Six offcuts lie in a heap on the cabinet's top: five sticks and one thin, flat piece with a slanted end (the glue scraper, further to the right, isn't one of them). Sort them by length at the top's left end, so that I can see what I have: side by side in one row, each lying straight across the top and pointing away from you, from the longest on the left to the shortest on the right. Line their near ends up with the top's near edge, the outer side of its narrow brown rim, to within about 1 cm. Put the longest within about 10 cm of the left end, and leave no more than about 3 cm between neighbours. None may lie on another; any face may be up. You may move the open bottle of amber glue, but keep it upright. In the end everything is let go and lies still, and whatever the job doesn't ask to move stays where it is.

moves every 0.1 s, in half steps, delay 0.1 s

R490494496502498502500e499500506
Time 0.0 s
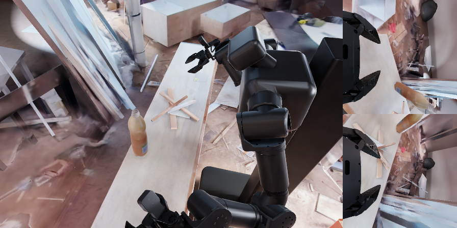C544 R521693547418557492490499599095e613686488 L463698331436561547560501580095e580681322

R464478488503490505500e493496519
R430454472508480510500e485490542
R398432454514472515500e477484561
R382422429516466515500e473476574
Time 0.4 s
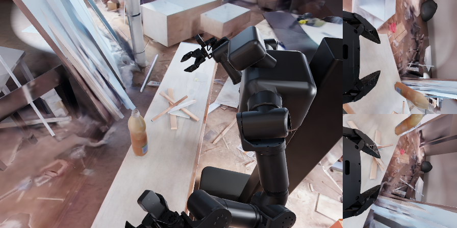C544 R508685541416552485479493597095e610684495 L463698331436561547560501580095e580681322

R376418406516458513500e466464590
R384426383519454509500e463452599
R400444371520454503500e464440603
R427470361517456497500e466426602
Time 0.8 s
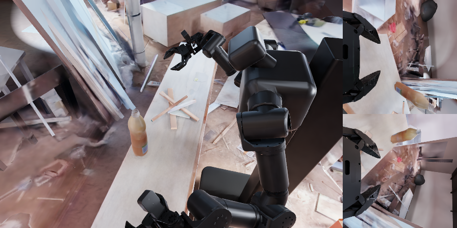C544 R485670518420548465451481585095e604675512 L463698331436561547560501580095e580681322

R455500371518460489500e470414600
R485536388518466479500e478404594
R512564417519472473500e483396584
R539586452520482467500e493392574
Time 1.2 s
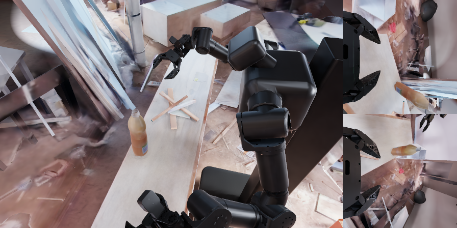C544 R480676494437561452430481569095e600658530 L463698331436561547560501580095e580681322

R561598488519492463500e503390563
R575600523519500463500e512392551
R585594551519508463500e518398540
R590584564518514465500e522408528
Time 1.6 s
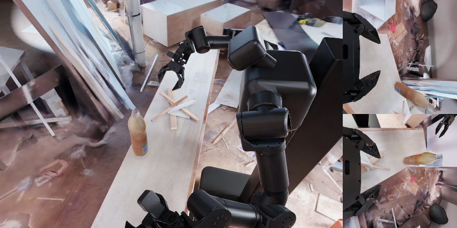C544 R495696494456580459425493566095e601639540 L463698331436561547560501580095e580681322

R585566570515516470500e523420518
R576550566512514476500e524434512
R560534555511512484500e519450507
R537518535506508491500e511470504
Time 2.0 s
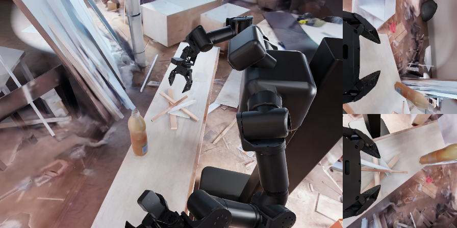C544 R510707507468590471432500574095e605625544 L463698331436561547560501580095e580681322

R516508513503504496500e504488501
R506504503
hold
hold
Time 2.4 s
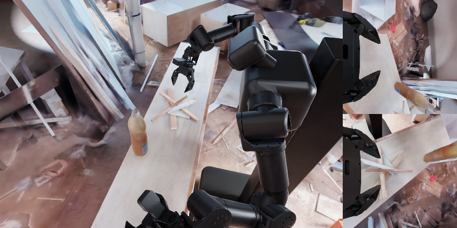C544 R511708508468591472433500575095e605624544 L463698331436561547560501580095e580681322

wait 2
R496506497498502498500e494510499
R483518491496506497500e480528499
R462530473494510499500e458550495
R449538457496510497500e433560488
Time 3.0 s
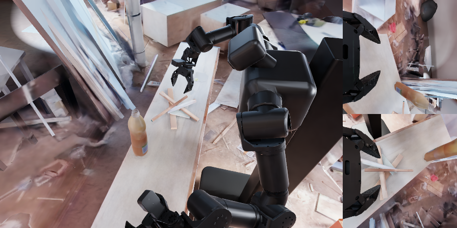C544 R509712507469591472437502578095e601628543 L463698331436561547560501580095e580681322

R442540439499506494500e408558482
R437530432505498493500e392544477
R438518438511492494500e391526473
R447506452513490498500e409510476
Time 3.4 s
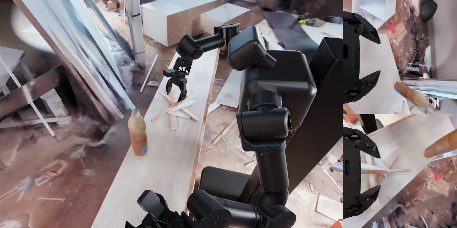C544 R500720496475594477438503579095e586636540 L463698331436561547560501580095e580681322

R465498470508494499500e442502484
R484496487e473500491
R492498497
hold
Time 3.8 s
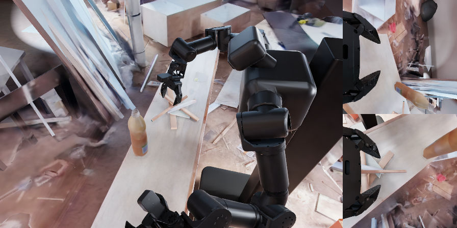C544 R495720493476595479436500577095e576637537 L463698331436561547560501580095e580681322

hold
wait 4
R495508495500498500460
R491518492500498500460
R494524489500500500460
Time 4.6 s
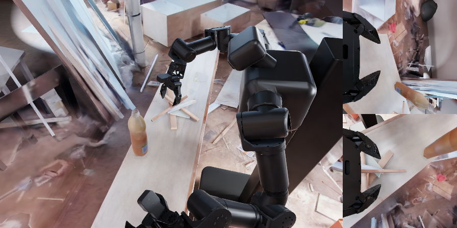C544 R494722492475595480436500577069e575638536 L463698331436561547560501580095e580681322

R495526491500500500462
R497526491500498498479
R497524491500498498488
R495520491
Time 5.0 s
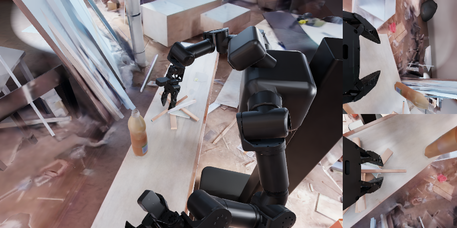C544 R493726491476595480435500576041e574640535 L463698331436561547560501580095e580681322

R497518493e492498499
R499518494e494496499
R496512499
R496506499500502500461
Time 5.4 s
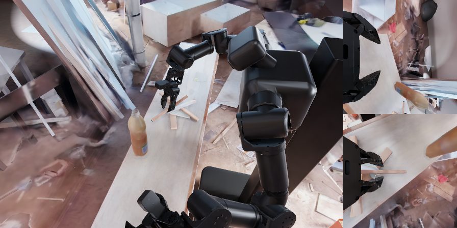C544 R492729490476595480436500576035e572640535 L463698331436561547560501580095e580681322

R500502498500500500461
R500500498500500500470
R500500500500500500486
R502500500498500500486
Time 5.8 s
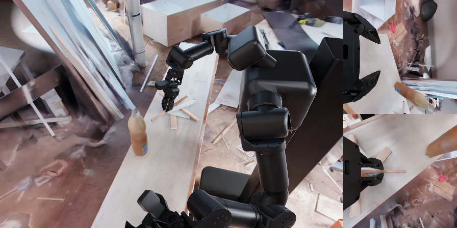C544 R492729490476595480435500576015e572640535 L463698331436561547560501580095e580681322

R502500498498500500486
R500482502 L504488515504502501460
R500462500 L507474530508504503460
R492436497495502503490 L511458555519508507461
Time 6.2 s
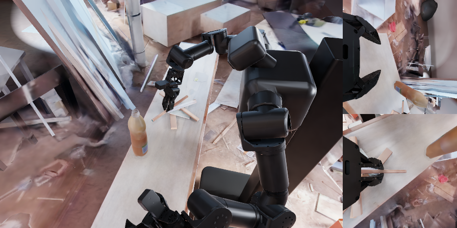C544 R493727489477595479436501576015e572639535 L464696334436559549561499579076e580681323

R491424494493504503490 L514450571527510509476
R488420486481510503490 L513448575529510509492e505514529
R484420473469514505490 L513446575531510509500e503512529
R483424471465518504490e528474517 L516450572532508505500
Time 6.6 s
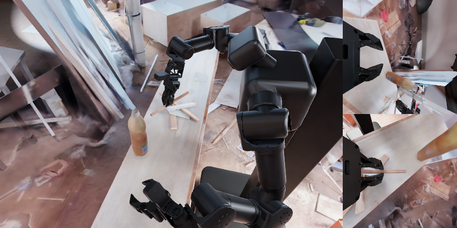C544 R492712485474591468440511579015e574635537 L467686350438544565567487573052e580684329

R487428469463518502490e526476515 L516450572532508503500
R483426471465518504490 L516448574532508503500
R483424469465518504490 L514448573532508502500
R487428467465516502490 L513448575533506500500e490512535
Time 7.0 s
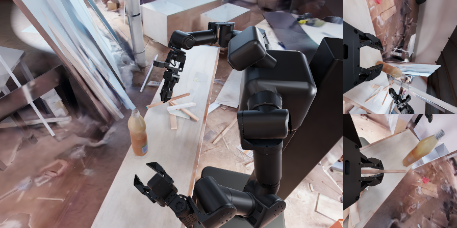C544 R489697476468579448449532580015e579632540 L470676364442527577571472564052e578687337

R485430467465516502490 L515446576535506498500e490512535
R485430467465518502490 L518450572534508494500
R488430465463518502490 L514450571532506491500
R488430465463518502490 L513446575532506489500
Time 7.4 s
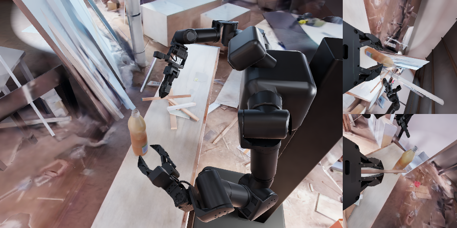C544 R486680467459561432459555573015e585632541 L474665381447508584572451550052e575690346

R490432466465516502490 L515444578533508487500
R490432466465516502490 L515444576531508487500e487500504
R490432464465516502490 L515452566529508483500e495500493
R492434464465516502490 L515454567530508477500
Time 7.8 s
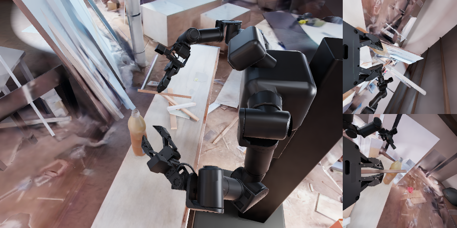C544 R484666460451543425465570563015e589632542 L477656395451496587569438536052e571691352

R492432462463516502490 L516452574531510475500
R492434462463516502490 L519448580529512473500
R494434462465516500490 L517450580527514472500e501498482
R495434461465516500490 L517452580525516470500e507494459
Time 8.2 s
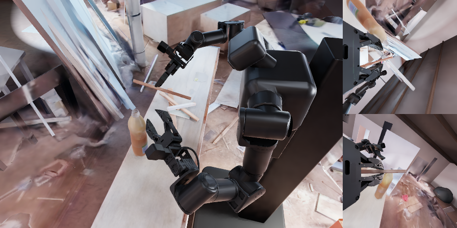C544 R481652452441522423471584546015e593633542 L480644409455486588559421517052e569691351

R493430460463514502490 L523464581520520469500
R495434459463514502490 L525464581517520471500
R493430456463514502490 L521460579515520470500e478492462
R497438459467512502490 L520460570513520474500e470488450
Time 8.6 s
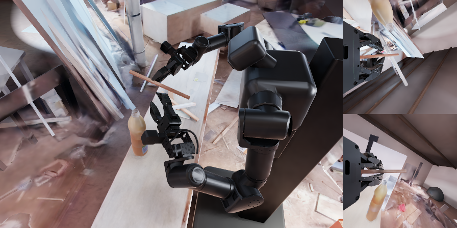C544 R479637445431502427475593527015e594637541 L483635425463482591540408498052e567690346

R496442463471510503490 L523470567508520477500
R499454471476508500490 L517472554507516481500
R500460476480506501490 L513474543506512487500e468490474
R500478486489504502490 L506486521503506494500e479490468
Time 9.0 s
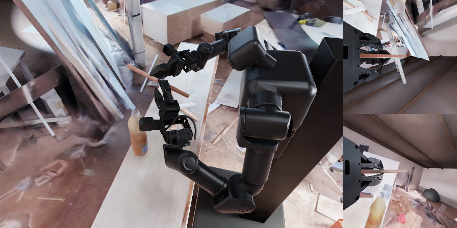C544 R478628440427489433475596512015e592642539 L485630435470481594526404489052e562689342

R501492494 L508498510
hold
hold
hold
L502500500500502500460
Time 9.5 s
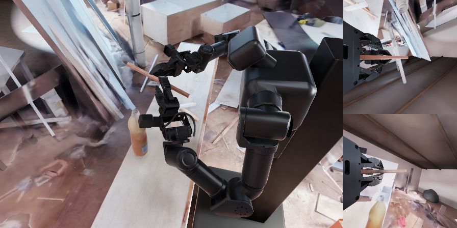C544 R478627439427488433474596511015e591644538 L486630436471482594526404490052e560688339

L502500500500502500460
L500500500500500500460
L500500500500500500475
L500500500500500500487
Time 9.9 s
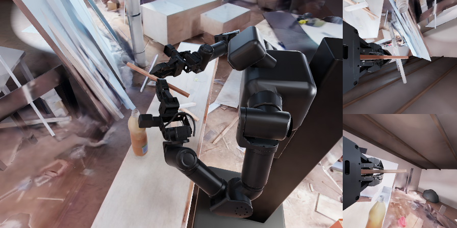C544 R478627439426488433474596511015e591644538 L486630436472482594526404489015e560688338

L500500500500500500487
L500500500500500500487
R500500500500500500540
R500500502500500500540
R500500502500500500540
R502500500500500500540 Le498496486
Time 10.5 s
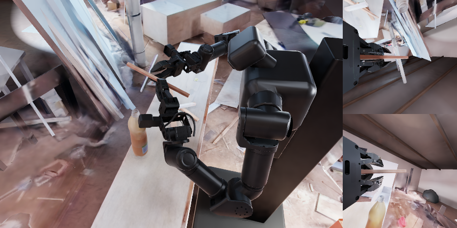C544 R478627439426488433474596511050e591644538 L486630436472482594526404489015e560688338

R502500500500500500540 Le498496486
R500500500500500500535
R500498500500500500522
R500498500500500500511
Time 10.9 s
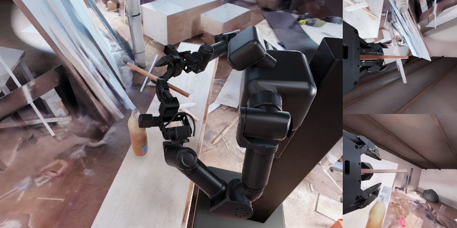C544 R478627439426488433474596511092e592644538 L487630436472482594526404489015e560687337

hold
hold
hold
hold
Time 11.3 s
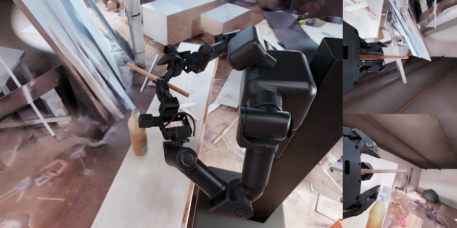C544 R478627439426488433474596511095e592644538 L486630436472482594526404489015e560686335

hold
L496508475494498501490
L490516450486496502490
L489530437479494504490
L491540437479494506490
L493540446481496505490
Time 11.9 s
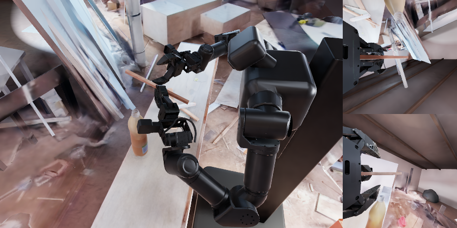C544 R478627439426488433474596511095e591644538 L485635426469493595529404502015e561683327

L493544448481494503490
L493550446477494504490
L493548446477494504490e520472453
L491548446477494504490e520472455
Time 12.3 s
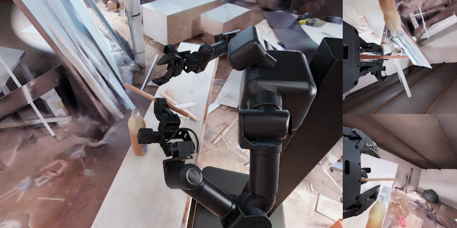C544 R478627439426488433474596511095e591644538 L484644416466506594531406517015e564679319

L493552444475494504490
L495548448477494504490
L493548446477494506490
L493552444475494506490
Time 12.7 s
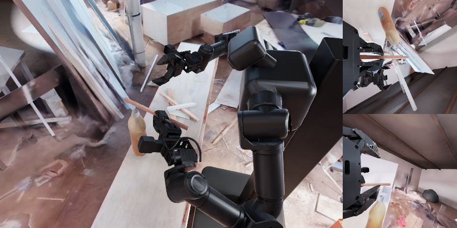C544 R478627439426488433474596511095e591644538 L484654406463520591534412533015e568674312

L493546446477492504490
L495546448477492504490
L495550444475494506490
L497544449475494506490e518482481
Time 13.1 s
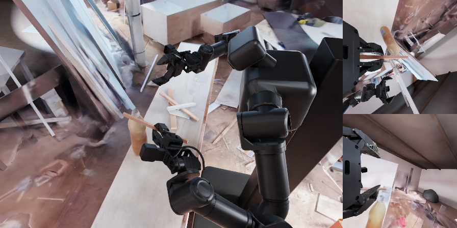C544 R478627439426488433474596511095e591644538 L483664395458534584535421550015e572672309

L495542448475494506490e517482483
L497548447475494506490
L496544451477494504490
L496542453477494504490
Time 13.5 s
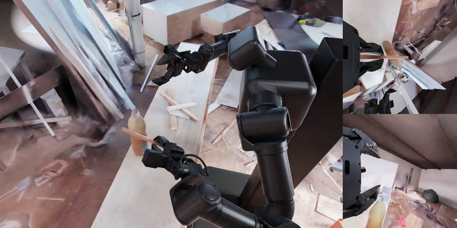C544 R478627439426488433474596511095e591644538 L482673385453546575535432564015e575670307

L497546447475494506490
L496540451477494506490
L496540453479494504490e524486490
L497546449477494506490e529480487
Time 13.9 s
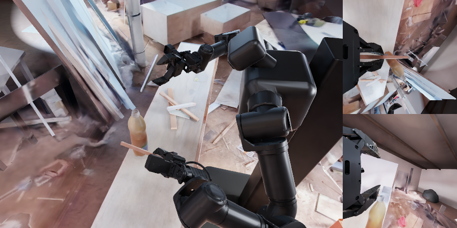C544 R478627439426488433474596511095e591644538 L480684373447557562535448578015e579669307

L501546449475494504490
L502544452477494504490
L497546447475494506490
L498542451479494504490e530482491
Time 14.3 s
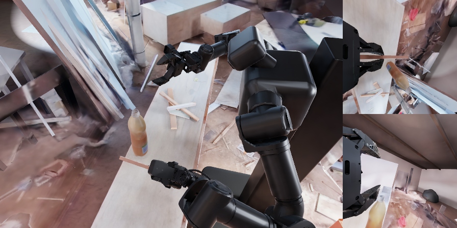C544 R478627439426488433474596511095e591644538 L480692364443565550533462586015e584667306

L498542453479496504490e535470484
L503552446475496502490
L502548454479496503490
L502546456481496505490
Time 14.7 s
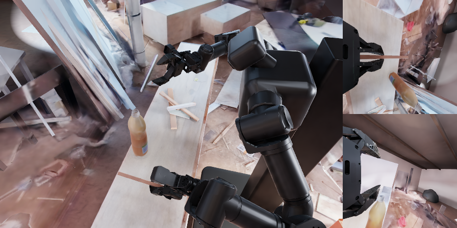C544 R478627439426488433474596511095e591644538 L478701353439570537531478592015e590664305

L502548454481494505490e533482498
L506548456482494501490e527480495
L506552456482496501490
L500552453481498503490
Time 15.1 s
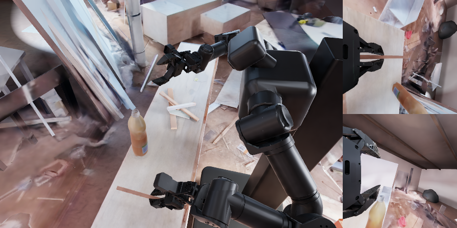C544 R478627439426488433474596511095e591644538 L477710343434571524528493596015e595661305

L505552458484496499490
L505554458492498499490
L501552460
L506546465
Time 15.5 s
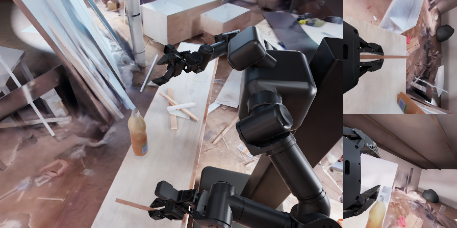C544 R478627439426488433474596511095e591644538 L477720334433572519527500596015e598659304

L504538476
L501534482
L503534484
L502528488
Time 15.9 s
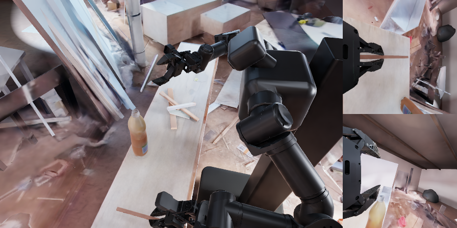C544 R478627439426488433474596511095e591644538 L477726331434573519527500596015e599658304

L501516494
L501512496
L498512498
L500514498e501510508
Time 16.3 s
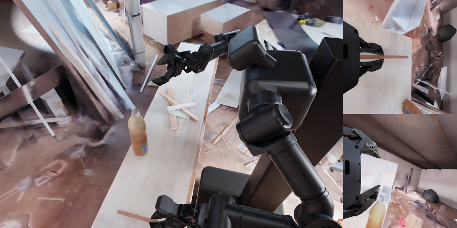C544 R478627439426488433474596511095e591644538 L478729330434573519527500596015e599658304

L498512500e501512508
L498512500
L500510500
L500510500
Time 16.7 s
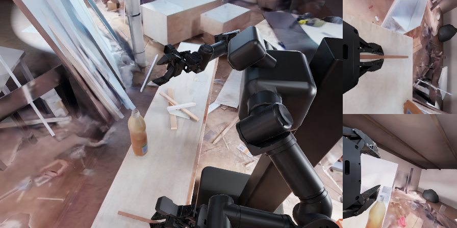C544 R478627439426488433474596511095e591644538 L478732330434573519527500596015e599659305

L498508498
L498504498
hold
hold
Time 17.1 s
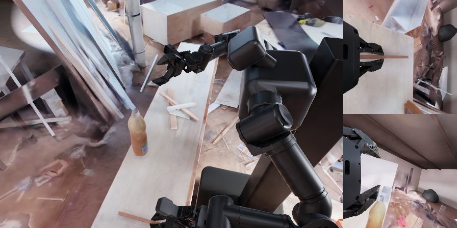C544 R478627439426488433474596511095e592644538 L478733330434573519527500596015e599659305

hold
R499508504e502498500
R496526513508504499500e510496504
R493556527518508499500e519490505
R493582543525512498500e529484509
R494608558533514498500e537478510
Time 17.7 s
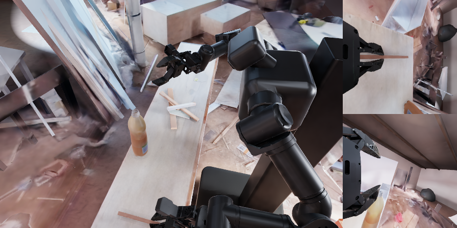C544 R477638445422496437474593526095e596641539 L477733330434573519527499596015e598660305

R502628569539514497500e541472511
R511642579545512496500e545464512
R523654587552510495500e545458512
R539660594558508494500e545452512
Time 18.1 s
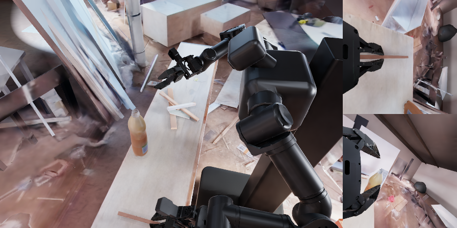C544 R478660459418513444476581553095e603635541 L477733330434573519527499596015e599660305

R556664597560502492500e543448509
R572662602561498490500e539442509
R586656602561494488500e534440506
R596644600559488486500e526438504
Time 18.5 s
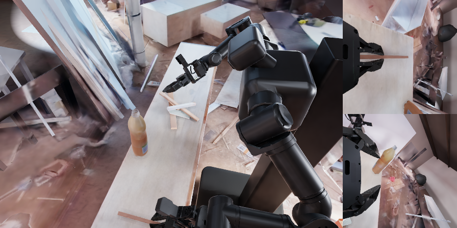C544 R490691478419538455477551583095e610625543 L477733330434573519527499596015e599660305

R603630597557484486500e520440501
R605614595555482487500e514440500
R607600585549480484500e508444499
R607588575542480483500e502448498
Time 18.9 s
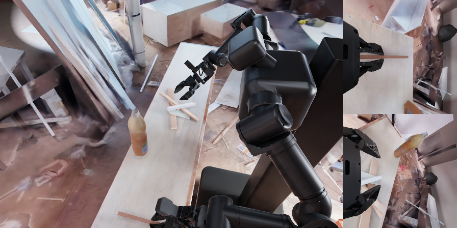C544 R512715498430562465466515593095e613613543 L477733330434573519527499596015e599660305

R594568567535482486500e500456498
R584554555529484487500e498464498
R564538541520486489500e498472498
R540522525511492494500e498484498
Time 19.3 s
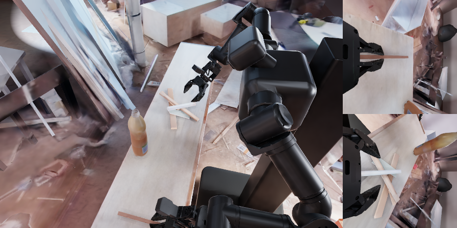C544 R526723507438573470457501590095e613606543 L477733330434573519527499596015e599660305

R518512511505498497500e498492500
R510506504
R504502501
hold
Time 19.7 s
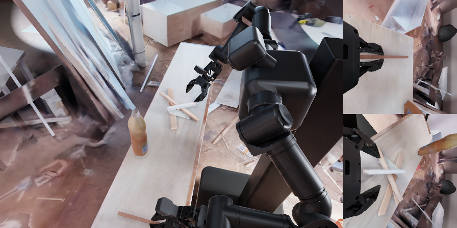C544 R527724508439573470456500590095e613605543 L477733330434573519527499596015e598660305

hold
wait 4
R494510499500500498460 L502508502498500500490
R489520496500500498460 L501514504496500499490
R487516494500500500460 L503514507
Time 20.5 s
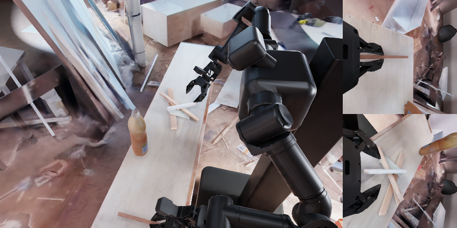C544 R527726508440575471457500590078e613607543 L478734330434573517526501596015e598660306

R485516491500498502468 L501512504
R483520493500498500484 L500514502
R487514494498500500492 L500512502
R485508491 L502512502
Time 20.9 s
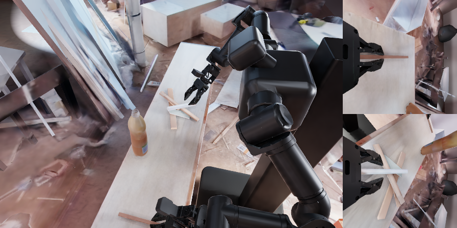C544 R525730507441575470456501590046e613612543 L478736330434573517526501596015e598661306

R485512493 L502512500
R483514491 L502514502
R485512493 L500512502
R489504494500500502462 L500506502500500500514
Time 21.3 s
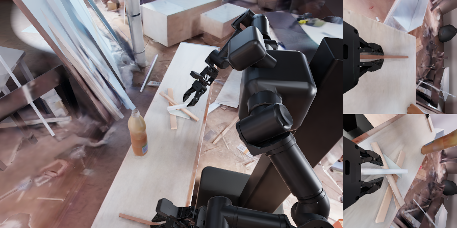C544 R523733506440575470456501590045e613616543 L478738330434573517526501596015e598661306

R494500497500500502462 L502502502500500500508
R496498499500500500471 L502500502500500500506
R496498497500500500487
R496498497500500502487
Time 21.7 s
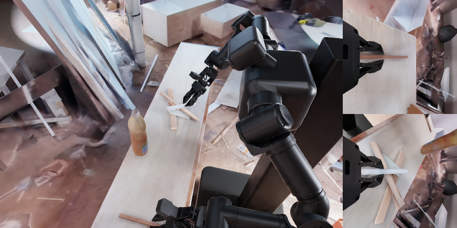C544 R522733506440575471456501590022e613617543 L478739330434573517526501596022e598661306

R496498497500500502487
R500482500 L502480500
R502464500 L500458500
R497440493496500501490 L500432514504500501535
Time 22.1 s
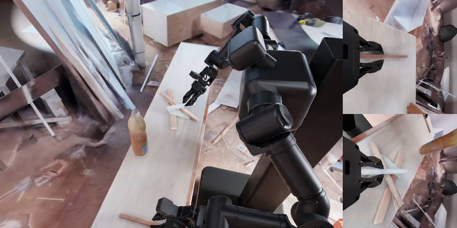C544 R522729505440574470457501590022e613614543 L478735331434573517526501596022e598661306

R492426486492500501490 L501420529508502499535
R487426469480502501490 L502420557519504497527
R479430456469506503490 L501424575529506497511e491526517
R477436445463508502490 L499424587535508498500e484536524
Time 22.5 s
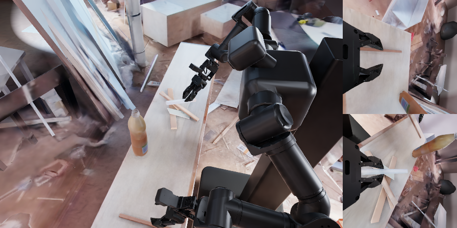C544 R520715499439569461459515590022e613605543 L480721342438573530529486595056e597662307

R478438437464506500490 L499424587537506496500
R477438435463506502490 L499426587537506496500
R473434432463506502490 L498426585537506496500
R475436433463506502490 L499428587538506494500
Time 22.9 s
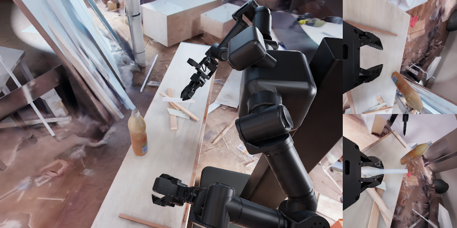C544 R516703486437557447464539585022e613605543 L482706362443564552533459585057e593669311

R473434430463506502490 L497430587538506494500
R475436431463508502490 L499430587539506497500
R476436429463506504490 L503432590539508495500e478506498
R476436429461506501490 L505434590540508493500e478504496
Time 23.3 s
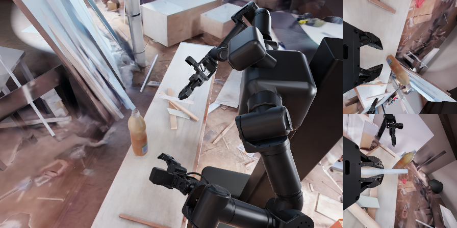C544 R511691472434541437468560573022e613609543 L482691381448548571534436568057e586674315

R473434430461506501490 L507438588536508492500
R473432430461506503490 L506436592538508492500
R475434431461508503490 L506434594539508495500
R478434429461508501490 L506434594540508493500
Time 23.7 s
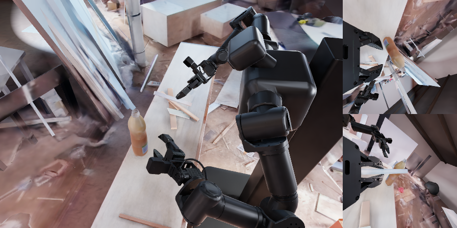C544 R506678459430523432472578556022e612618543 L483678399455529584534418547057e582677317

R478434429461506501490 L508432595540508493500
R476434429461506501490 L508432593540508493500
R475432431461508501490 L510430595540508493500
R479434435463506502490 L509436589536508494500
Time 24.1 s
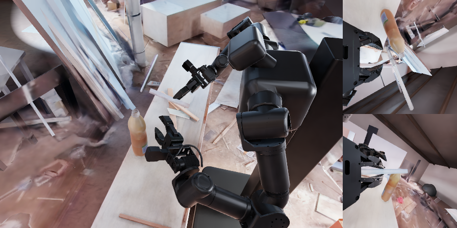C544 R501666446426505433474590535022e611632541 L485665418460507591530407520057e578683326

R482442438465506502490 L508438583534508494500e482518535
R483452448469506501490 L506446568529506495500e484510522
R488456453471504501490 L510458561525506496500
R490466464478502500490 L506468548519506497500
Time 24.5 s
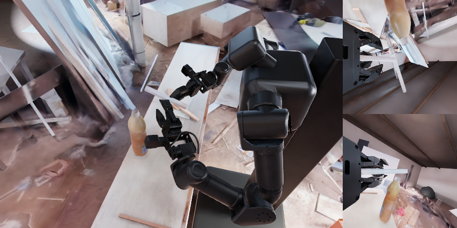C544 R498656435423490436474595516022e608647536 L486654432464489593528404499057e575686333

R493474470484502501490 L503472539517504497500e485504507
R495484485492502501490 L501482520511502498500e489498492
R499494494 L507498509
hold
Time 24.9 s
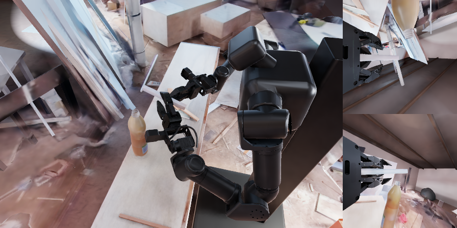C544 R497653432423486438474596509022e607654533 L487651437465483592526404491057e574687335

hold
hold
L499498496500502500484
L497498493502504500484
L497500493502504500488
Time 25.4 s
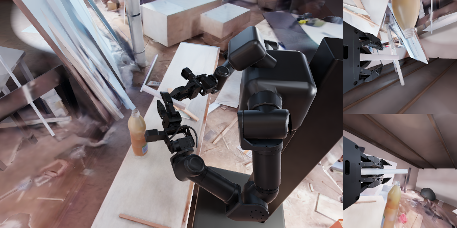C544 R497653432423486438474596509022e607654533 L487650437467482593526404490046e573687334

L497500495500502500460e491492480
L498500498500500502460e495494483
L502500500500500502467
L502502500500500500480
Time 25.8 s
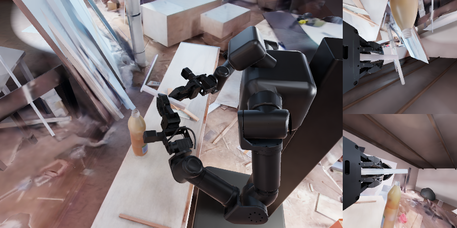C544 R497653432423485438474596509022e607654533 L486650436467481593526404490021e572686332

L502502500500500500480
L502502500500500500480
R500500500500500500540
R500498502500500500540
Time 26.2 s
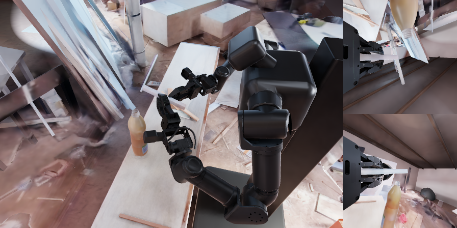C544 R497653432423486438475596509026e607654533 L486650436467481593526404490021e572686332

R500500502500500500540
R500500502500500500540
R500500502500500500538
R500500502500500500528
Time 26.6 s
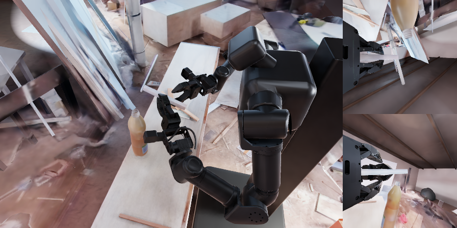C544 R497653432423485438474596509079e607654533 L487650436467481593526404490021e572686332

R500502502500500500515
R500502502500500500506
hold
hold
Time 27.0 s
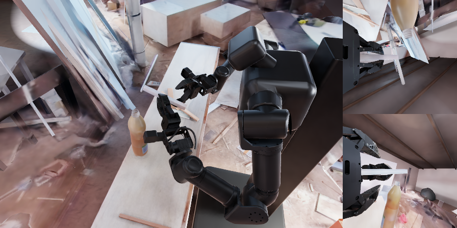C544 R497653432423485438474596509095e607654533 L486650436467481593526404490021e572685330

hold
L493500472492498501490
L488500443481496503490
L482502426477496506490
L484504426477496506490
L484506430477494504490
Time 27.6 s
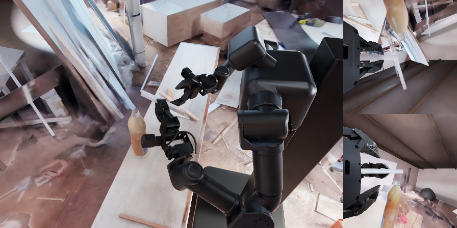C544 R497653432423485438474596509095e607654533 L484651423465493594528404504021e571680321

L487512433475494506490
L490520431475494506490
L490522431475494506490
L491532434473494505490
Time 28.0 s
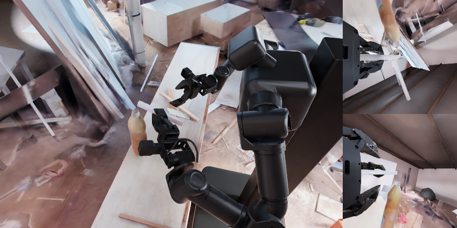C544 R497653432423485438474596509095e607654533 L482655409461510592532408523021e572673310

L493538434473494505490
L494538438475494504490
L496542442473494503490
L500550443471494505490
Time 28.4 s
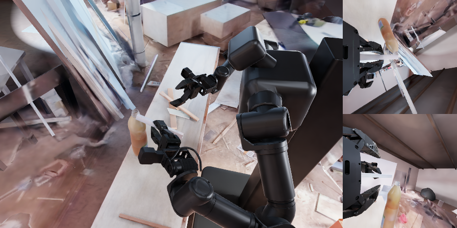C544 R497653432423485438474596509095e607654533 L481662398458524588533414539021e574668306

L500544451475494506490
L502544452475494506490
L503550450473494505490e522482488
L502544454475494504490e520484489
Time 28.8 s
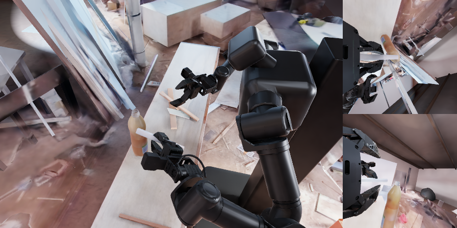C544 R497653432423485438474596509095e607654533 L481672388453538580535425556021e578666304

L504544454475496504490
L503548450473496505490
L504542456477494504490
L503542458477494504490
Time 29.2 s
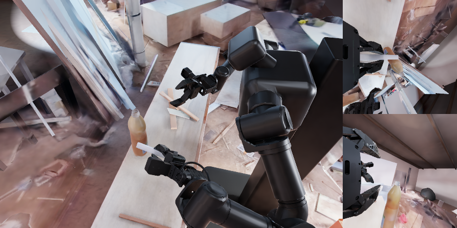C544 R497653432423485438474596509095e607654533 L482681379449550570535437570021e583664303

L504548452473494505490
L504542456475496504490
L506542456477496504490
L503548450473494505490
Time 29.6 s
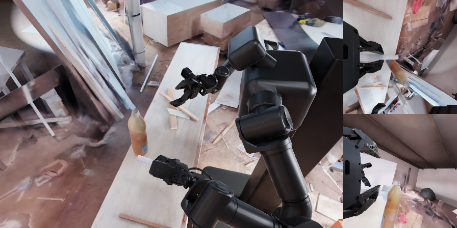C544 R497653432423485438474596509095e607654533 L482691370445560558534453581021e587664305

L506544456477494504490
L505544458477496504490
L504550452475494504490e530490503
L507542461479496503490e528488501
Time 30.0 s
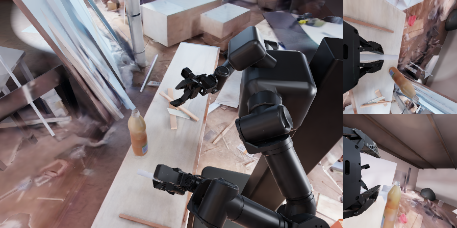C544 R497653432423485438474596509095e607654533 L482700359440567543531470590021e592664306

L510546463479498503490
L506550454477496504490
L509538469486496502490
L509540471486496502490
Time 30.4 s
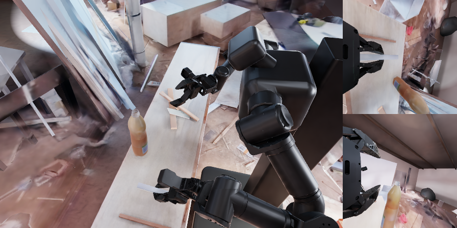C544 R497653432423485438474596509095e607654533 L483710350437571530529486595021e598662307

L505550460479496503490
L510538477488498500490
L509538481490498498490
L503546468486496502490
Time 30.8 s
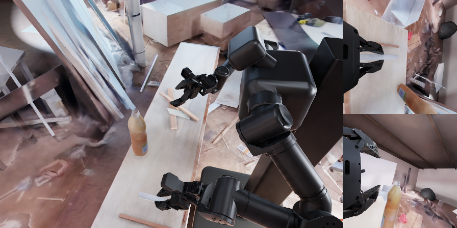C544 R497653432423485438474596509095e607654533 L483717344434573521527497596021e601660307

L505556470490498500490
L508556479
L507552481
L507548485
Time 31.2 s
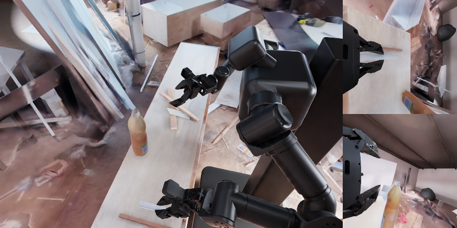C544 R497653432423485438474596509095e607654533 L483726340434573519527500596021e603658307

L503544492
L503540496
L500532500
L500528500e498514510
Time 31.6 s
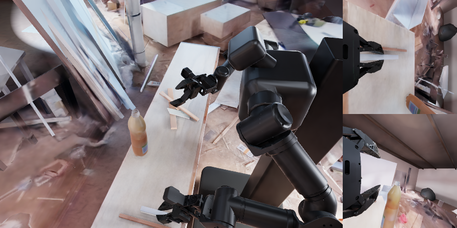C544 R497653432423485438474596509095e607654533 L484735339435573518527500596021e603659308

L498522500e500512510
L498516500
L498508500498500502514
L498504500498500500507
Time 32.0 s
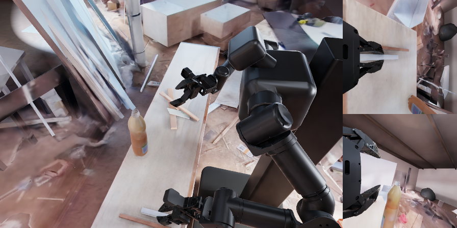C544 R497653432423485438474596509095e607654533 L484737339435573518527501596022e603660308

L498500500500498500505
L498498498
hold
hold
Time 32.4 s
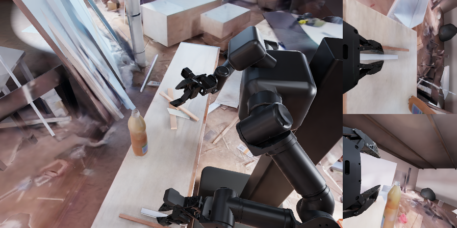C544 R497653432423485438474596509095e607654533 L484737339434573518527500596028e603660309

L498482498
L498462498
L498448500
L500444502
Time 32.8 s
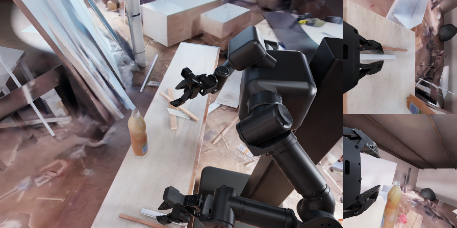C544 R497653432423485438474596509095e607654533 L484731339435574518527500596028e603660308

L499448504
L499454506
L500474502
L498490500
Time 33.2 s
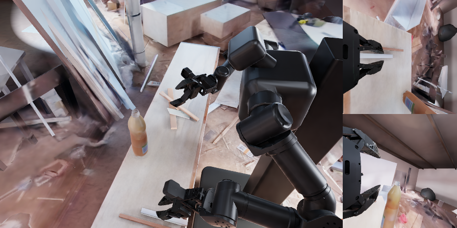C544 R497653432423485438474596509095e607654533 L484723340434573518527501596028e603659308

hold
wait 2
R498508502503500496500e500498502
R495536507510502490500e501492504
R491572517520504479500e500482510
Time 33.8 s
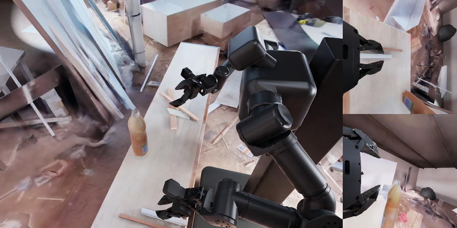C544 R496656433422490438478597512095e607652534 L484723340434573518527501596028e603659308

R493606531529504471500e502474514
R497630550537504464500e503466519
R504648574544508457500e504458521
R516656596549510454500e503454521
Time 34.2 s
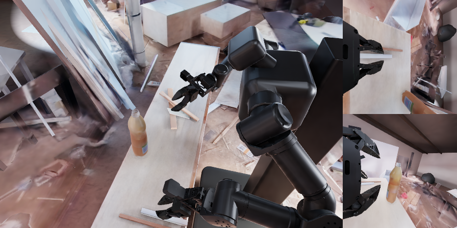C544 R496683442422527443505593537095e608646537 L484723340434573518526501596028e603659308

R531652617551512452500e504452521
R546644636553512450500e505450519
R556624648553512450500e505448517
R562600657551514454500e504450515
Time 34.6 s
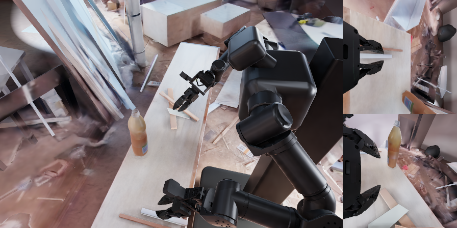C544 R506713468437571468540565565095e609637540 L484723340434573518526501596028e603659308

R565574651546514459500e506452511
R565552639541512464500e507458509
R556532619535510472500e505464507
R545518589526508478500e503474505
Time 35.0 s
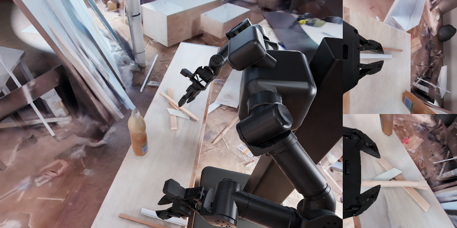C544 R519726496457590497559530575095e610629542 L484723340434573518526501596028e603659308

R528508551514506488500e502484502
R508502522505502497500e502494500
R501500506
hold
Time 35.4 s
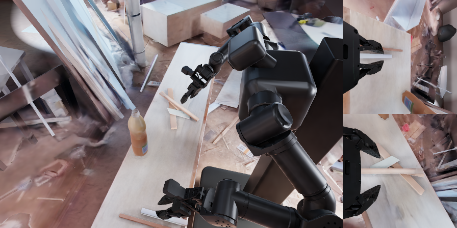C544 R522727503462593504562522575095e610626543 L484723340434573518526501596028e604659308

hold
hold
R495510495510502492460
R489520492517504485460
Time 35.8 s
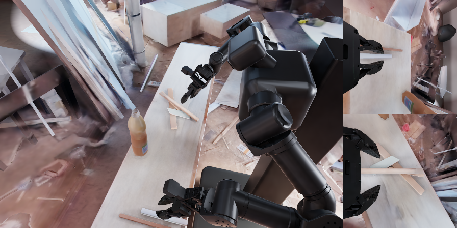C544 R524728504466594508563516576092e609630542 L484723340434573518526501596028e604659308

R477510480507502493460
R478510486507502493474
R486520498514502488490
R486516489507500493500
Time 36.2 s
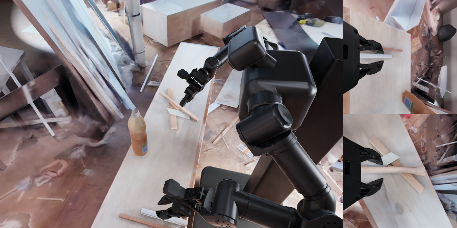C544 R521731503474595518566504575052e605641539 L484723340434573518526501596028e604659308

R487514492
R491518503
R494520501
R494518499
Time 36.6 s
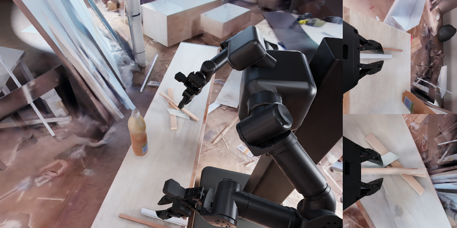C544 R519735503475595518566503575052e603646537 L484723340434573518526501596028e604659308

R496510499500500500460
R498504498500500500460
R498500498500500500467
R498500498500500500484
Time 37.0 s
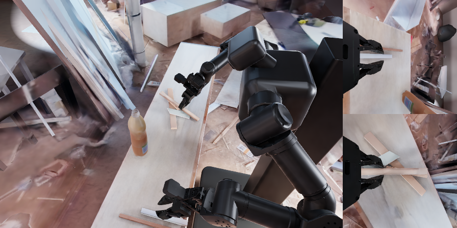C544 R519736503475595518566503575027e603647537 L484723340434573518526501596028e604659308

R498500498500500500484
R498500498500500500484
R498484498 L500486514504502499536
R500468500 L499472530509504497536
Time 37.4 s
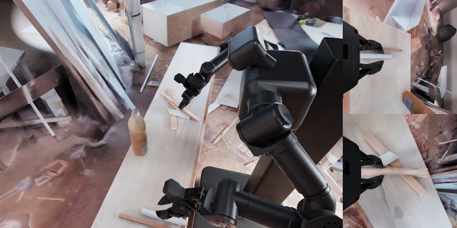C544 R519736502476595518566503575027e603647537 L485723341435574519527499596035e603660308

R496448499500500502490 L495452552519506497527
R492440499499500504490 L495446566527508495510
R487436483488496512490e511444520 L492440572532508493500
R483434471480492521490e522426524 L489438573534510494500
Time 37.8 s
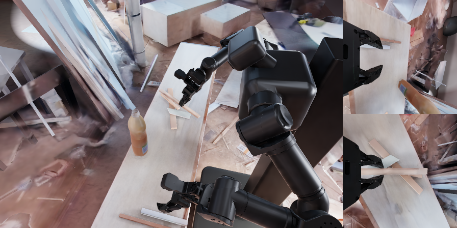C544 R518725499472595512565509576027e604640540 L486714355442573536532480593062e598663309

R484436463478490523490 L488440569534510494500
R484440451476490522490 L490444567534508494500
R485440447476490524490 L490444567532508493500
R484442442474488524490 L494444568532508493500
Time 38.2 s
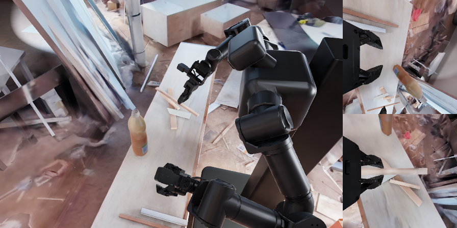C544 R513711486453588489553538576027e608627543 L486701372450563559536453581062e589668308

R486444441474488522490 L496446570534510494500e462494483
R484442442476490522490 L498450573534510492500e465492482
R484442440474490524490 L500452571532510489500
R482442438474490524490 L500450573532510489500
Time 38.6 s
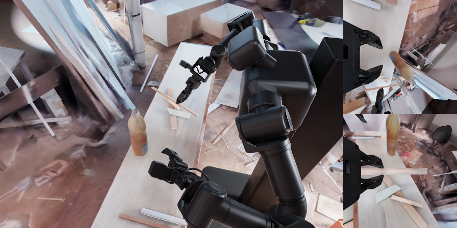C544 R509700474442575470540559570027e610620544 L486692385457552574537435566062e582668307

R484446440474490522490 L498448573534510492500
R485446436472488524490 L497448575534510492500
R484446438474490524490 L499448575534510492500
R485446436474490522490 L499448575534510492500
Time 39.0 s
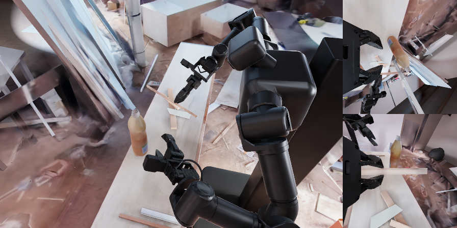C544 R505688462433556452523577559027e611619544 L486681400466535587536419546062e575671309

R483444432472488522490 L499446575534510490500
R481444434472488524490 L499446575534510490500
R481444434472490524490 L501446575534510492500
R483444432470490523490 L501444575534510492500
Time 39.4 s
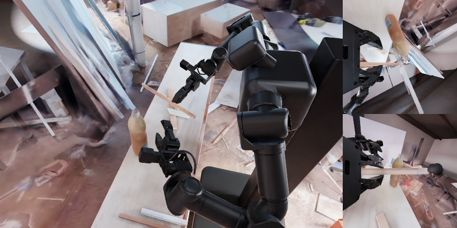C544 R501674446430530436501591541027e609629542 L487669416475512596532407520062e568676315

R483444432470488523490 L501444575534510490500
R481446434472488524490 L499446575534510490500
R482448442474490522490 L501452567530510491500
R483452446477492518490 L500456559528508493500e475520538
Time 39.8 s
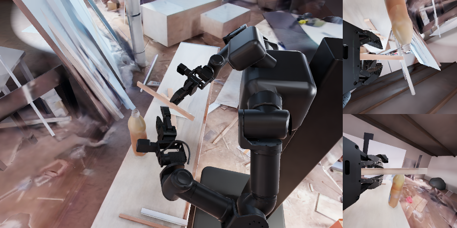C544 R498664435432508427485596524027e605641539 L487661429481494598527404499062e563681322

R487462457482494513490 L500464547521506496500
R490468464484494511490 L501474539517506497500
R493482481493496507490 L499482520511502498500
R497494493 L497494508
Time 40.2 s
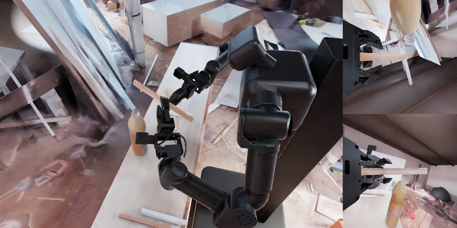C544 R496659428435495424477596514027e602649536 L488655436484482597524404486062e560684328

hold
hold
hold
L498498498500500500485
L499498496500500500485
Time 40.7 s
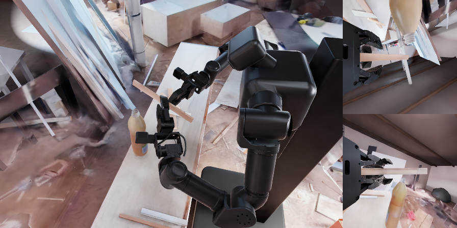C544 R496658428435495424477596514027e602650536 L487655436484482597523404486060e560684329

L498498498500500500460
L498500498500500500460
L498500498500500500460
L498498498500500500474
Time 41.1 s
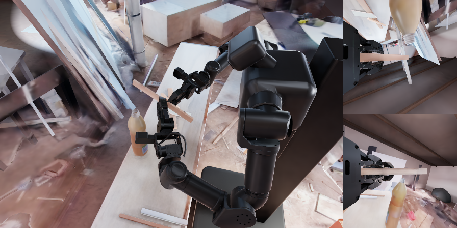C544 R496658428435495424477596514027e602650536 L487655436484482597523404486027e560684328

L498498498500500500474
L498498500500500500474
R500500502500502500540
R502500502500502500540
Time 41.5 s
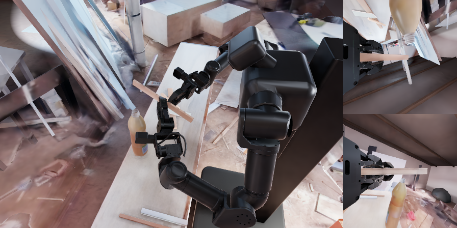C544 R496658429434495425477596514032e602650536 L487655436484482597523404486027e560684328

R502502502498500500540
R500502502500500500540
R500502502500500500532
R500498500500500500522
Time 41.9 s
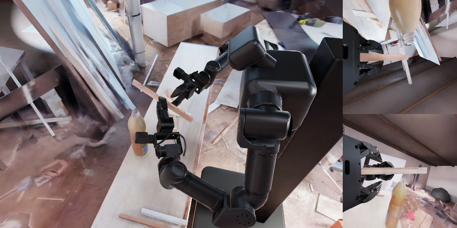C544 R496659429434495425477596514084e602650536 L487655436484482597523404486027e560684328

R500498500500500500511
hold
hold
hold
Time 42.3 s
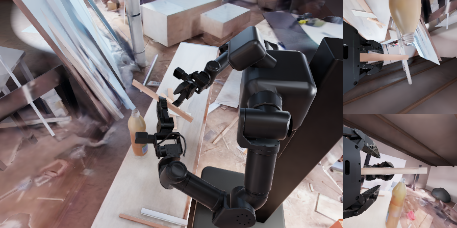C544 R496658429434495425477596514095e602650536 L487655436484482597523404486027e559683326

hold
L495498471493498503490
L488496443485496505490
L484496428481494507490
L486496427479494506490
L489498433481494507490
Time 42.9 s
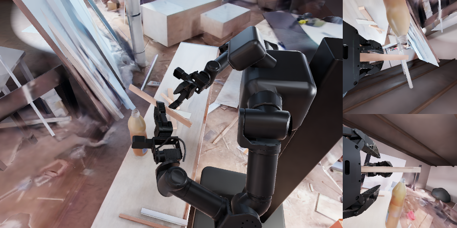C544 R496658429434495425477596514095e602650536 L484654423481493598527404499027e559678318

L489502433479494506490
L488506431477494506490
L486506431479494506490
L488514431479494506490
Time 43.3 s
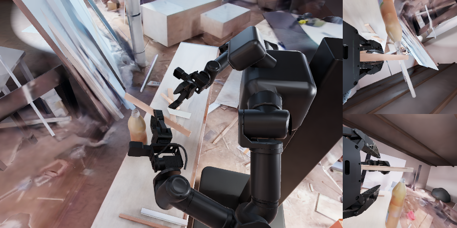C544 R496658429434495425477596514095e602650536 L481654410477506597531406514027e560670308

L488522429477492506490
L487524433477492506490
L489530435475492506490
L489540435474492508490e517472474
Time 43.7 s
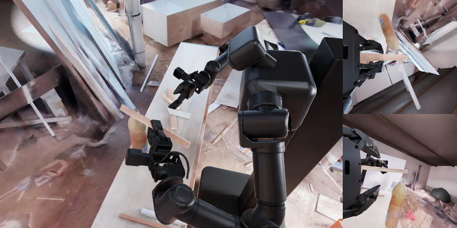C544 R496658429434495425477596514095e602650536 L478658396471521593534411531027e562664302

L489540437474492508490
L492546442475492506490
L491550444475492506490
L493548448477494506490
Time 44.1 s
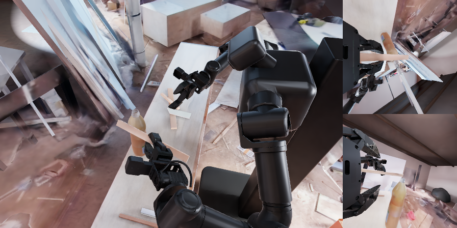C544 R496658429434495425477596514095e602650536 L476667384464536586537421548027e565661299

L493546448477494506490
L493548446475492506490
L495546448477492506490
L494546450476492508490e528490493
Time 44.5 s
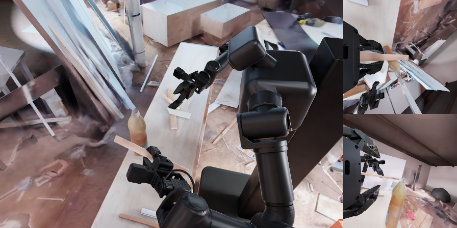C544 R496658429434495425477596514095e602650536 L474677373458549577537432563027e569660299

L495548448474492508490e530486489
L499550449475494506490
L496548451477494504490
L495550448477492506490
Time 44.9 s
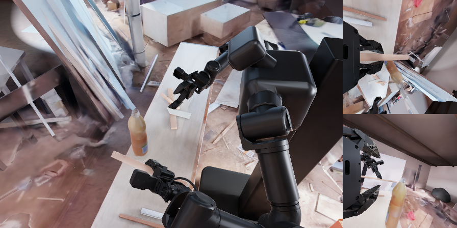C544 R496658429434495425477596514095e602650536 L472686363451559564537447576027e573659298

L496548451477494506490e530488493
L498548451477494506490e532482489
L499552447475494506490
L500550453479494504490
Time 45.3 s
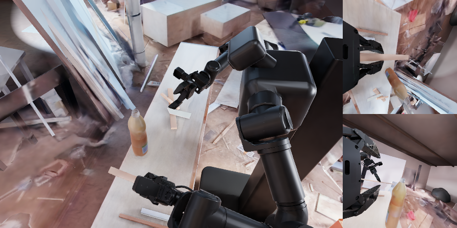C544 R496658429434495425477596514095e602650536 L470697350444567549535465587027e579658298

L498548453479494504490
L498552451479494504490
L501544462483496503490
L501546462483496503490
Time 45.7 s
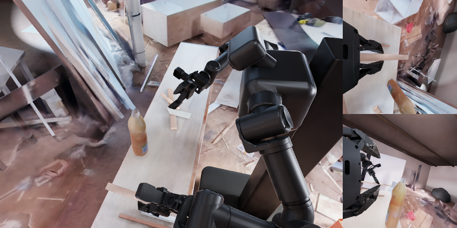C544 R496658429434495425477596514095e602650536 L468705341440570538532478592027e583658299

L498550453479494504490
L504542466486496502490
L503542468488496500490
L498550455483494503490
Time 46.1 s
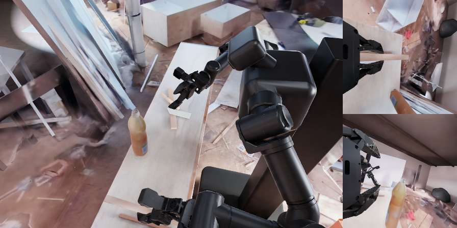C544 R496658429434495425477596514095e602650536 L467712333436572527530490595027e586658299

L501540472490496500490
L506542479492498499490
L498546467487498502490
L502556468492498501490
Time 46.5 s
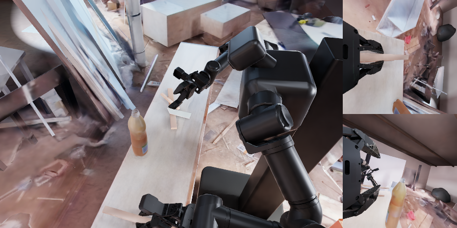C544 R496658429434495425477596514095e602650536 L465720326434572519527500596027e587657299

L504556476
L505554481
L504552487
L503544494
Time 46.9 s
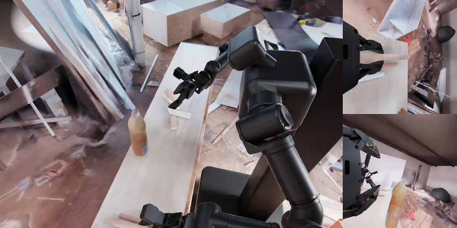C544 R496658429434495425477596514095e602650536 L466731321434573518526500596027e587658300

L502540498
L502534500e498518512
L504530501e500518512
L502522502
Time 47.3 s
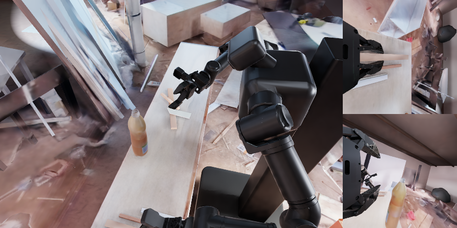C544 R496658429434495425477596514095e602650536 L466737321434573518527500596027e587660301

L502518502
L502512502500500500514
L502506500500500500507
L502502500500500500505
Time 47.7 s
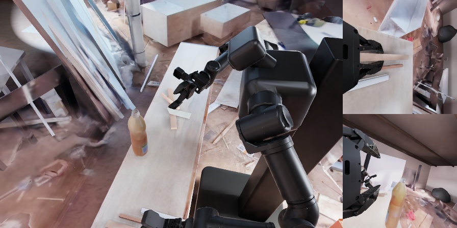C544 R496658429434495425477596514095e602650536 L465739321434573518527500596033e587661302

hold
hold
hold
L502484500
L502466500
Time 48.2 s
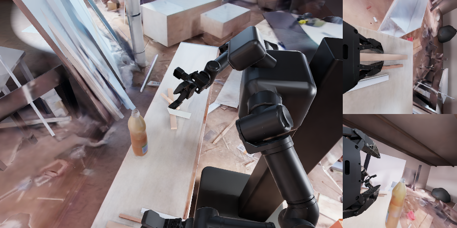C544 R496658429434495425477596514095e602650536 L466738322434573518527500596034e587661302

L500452510
L504450521
L506456534
L508466538
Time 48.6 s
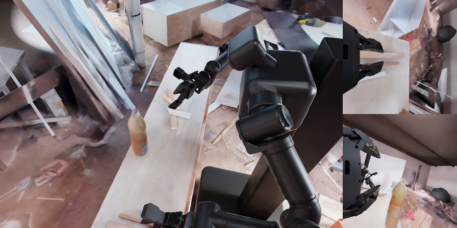C544 R496658429434495425477596514095e602650536 L466729325434573518526500596034e588660301

L508474538
L504474535
L501484520
L499494508
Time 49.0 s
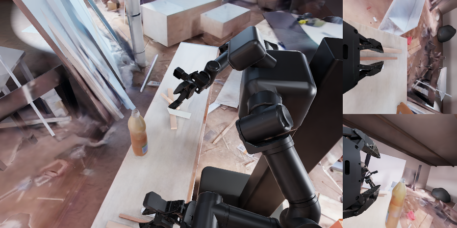C544 R496658429434495425477596514095e602650536 L468725332434573518527500596034e589661302

hold
hold
R498506502e498500500
R489524506505502493500e494498501
R479552515513506484500e489496502
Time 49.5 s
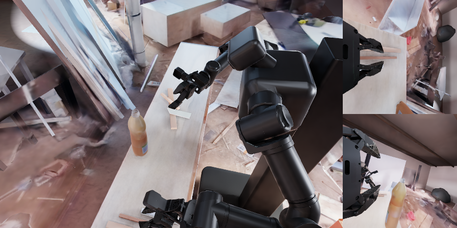C544 R495660429434497425479597515095e601649536 L468725332434573518527500596034e588661302

R472574522520506479500e483492503
R466594535525508472500e477490506
R461608548530512469500e472486507
R465618563534512465500e468482507
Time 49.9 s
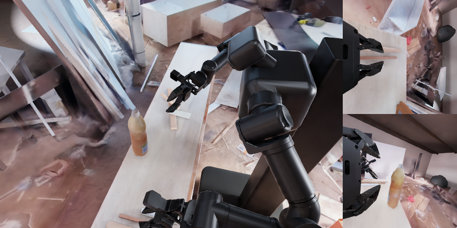C544 R489679436431523431500595533095e597647537 L468725332434573518527500596034e588661302

R470626578537514460500e466478508
R477624598540516458500e466474508
R486616613542516458500e466472508
R496606629544518457500e468468509
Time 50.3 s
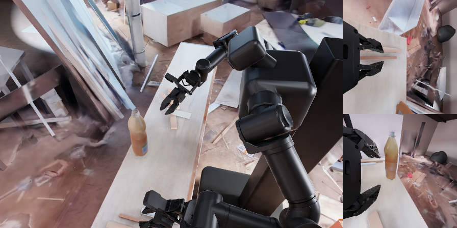C544 R485706455438562451532577556095e591643538 L468725332434573518527500596034e588661302

R506592641542520457500e468466509
R517574647542520458500e472466507
R527556651542520458500e477466506
R532536644537520460500e477466506
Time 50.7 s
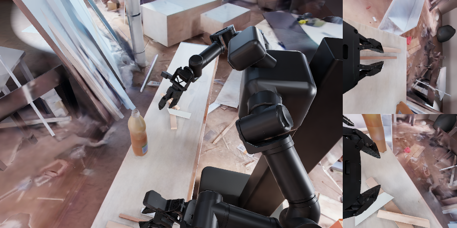C544 R490723484459589482561542567095e586637540 L468725332434573518527500596034e588661302

R536518634532520465500e481466505
R536504622530518469500e485470505
R537496606525516472500e489474504
R528490582520512479500e491478503
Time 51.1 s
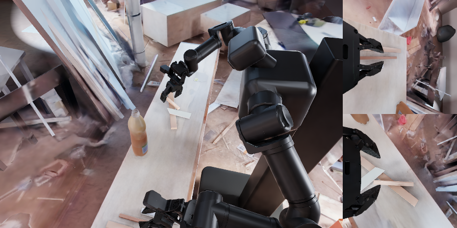C544 R499726509482598506577511563095e583631541 L468725332434573518527500596034e588661302

R524490561515510484500e493484503
R514494537508506489500e496490501
R505498515e498496500
hold
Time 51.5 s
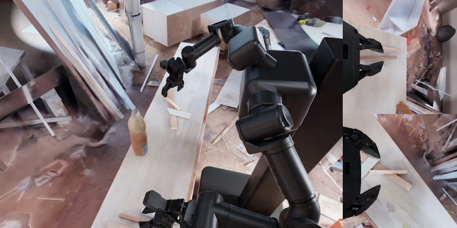C544 R502724518490599513580500560095e582629541 L468725332434573518527500596034e588661302

hold
hold
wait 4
R500514500500500500460
R500524500500500500460
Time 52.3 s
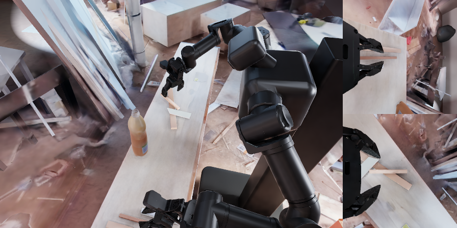C544 R502725517490599513580500560092e581629541 L468725332434573518527500596034e588661302

R502524500500500500460
R502524502500500500466
R499528504500502500482
R502522502500502500491
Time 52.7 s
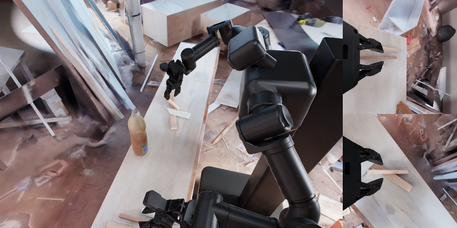C544 R502730518490599513580500560046e580630540 L468725332434573518527500596034e588661302

R500520502
R497524504
R499524504
R502522502
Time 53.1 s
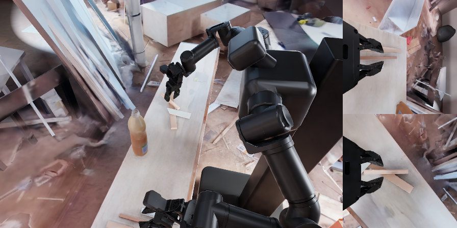C544 R501734518490599513580501560044e579632540 L468725332434573518527500596034e588661302

R502512502502500500463
R502506500500500498463
R500502500500500500471
R498500502500500500489
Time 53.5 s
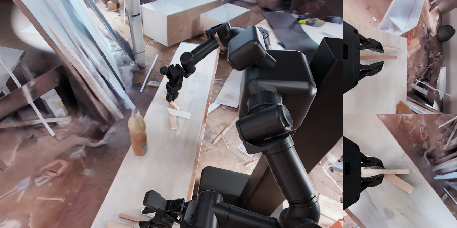C544 R502735518490599513580500560018e579632539 L468725332434573518527500596034e588661302

R500500502500500500489
R500500500500500500489
R500486500 L504486513502502498522
R500470500 L505472527507502497522
R496452499 L503454551517504497517
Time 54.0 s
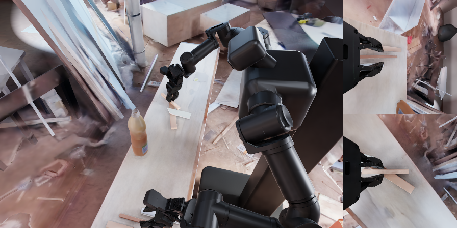C544 R502733518491599513580499560019e580631540 L469723335435574520527498596049e588662303

R494444499 L507448566527508495506
R493440483492496513490 L508442572532510493500
R492436466484492522490 L507442574532508493500
R496438455479490525490 L505442574532508493500
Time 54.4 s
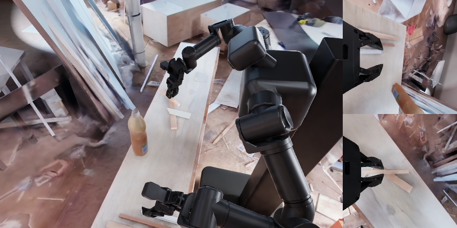C544 R501721512481598505577512563019e587627542 L472711353443570543533472590055e584664304

R495440444479490529490 L506444570532508493500
R497442437477490528490 L505446566530508493500
R499444433477490528490 L506448568530508493500
R499444433477488528490 L506448570530508493500
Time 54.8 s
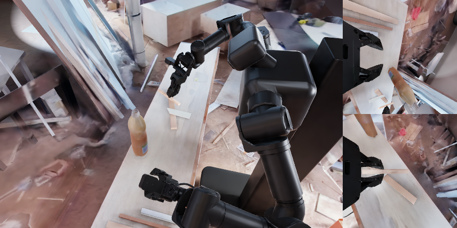C544 R500711500463592488568535564019e596623544 L474702366449563559536453581055e579667305

R501446433479488527490 L510450571530508493500
R499446433479490527490 L510452571530510491500
R498446429477490528490 L510452573532510491500e476498496
R500446431477488528490 L508452572532508493500e478500498
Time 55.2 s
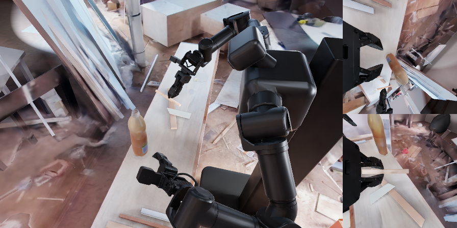C544 R499699484447579470553559561019e604620544 L477692381457550575537434565055e574669306

R501448433477488526490 L514454573530508491500
R504452432477490526490 L514452573530510491500
R502452429477490526490 L510450571530510491500
R504452428477488525490 L510450573532510491500
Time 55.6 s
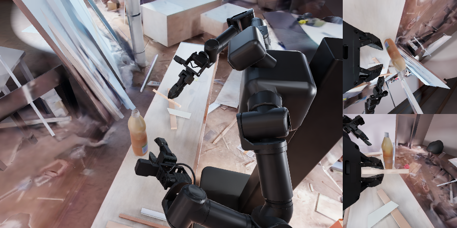C544 R498688470435560453533578553019e608619544 L480682396465535587536419547055e570670308

R502450429477488526490 L512452573532508491500
R502450427477488526490 L513450575532508491500
R503452425477488526490 L513450575530510491500
R501450423475488526490 L511448575532510491500
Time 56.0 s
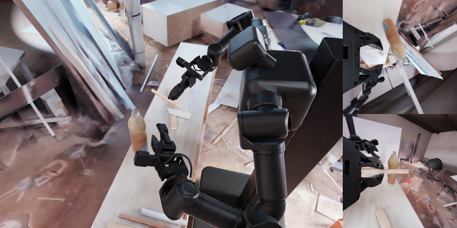C544 R498676455430537439511590541019e607621544 L483672411473517595533409526055e566675313

R503452423476488524490 L511448575532510491500
R503452423477486525490 L512450573532510489500
R503452423477486526490 L512450571532508491500
R501458433480490523490 L511456565528508493500
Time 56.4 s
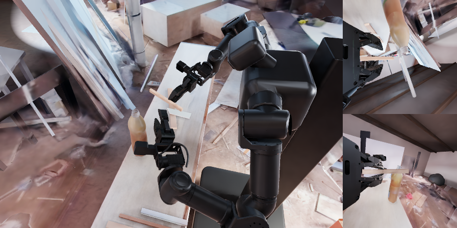C544 R497665441431511429489596526019e600626544 L485662426480496598528404502055e562680321

R502466441480490519490 L511460557524508492500
R502472454485492516490 L505466543519506493500
R501480462490494512490 L504474535515504496500
R502488478493496505490 L501486518509502497500
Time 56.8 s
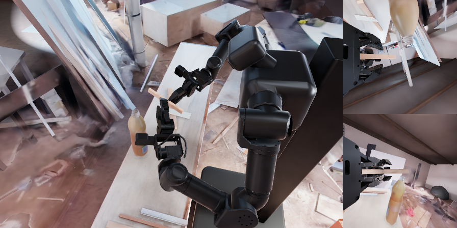C544 R497658431435495425476596514019e594632542 L487655436484483597524404487055e560684328

R499498492 L499496506
hold
hold
hold
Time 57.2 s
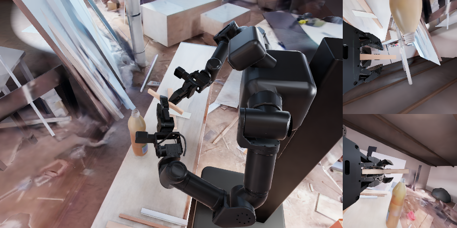C544 R497658430435495424477596513019e592633542 L487655436484483597523404487055e560684330

hold
L498498500500498500460
L500498500500498500460
L502500498500500500460
L498502498500500500473
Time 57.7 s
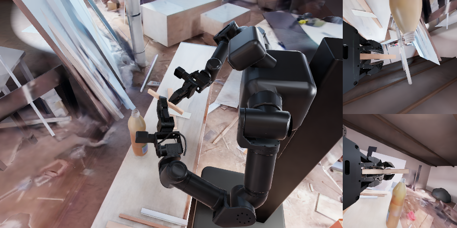C544 R497658430435494424476596513019e592633542 L487655436484483597523404487019e560685330

L500500498500500500483
L500498500500500500483
L500498500500500500483
R502500502500500500540
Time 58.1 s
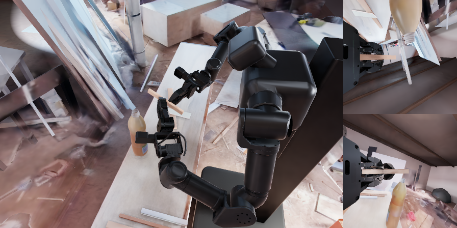C544 R497658430435494424477596513019e592633542 L487655436484483597523404487019e560685330

R502500502500500500540
R502500502500500500540
R502500500500500500540
R502500500500500500540
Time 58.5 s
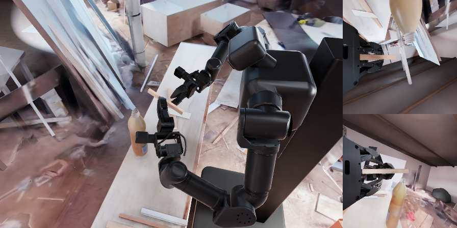C544 R497658430435494424477596513064e592633542 L487655436484482597523404486019e560685330

R500500500500500500531
R500500500500500500518
R500500500500500500507
hold
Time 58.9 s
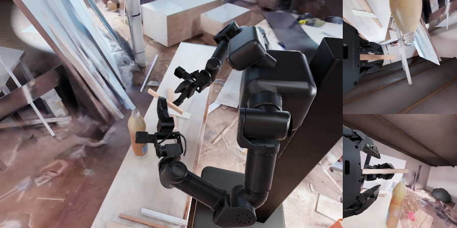C544 R498658430435494424477596513095e592633542 L487655436484482597523404486019e560684329

hold
hold
L497508473491496503490
L491516448483494505490
L493532436476492508490
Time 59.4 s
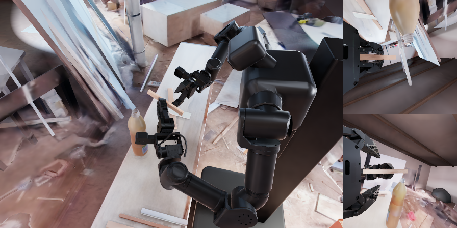C544 R498658430435494424477596513095e592633542 L486656431482487598525403492019e561683326

L499542437472492507490
L503542448477494506490
L503542448477494506490
L503550446472492507490
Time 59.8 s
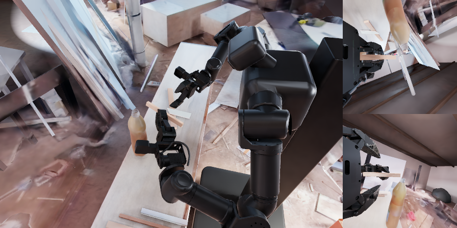C544 R498658430435494424477596513095e592633542 L486663420477503597530405510019e565678317

L502542454477492506490
L504542454477492506490
L503548446472492507490
L504538456477494506490
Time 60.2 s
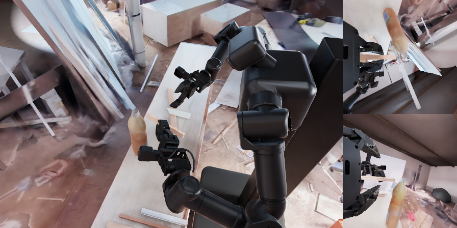C544 R498658430435494424477596513095e592633542 L486672410471519594534411529019e570674312

L503538458477492506490
L505546450470492507490
L503536460479494506490e525482482
L503536458477494506490
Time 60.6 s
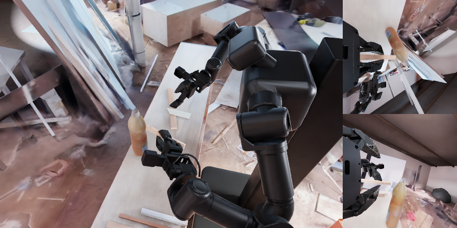C544 R498658430435494424477596513095e592633542 L486679402465533588537419545019e575671309

L505546448470490507490
L505536460479494504490
L506536463479494504490
L503544450470490507490
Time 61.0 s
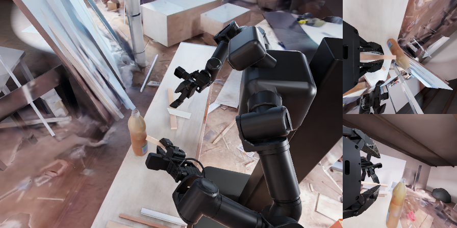C544 R498658430435494424477596513095e592633542 L486687393459546579537430560019e580669307

L505532462479494506490
L507534461479494506490
L505544450472490507490
L506534463481494505490
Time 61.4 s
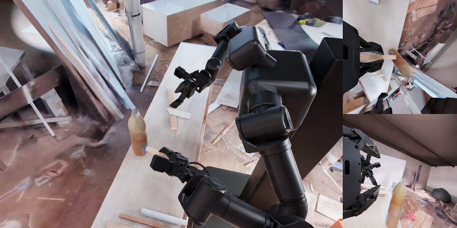C544 R498658430435494424477596513095e592633542 L486694383451557566537445575019e586668307

L506534463481494505490
L503544448472490507490
L507534461479494504490
L508536463479494503490
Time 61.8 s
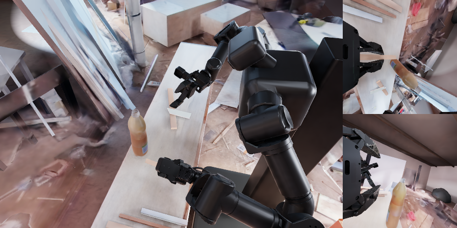C544 R498658430435494424477596513095e592633542 L486701375445563555535458583019e592667309

L505546448473492505490
L509538461479494504490
L510536465481494505490
L508544453477492506490
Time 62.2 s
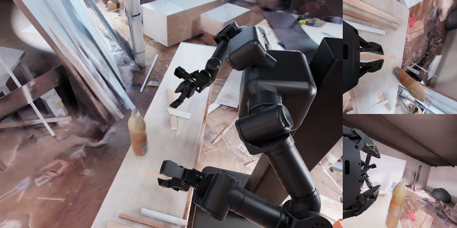C544 R498658430435494424477596513095e592633542 L486708365439568540532475591019e597665310

L511536469484496501490
L513538472486496502490
L505546458479494506490
L513556462479494503490
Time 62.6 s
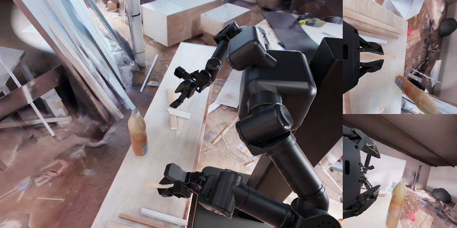C544 R498658430435494424477596513095e592633542 L486717356434570525528493596019e603662310

L514556468482494501490
L511554471488496500490
L512554478494498499490
L509552481
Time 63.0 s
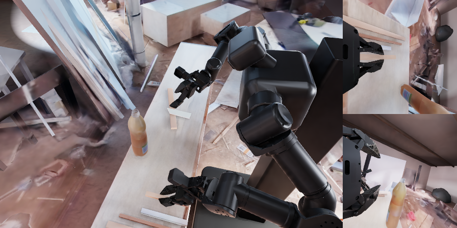C544 R498658430435494424477596513095e592633542 L486725350432571518526500597019e606660310

L510550490
L507544495
L507542497
L504534499
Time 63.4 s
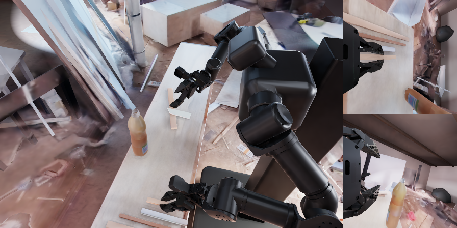C544 R498658430435494424477596513095e592633542 L487733349432571517525501597019e606660310

L504530501
L502522500
L502520500
L500512500500500500514
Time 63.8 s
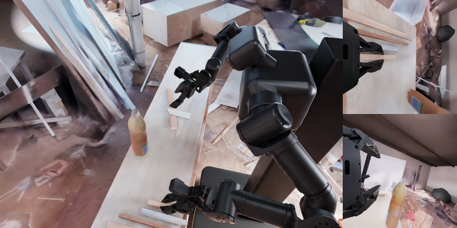C544 R498658430435494424477596513095e592633542 L487737349432571517525500597019e605661311

L502506500500500500507
L502502500500500500506
L504504499
L504504499
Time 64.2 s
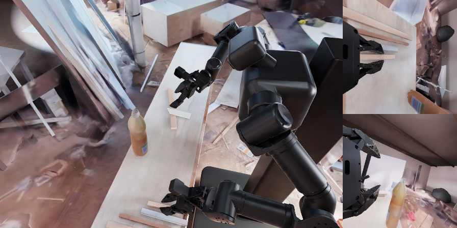C544 R498658430435494424477596513095e592633542 L487738349432571518525500597025e605661311

L504504499
L502484500
L502466500
L498446498
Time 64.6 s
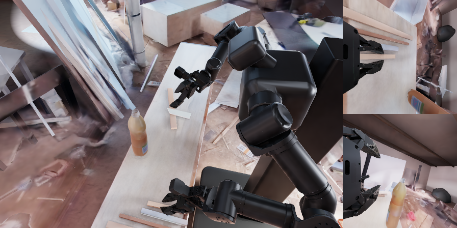C544 R498658430435494424477596513095e592633542 L488735349432572518526500597025e606661311

L499442496e509500506
L499446496e508504510
L496452499
L494472499
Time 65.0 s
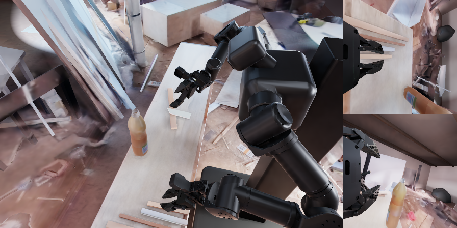C544 R498658430435494424477596513095e592633542 L488725349433572518526500597025e607660311

L494488497
hold
hold
hold
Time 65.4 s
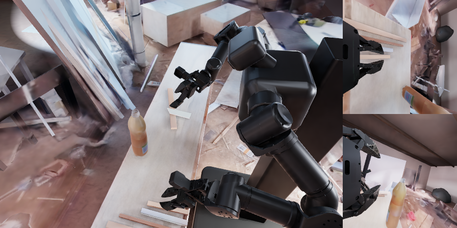C544 R498658430435494424477596513095e592633542 L488724349432571517525500597025e607660311

hold
R500506500502500498500e500500500
R500526498509500495500e500500500
R502550500518498489500e500498500
R506576503525496482500e500496500
R508594512534498479500e500496500
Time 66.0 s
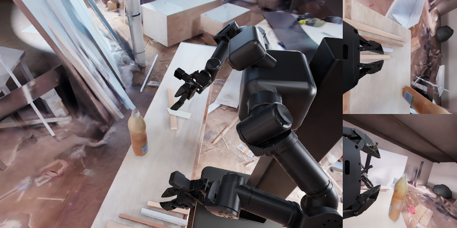C544 R498668430436509423484596524095e592633542 L488724349432571517525500597025e607660311

R510610522541498477500e500496500
R520622536545496473500e500496502
R523628555551498474500e500494502
R526626573557498475500e500494502
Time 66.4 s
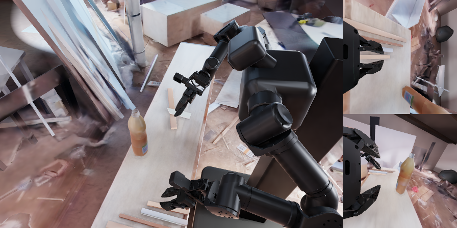C544 R502694437443545432501584555095e592632542 L488724349432571518525500597025e607660311

R536624587559498474500e500494502
R535610605559500476500e500494502
R536596618559500478500e502494502
R537582626559500478500e502496500
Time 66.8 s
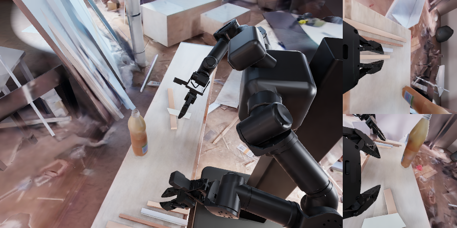C544 R511718458456580459513551585095e592631542 L488724349432571518525500597025e607660311

R533562627556500481500e500496500
R528544619549500486500e500496502
R524528608543500487500e500494500
R520518593536500490500e500496500
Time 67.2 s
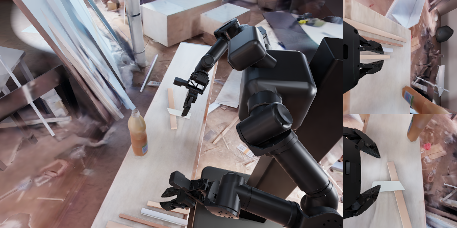C544 R518729483467594492517514597095e593630543 L488724349432571518525500597025e607660311

R513508567527500495500e500498500
R507504540517500497500e500498500
R502500514e500500500
R499500504
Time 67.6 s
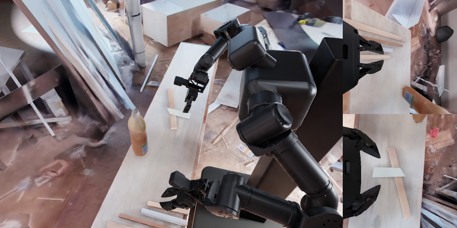C544 R520730493470595505518501598095e593629543 L488724349432571518525500597025e607660311

hold
hold
hold
hold
R498512500500500500475
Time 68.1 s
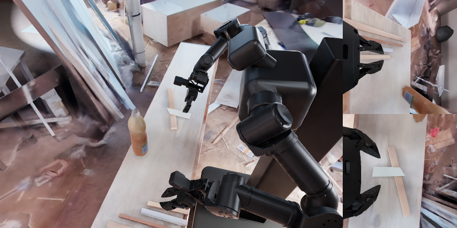C544 R520730493470595505518501598095e592630543 L488724349432571518525500597025e607660311

R494524501500502502475
R496522499500502502478
R500524500500500500488
R496528499
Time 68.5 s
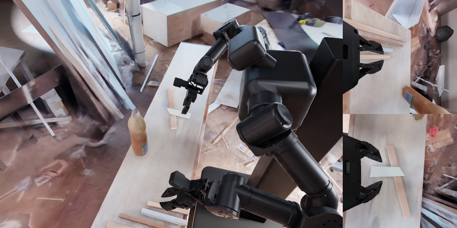C544 R518734493468595505518501598070e591632542 L488724349432571518525500597025e607660311

R498522500
R500520498
R496522501
R498522500
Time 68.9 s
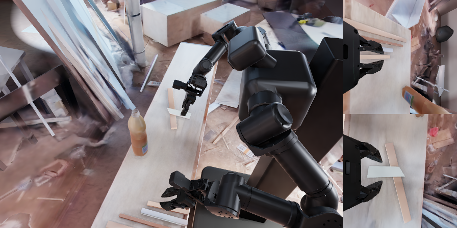C544 R517738493468595505518501598070e590633542 L488724349432571518525500597025e607660311

R498520500
R498512500500502500460
R500506500500502500460
R502502498500500500467
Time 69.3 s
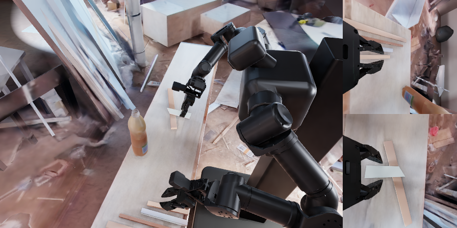C544 R516740493468595506519501598046e589634541 L488724349432571518525500597025e607660311

R502502498500500500485
R504502499500500500485
R504502499500500498485
R504486499 L500486514502502498540
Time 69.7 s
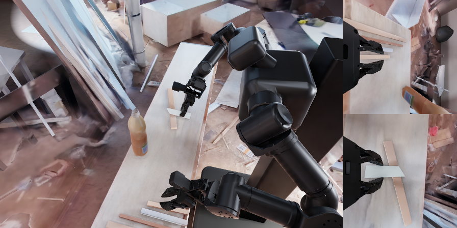C544 R516740493468595506519501598046e589634541 L488724349432571518525500597025e607660311

R502468500 L500472526507504497540
R494446499497500504490 L494454546519506495540
R488436498 L494448556528508493530
R484432485486500510490 L488442559531510495518
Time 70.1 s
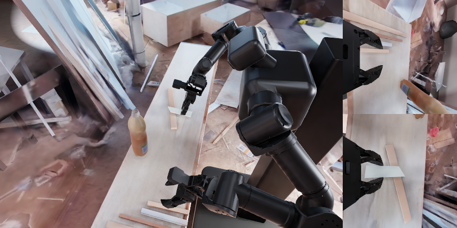C544 R517731491468595502518504598046e592630542 L489715361438571534531482594076e602664312

R479430470475500514490 L488442559532510493510
R480430464471500515490 L490446559532508491500
R476430453469500517490 L486444556532508493500
R474432451466500519490 L488446559532508493500
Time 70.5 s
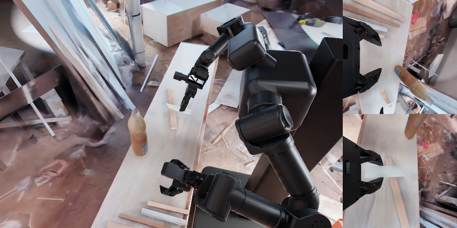C544 R514719482460590483516525595046e598625544 L489706373446565553535461585082e595669312

R476434449466500519490 L490448557530508493500
R478434450469502517490 L491448561532510491500e454502482
R479434448469500515490 L493450564532510491500e456498482
R479436446467500517490 L493454562530510491500
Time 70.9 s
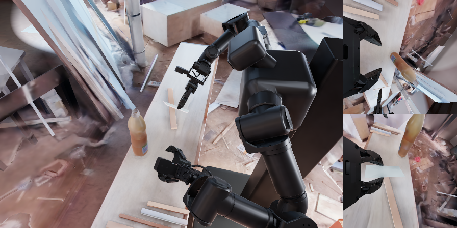C544 R509704469449576459510552585046e604622544 L488693388455552572537438569082e585671311

R477434447467500517490 L497452564532510489500
R481438446467500515490 L495452564532510489500
R479436444467500517490 L495452564532510489500
R482438442467500517490 L497450566534510492500
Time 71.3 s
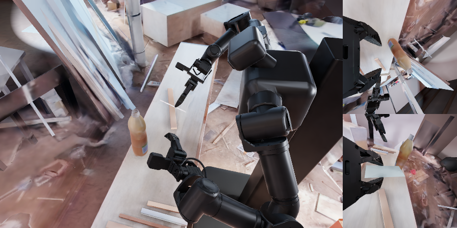C544 R504690457440556443502573569046e605622544 L487682401464536586537421549082e577673312

R484440442467498515490 L497450566534510492500
R484440440465498514490 L496450568532510489500
R482440440465498514490 L496450568532510489500
R486442439467498515490 L496450568534512490500
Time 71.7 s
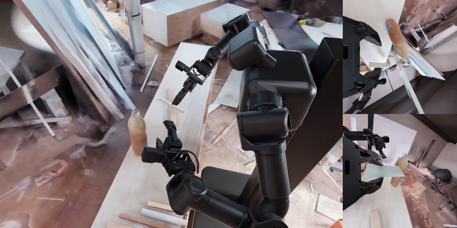C544 R501679447436536432494586551046e602624544 L487673413471519594534410529082e571677315

R485440436467498515490 L497448566534512490500
R487442437465498514490 L497450566532510489500
R486442439465498514490 L499450567532510489500
R487450445472498511490 L498456559530508491500
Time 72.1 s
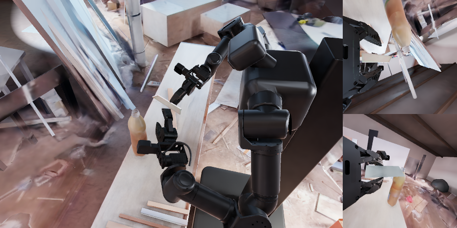C544 R497666435434511426483594529046e596630543 L487662427480498598528404504082e564681323

R488456451474498510490 L497462552526508492500
R490464462478498508490 L497470542519506493500e479510527
R491472468483498507490 L498476534515506495500e482508521
R495484483491500505490 L501490518509504497500
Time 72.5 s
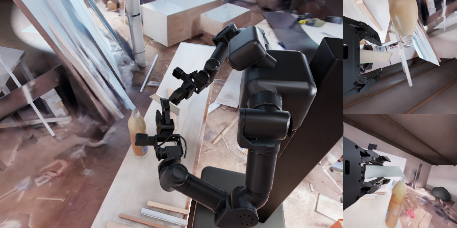C544 R495658427435495424477596514046e590636541 L487655435484484597524404488082e561684329

R499494494 L499498506
R500498500
hold
hold
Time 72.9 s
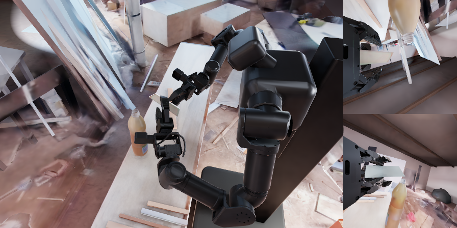C544 R495658426435494425476596513046e589637540 L487655436484482597523404486082e560685330

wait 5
L500500500498500500484
L500498498498502500484
L500496498498502500460
L498500500498500500460
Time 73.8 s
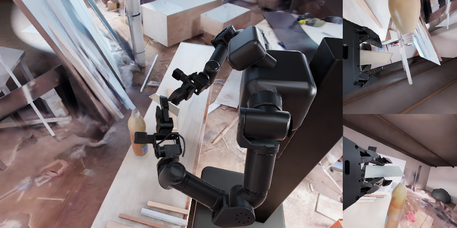C544 R495658426435494425476596513046e589637540 L487655436485483597523404487062e559684330

L500500500500500500460
L500500500500500500460
L500500500500500500460
L500500500500500500460
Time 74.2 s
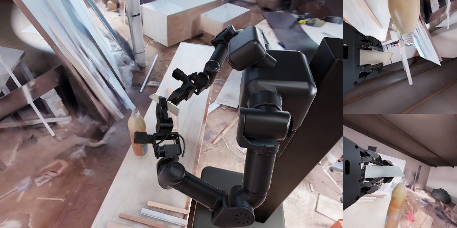C544 R495658426435494425476596513046e589637540 L487655436485483597523404487044e559684330

L500500500500500500460
R500500500500500500540
R502500502500500500540
R502500502500500498540
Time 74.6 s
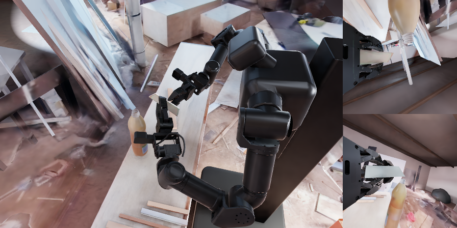C544 R495658426435494425476596513075e589637540 L487655436485483597523404487044e559684330

R500502502500500498527
R498500502500500500514
R498500502500500500506
hold
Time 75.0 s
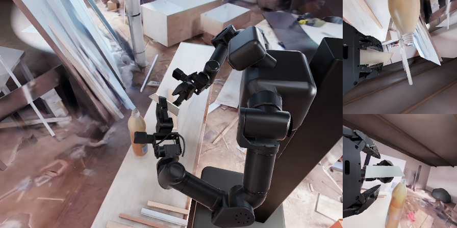C544 R495658427435494425476596513095e589637540 L487655436485483597523404487044e559684329

hold
hold
L500516476489496504490
L500532451481494507490
L500546441474492508490
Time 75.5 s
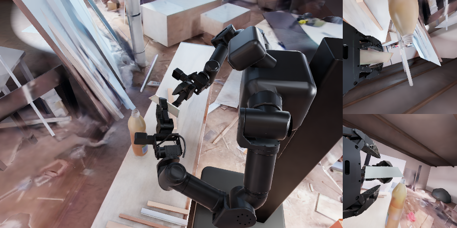C544 R495658427435494424477596513095e589637540 L487658431484489598526404493044e561683326

L504552444470490507490
L506544454475492506490
L508544453474492508490
L507552448470492509490
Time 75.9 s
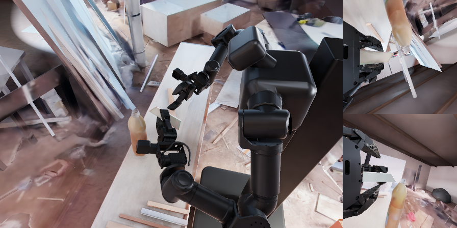C544 R495658427435494424477596513095e589637540 L488668420477509597531406516044e567678318

L505540458477492506490
L505540458477492506490
L506548452470492509490
L506536463477494506490
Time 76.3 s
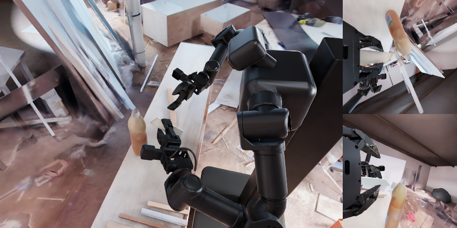C544 R495658427435494424477596513095e589637540 L488677411471525592535413535044e573675313

L506534463479492506490
L506546452470490509490
L506534465479494506490
L508532465479494506490
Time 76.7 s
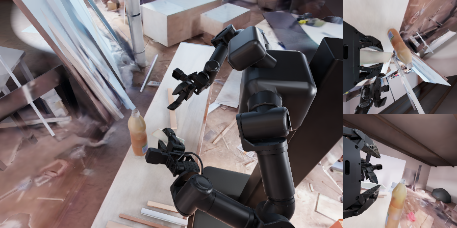C544 R495658427435494424477596513095e589637540 L489684405465537586537421549044e578673311

L506546454470490509490
L508532467479494506490
L508530467479494504490e524484490
L506544454470490507490e532484491
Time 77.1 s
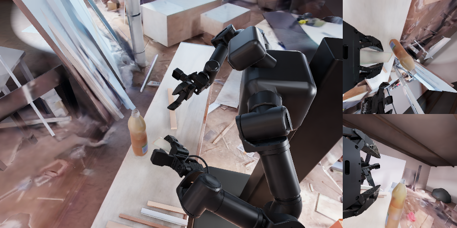C544 R495658427435494424477596513095e589637540 L490691397458549576537432564044e583671310

L506532466479494506490
L510530467479494506490
L508544455470492509490
L509532469479494504490
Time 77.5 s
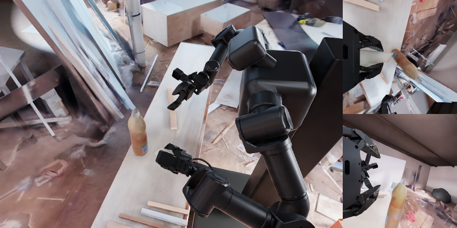C544 R495658427435494424477596513095e589637540 L490700388451560563537449578044e589669310

L509532469481494505490
L506542454472492507490
L510534467479494504490
L511534469481494505490
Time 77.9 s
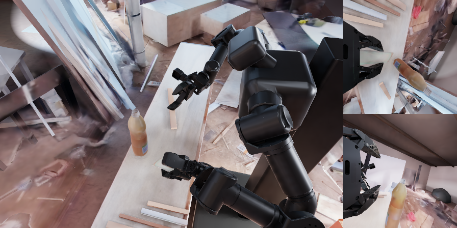C544 R495658427435494424477596513095e589637540 L491707380445567550534464587044e595668311

L509544457474492508490
L513534470481494505490
L515536474481496503490
L509548461475494506490
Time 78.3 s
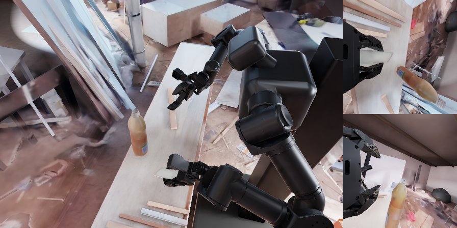C544 R495658427435494424477596513095e589637540 L492714372439571535531481593044e601665312

L512534480485496504490
L515534486489498502490
L507542473483494505490
L513554474484496501490
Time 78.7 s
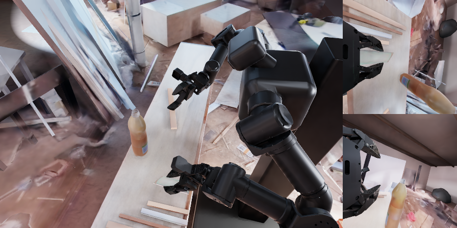C544 R495658427435494424477596513095e589637540 L493723364434572521527496596044e605663312

L513554482488498500490
L509550485494498501490
L510548492
L507544495
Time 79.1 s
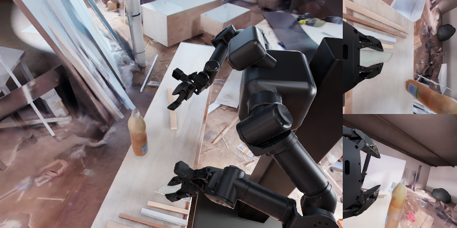C544 R495658427435494424477596513095e589637540 L493732361433572517526500597044e606661312

L504540499
L502532502
L502528502
L500520502
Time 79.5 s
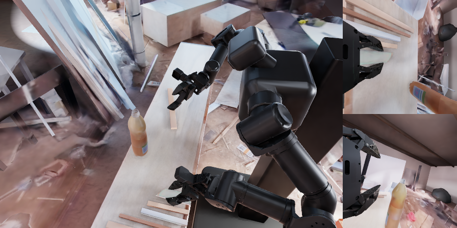C544 R495658427435494424477596513095e589637540 L494739361434573517526500597044e606662312

L500516502
L498508502500502500514
L500504502500502500509
L498500502500500500507
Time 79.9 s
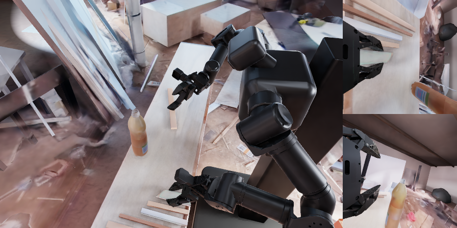C544 R495658427435494424477596513095e589637540 L494741361434573518526500597050e606662312

hold
hold
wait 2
L500480502
L500462500
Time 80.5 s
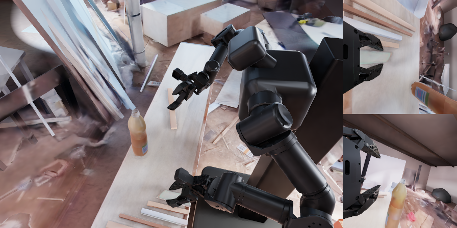C544 R495658427435494424477596513095e589637540 L494739362435573518526500597052e606662312

L496446497
L499444496
L498446498
L499452496e509500506
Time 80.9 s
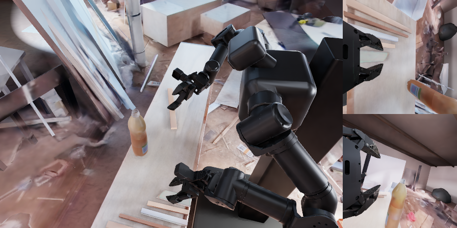C544 R495658427435494424477596513095e589637540 L494729362435573518526500597052e607661312

L499474496
L496490497
hold
hold
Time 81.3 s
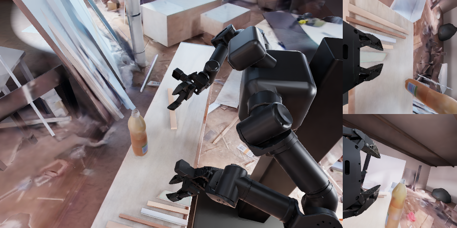C544 R495658427435494424477596513095e589637540 L494726362434573518526500597052e607661312

R498504502502500502500e498500500
R491514507507500507500e492500499
R482532511514500515500e484502497
R473548518521500520500e474500496
R470564519526498525500e465498494
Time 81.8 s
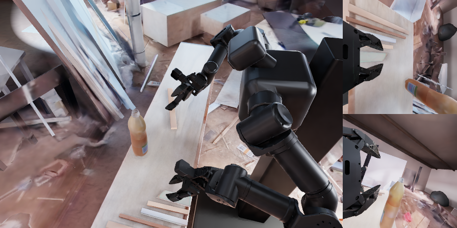C544 R491663429435495424467592521095e586637540 L494726362434573518526500597052e607661312

R472574522533494530500e459496493
R477588525541488535500e453490492
R483600529548482539500e449484489
R494612537556474540500e445478488
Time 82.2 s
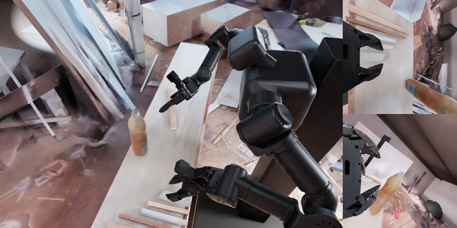C544 R487681434443501418443572541095e578635538 L494726362434573518526500597052e607661312

R506620550560466539500e445472488
R514628569567460538500e445464487
R523630591569456534500e447458487
R528626621572452531500e452454486
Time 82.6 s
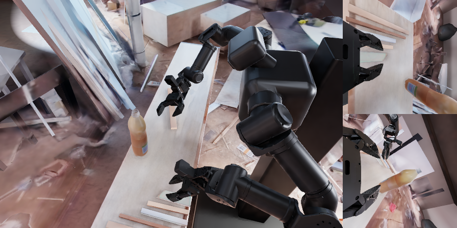C544 R492706447464528411416532544095e568629536 L494726362434573518526500597052e607661312

R531618651575448525500e456450486
R528600677574450517500e460448485
R523574695571454510500e466446486
R520548700566458505500e472450487
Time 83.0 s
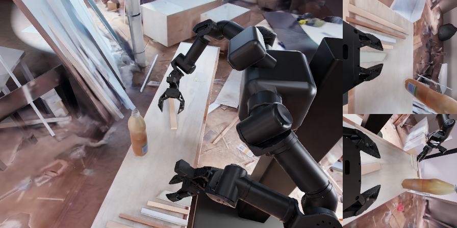C544 R499728481489568427402503518095e560620533 L494726361434573518526500597052e607661312

R516522691560464502500e478454488
R512504666551472501500e484460489
R506492627536480500500e489470492
R503492578522488500500e493484495
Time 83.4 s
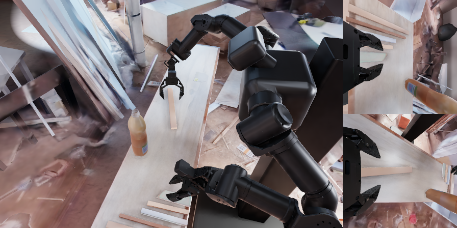C544 R502730514501589455400500497095e556612531 L494726361434573518526500597052e607661312

R503496531508496499500e496494497
R503500507
R504502501
R504502499
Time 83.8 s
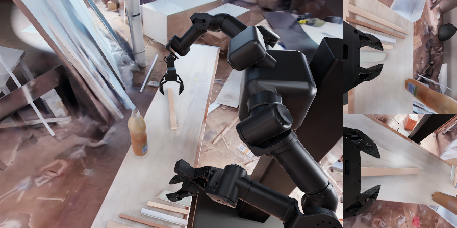C544 R502730518502591458400500495095e556611531 L494726361434573518526500597052e607661312

R504502499
R504502499
hold
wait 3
R501512494500498498465
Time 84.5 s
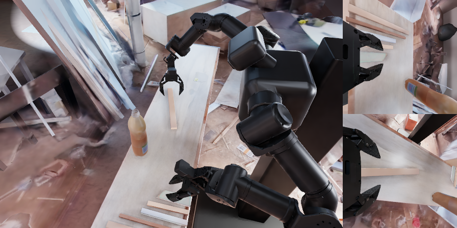C544 R503730518502591458400500495095e556611531 L494726361434573518526500597052e607661312

R502522490500498498465
R502522490500500500469
R500522490500500500482e509520506
R500524488500500500495e507524505
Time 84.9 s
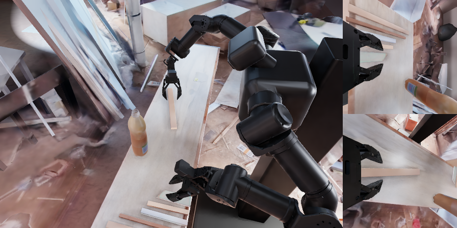C544 R503734516504591459400501494061e555613530 L494726361434573518526500597052e607661312

R498518487
R501518494
R497520493
R500520490 Le494492489
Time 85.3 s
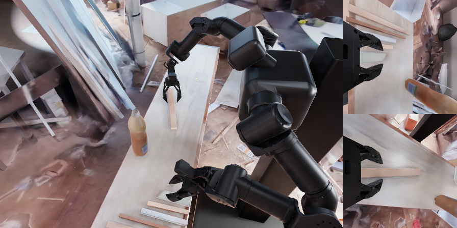C544 R503738514503591458400501495061e555617530 L494726361434573517526500597052e607661312

R499518492 Le494492489
R499510496500500500460
R498504498500500500460
R496500499500500500468
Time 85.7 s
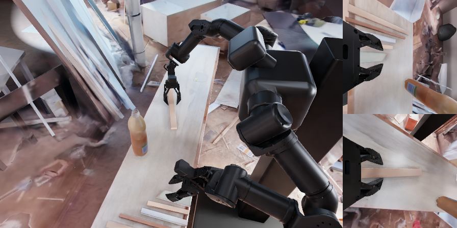C544 R503740513503591458400501495036e554618530 L494726361434573517526500597052e607660311

R498500500500500500485
R498500500502500500485
R498500500500500500485
R498482500 L498484512504502499521
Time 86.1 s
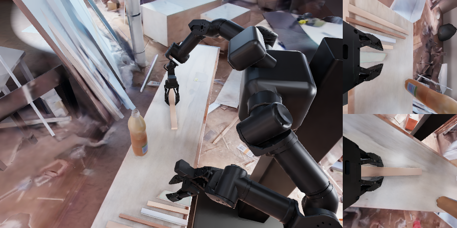C544 R503740513503591458400501494036e554617530 L494726361434573517526500597052e606660311

R500464500 L498468524508502499521
R494444497498502500490 L487448540520504499516
R495434493496504499490 L488442555531506495506
R493436481487514496490e531474520 L482442546529506497500
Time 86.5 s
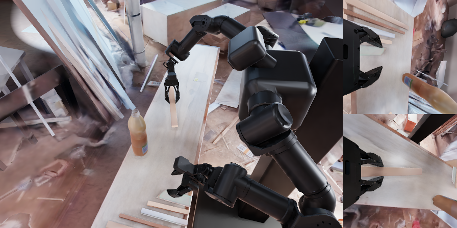C544 R503732512504590456400503495036e557613531 L495719371438572531529484594072e605662312

R493440470477522490490e531494520 L483448540527506499500
R493448458471524489490 L486454536525504498500
R494452452472524487490 L488458534523504496500
R496456451474524487490 L488460536523504496500
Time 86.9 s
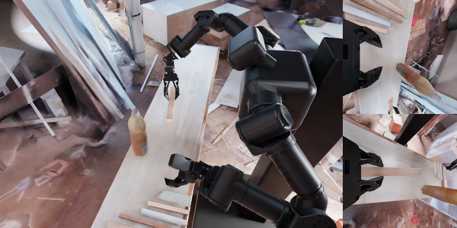C544 R503721504503580440401512511036e561611534 L494709380443567547532465588072e601666313

R495454448474524487490 L486460534521504497500
R495450446472524487490 L490460535523504498500
R495452446472522487490 L490460535523506498500
R495452448474522487490 L490460537523504496500
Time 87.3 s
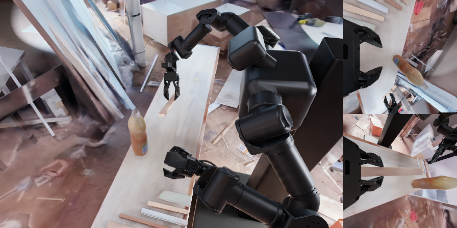C544 R502712493499567426406526524036e565610536 L493702388447560560534450580072e596669313

R495452448474522487490 L488460536523504496500
R495450446471524489490 L489460539523506496500
R495450446472524487490 L491460539523506498500
R497450447472522487490 L491460539523504498500
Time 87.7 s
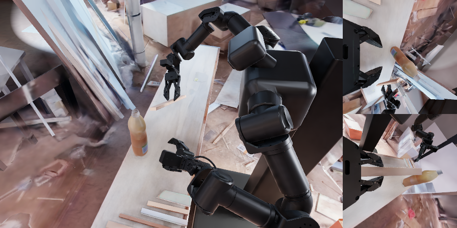C544 R501703482491552415415541533036e569610538 L491694396451550571535436569072e591671313

R495450446473522489490 L493460541525504496500
R495452448474524487490 L493460541525506496500
R497450449472524487490 L493460541525506496500
R497448447471522489490 L491460541525506496500
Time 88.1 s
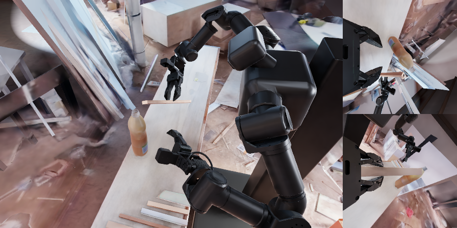C544 R500694471480536409426555538036e573610540 L490686404456538581535424555072e587674315

R497450447472522487490 L493460541523506496500
R497450447472522487490 L493460541523506496500
R497450447472522487490 L493458541525506496500
R499450447472524487490 L493458541525504494500
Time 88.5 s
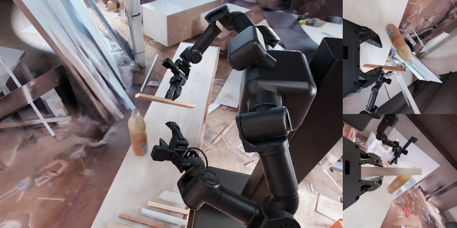C544 R499685461467520408438569537036e578611542 L489678413460525588534415540072e582677317

R499452447472524487490 L493458541525504494500
R499450447472522487490 L495460542525506496500
R499452445472522487490 L493460541525506496500
R501452445469522489490 L493458541525506496500
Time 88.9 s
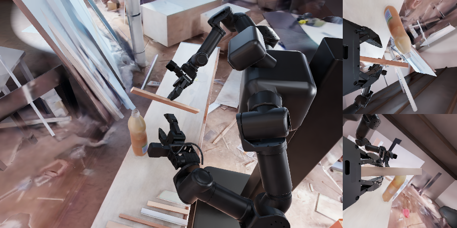C544 R497675450452507413452581533036e582614543 L488670421464511593531408523072e578680322

R503454446470522487490 L495456542525506496500
R503456446472522485490 L495456542525506494500
R504452444472522487490 L495458542525506494500
R504454444472520487490 L493460539523504496500
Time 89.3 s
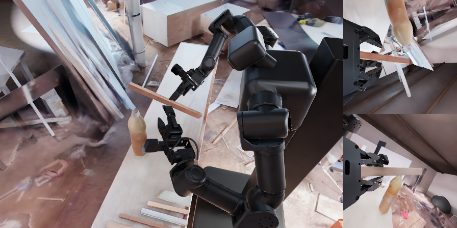C544 R496666441437495423465591523036e582618542 L488662429468495595528404505072e574684328

R506458442472518487490 L495460540523504496500
R507466450478514488490 L496464534521504497500
R507474457481512491490 L496472526516504499500e481504507
R504484476489506496490 L496484513508502499500e485498493
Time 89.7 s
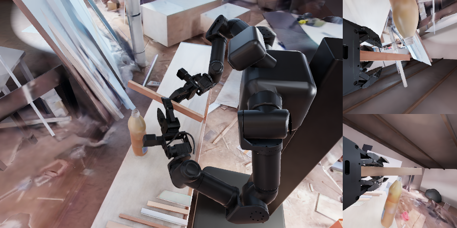C544 R496659433426489433474596513036e577623541 L487655436470482594526404490072e572687333

R509494483494498497490 L501498506
R503496496
R500494500
R498494500
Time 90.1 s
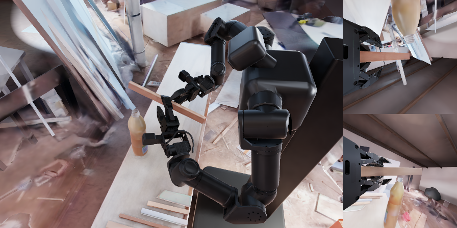C544 R497659431427489433476597510036e575625540 L487655436471482594526404489072e571686332

R498494500
hold
hold
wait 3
L500500500500500500460
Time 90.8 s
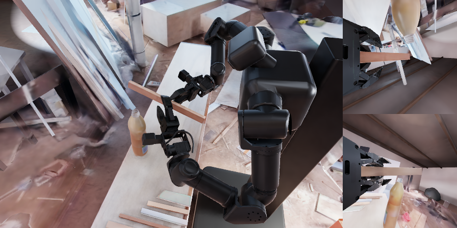C544 R497658431427488433475596510036e575624540 L487655436471482594526404489072e571686332

L500500500500500500460
L500500500500500500460
L500500500500500500460
L500498500500500500465
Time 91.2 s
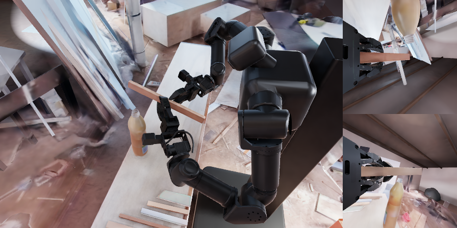C544 R496658431427488433475596510036e575624540 L487655436471482594526404490036e571686332

L500498500500500500465
L500498500500500500465
R502502502500500500540
R502502502500500500540
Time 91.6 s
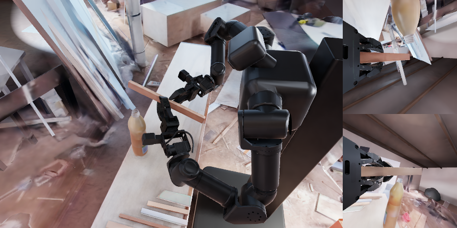C544 R496658431427488433475596510041e575624540 L487655436471482594526404490036e571686332

R502502502500500500540
R502502502500500500536
R500502502500500500523
R500502502500502500514
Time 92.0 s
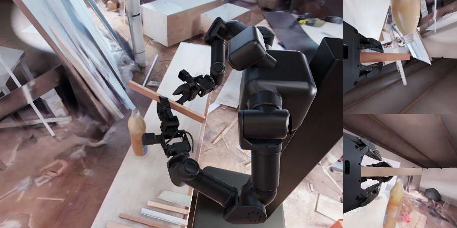C544 R497658431427488433475596510089e575625540 L487655436471482594526404490036e571686332

R500502502500502500506
R502504500
hold
hold
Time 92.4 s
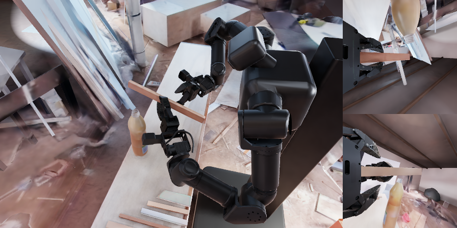C544 R497658431427488433475596510095e575625540 L487655436471482594526404490036e570686331

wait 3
L495492473494498501490
L489484445485498504490
L482486428481496505490
L482490428479496504490
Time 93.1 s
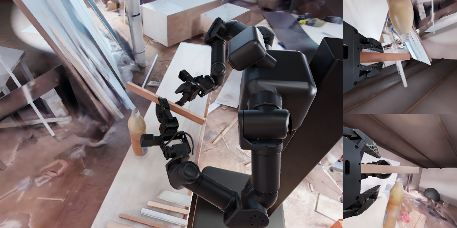C544 R497658431427488433475596510095e575625540 L485652428470489595527404497036e569683325

L485492434481496505490
L485500434481496507490
L484512430479494504490
L480514430479494504490
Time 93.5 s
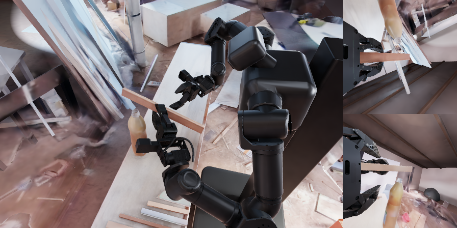C544 R497658431427488433475596510095e575625540 L481652413467502594531406513036e567675313

L481524432479494504490
L479532431477494504490
L481536434477494504490
L481538436477494504490
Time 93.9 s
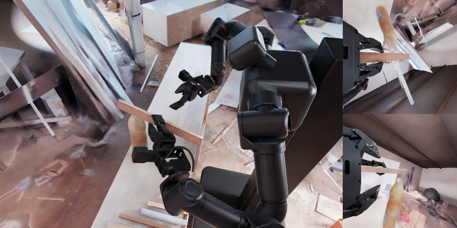C544 R497658431427488433475596510095e575625540 L478656402464514592533409526036e567670307

L480544438477494504490e507470473
L480544440477494504490
L484546440475494504490
L484544440475494504490
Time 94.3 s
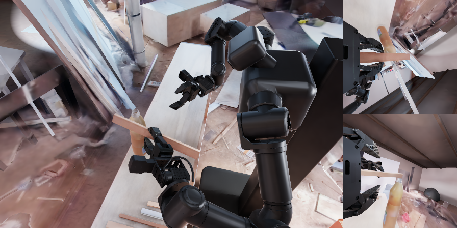C544 R497658431427488433475596510095e575625540 L475665390460527587535416542036e568665302

L482542442477494504490
L482542440477494506490
L482544440477494506490
L484542442477494504490
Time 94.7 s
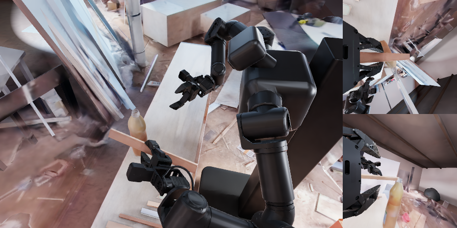C544 R497658431427488433475596510095e575625540 L471674378455540580536426557036e569663301

L484542442477494504490
L484542440475496504490
L484542440477494504490e506482487
L484542440477494504490
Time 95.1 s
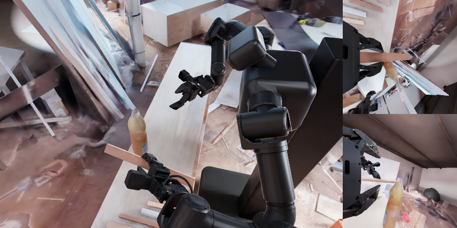C544 R497658431427488433475596510095e575625540 L467682367451551570536438570036e570661300

L488546441475494504490
L488542443477496504490
L487540445477496504490
L486542441477494504490
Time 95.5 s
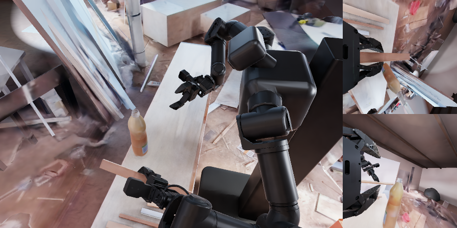C544 R497658431427488433475596510095e575625540 L464691355446560559535453581036e571659298

L487542445479496504490e512484490
L485542445479496504490e512482490
L488546441477496502490
L489544447479496503490
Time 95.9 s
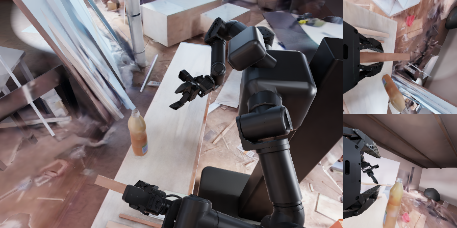C544 R497658431427488433475596510095e575625540 L461699343442567547534467588036e573657297

L489544445479494503490
L489546443479494503490
L490540452484496501490
L490542452484496501490
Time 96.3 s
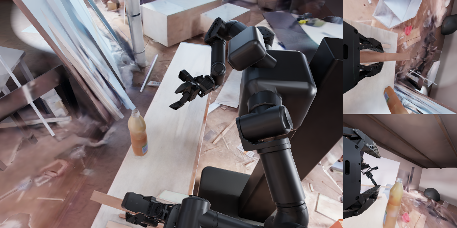C544 R497658431427488433475596510095e575625540 L457706333439571536532481593036e575655296

L487544445481496503490
L495536459486498502490
L495538459486498500490
L488546449484496501490
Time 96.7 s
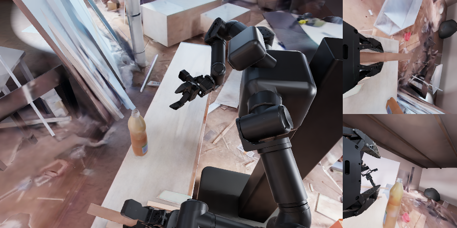C544 R497658431427488433475596510095e575625540 L455713324436572526530492595036e575654295

L494534464490496500490
L499534471492498501490
L492540462489498502490
L497554461494498499490
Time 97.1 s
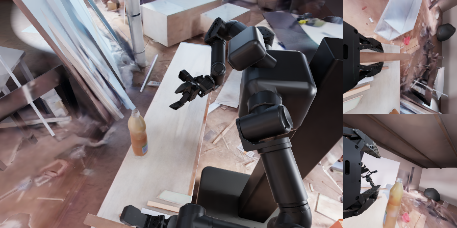C544 R497658431427488433475596510095e575625540 L452720316434573519528500596036e574654295

L496554467
L497550473
L497546479e492518511
L500542490e494520511
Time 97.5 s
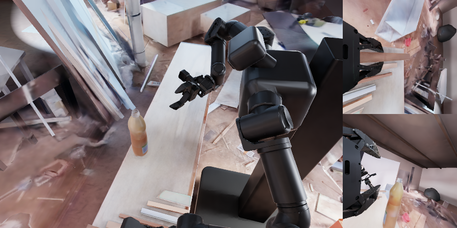C544 R497658431427488433475596510095e575625540 L452731311435573519528501596036e573656296

L499538496
L500532498
L503530496
L502524498
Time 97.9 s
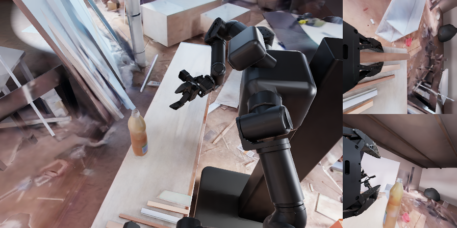C544 R497658431427488433475596510095e575625540 L451736311435573519528500596036e572658297

L502520498
L500510498500500500514
L501504496500500500507
L501502496498500500506
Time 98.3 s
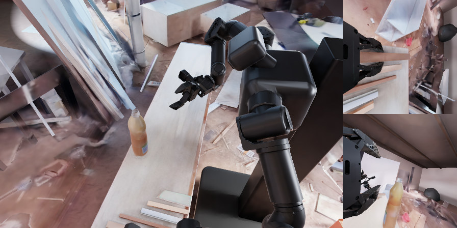C544 R497658431427488433475596510095e575625540 L451738311435573519528500596042e572659298

L501504494
L501504496
L503504496
L503482496
L503460496
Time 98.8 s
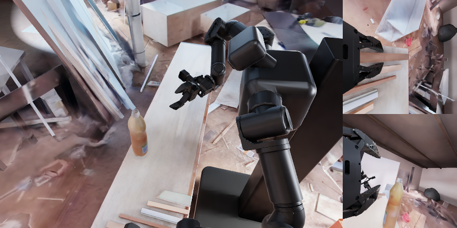C544 R497658431427488433475596510095e575625540 L452737311435574519528500596042e572658297

L505432505499500496500
L516422511496500489500
L530416524493500481540
L543422532492500474540e470492495
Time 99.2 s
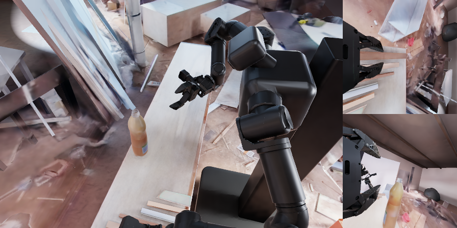C544 R497658431427488433475596510095e575625540 L457725313443580517527499596051e570654295

L541426535492500476540e457500501
L530428536493500481526
L525438529493500485514
L520442526494500487506
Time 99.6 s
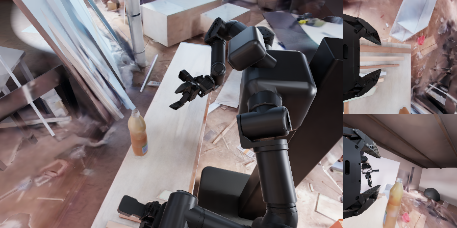C544 R497658431427488433475596510095e575625540 L467712320458590511527501596094e563652294

L516454525498500489500e470450476
L519468509496498489500
L516490501497498493500
L509502497
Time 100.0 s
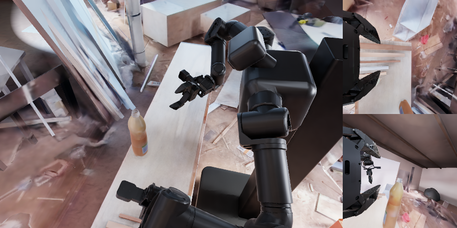C544 R497658431427488433475596510095e575625540 L470705324464593510527500596095e557647292

Le503490494
Le503490494
hold
hold
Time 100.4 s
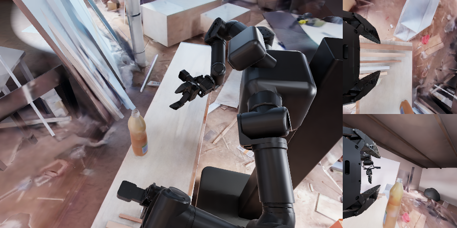C544 R497658431427488433475596510095e575625540 L470705324464593510526500596095e557645291

hold
hold
hold
hold
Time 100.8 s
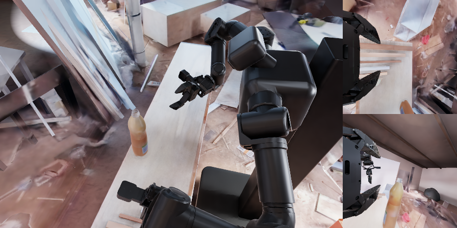C544 R497658431427488433475596510095e575625540 L470705324464593510526500596095e558645292

hold
hold
hold
hold
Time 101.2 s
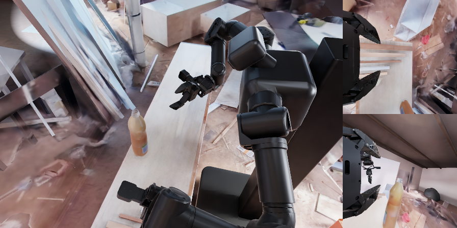C544 R497658431427488433475596510095e575625540 L470705324464593510526500596095e558645291

hold
hold
hold
hold
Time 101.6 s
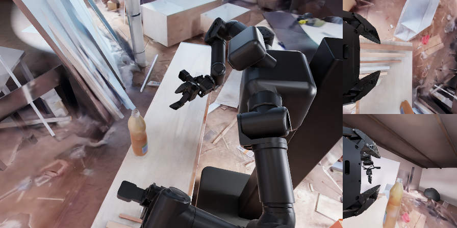C544 R497658431427488433475596510095e575625540 L470705324464593510526500596095e558645291

done
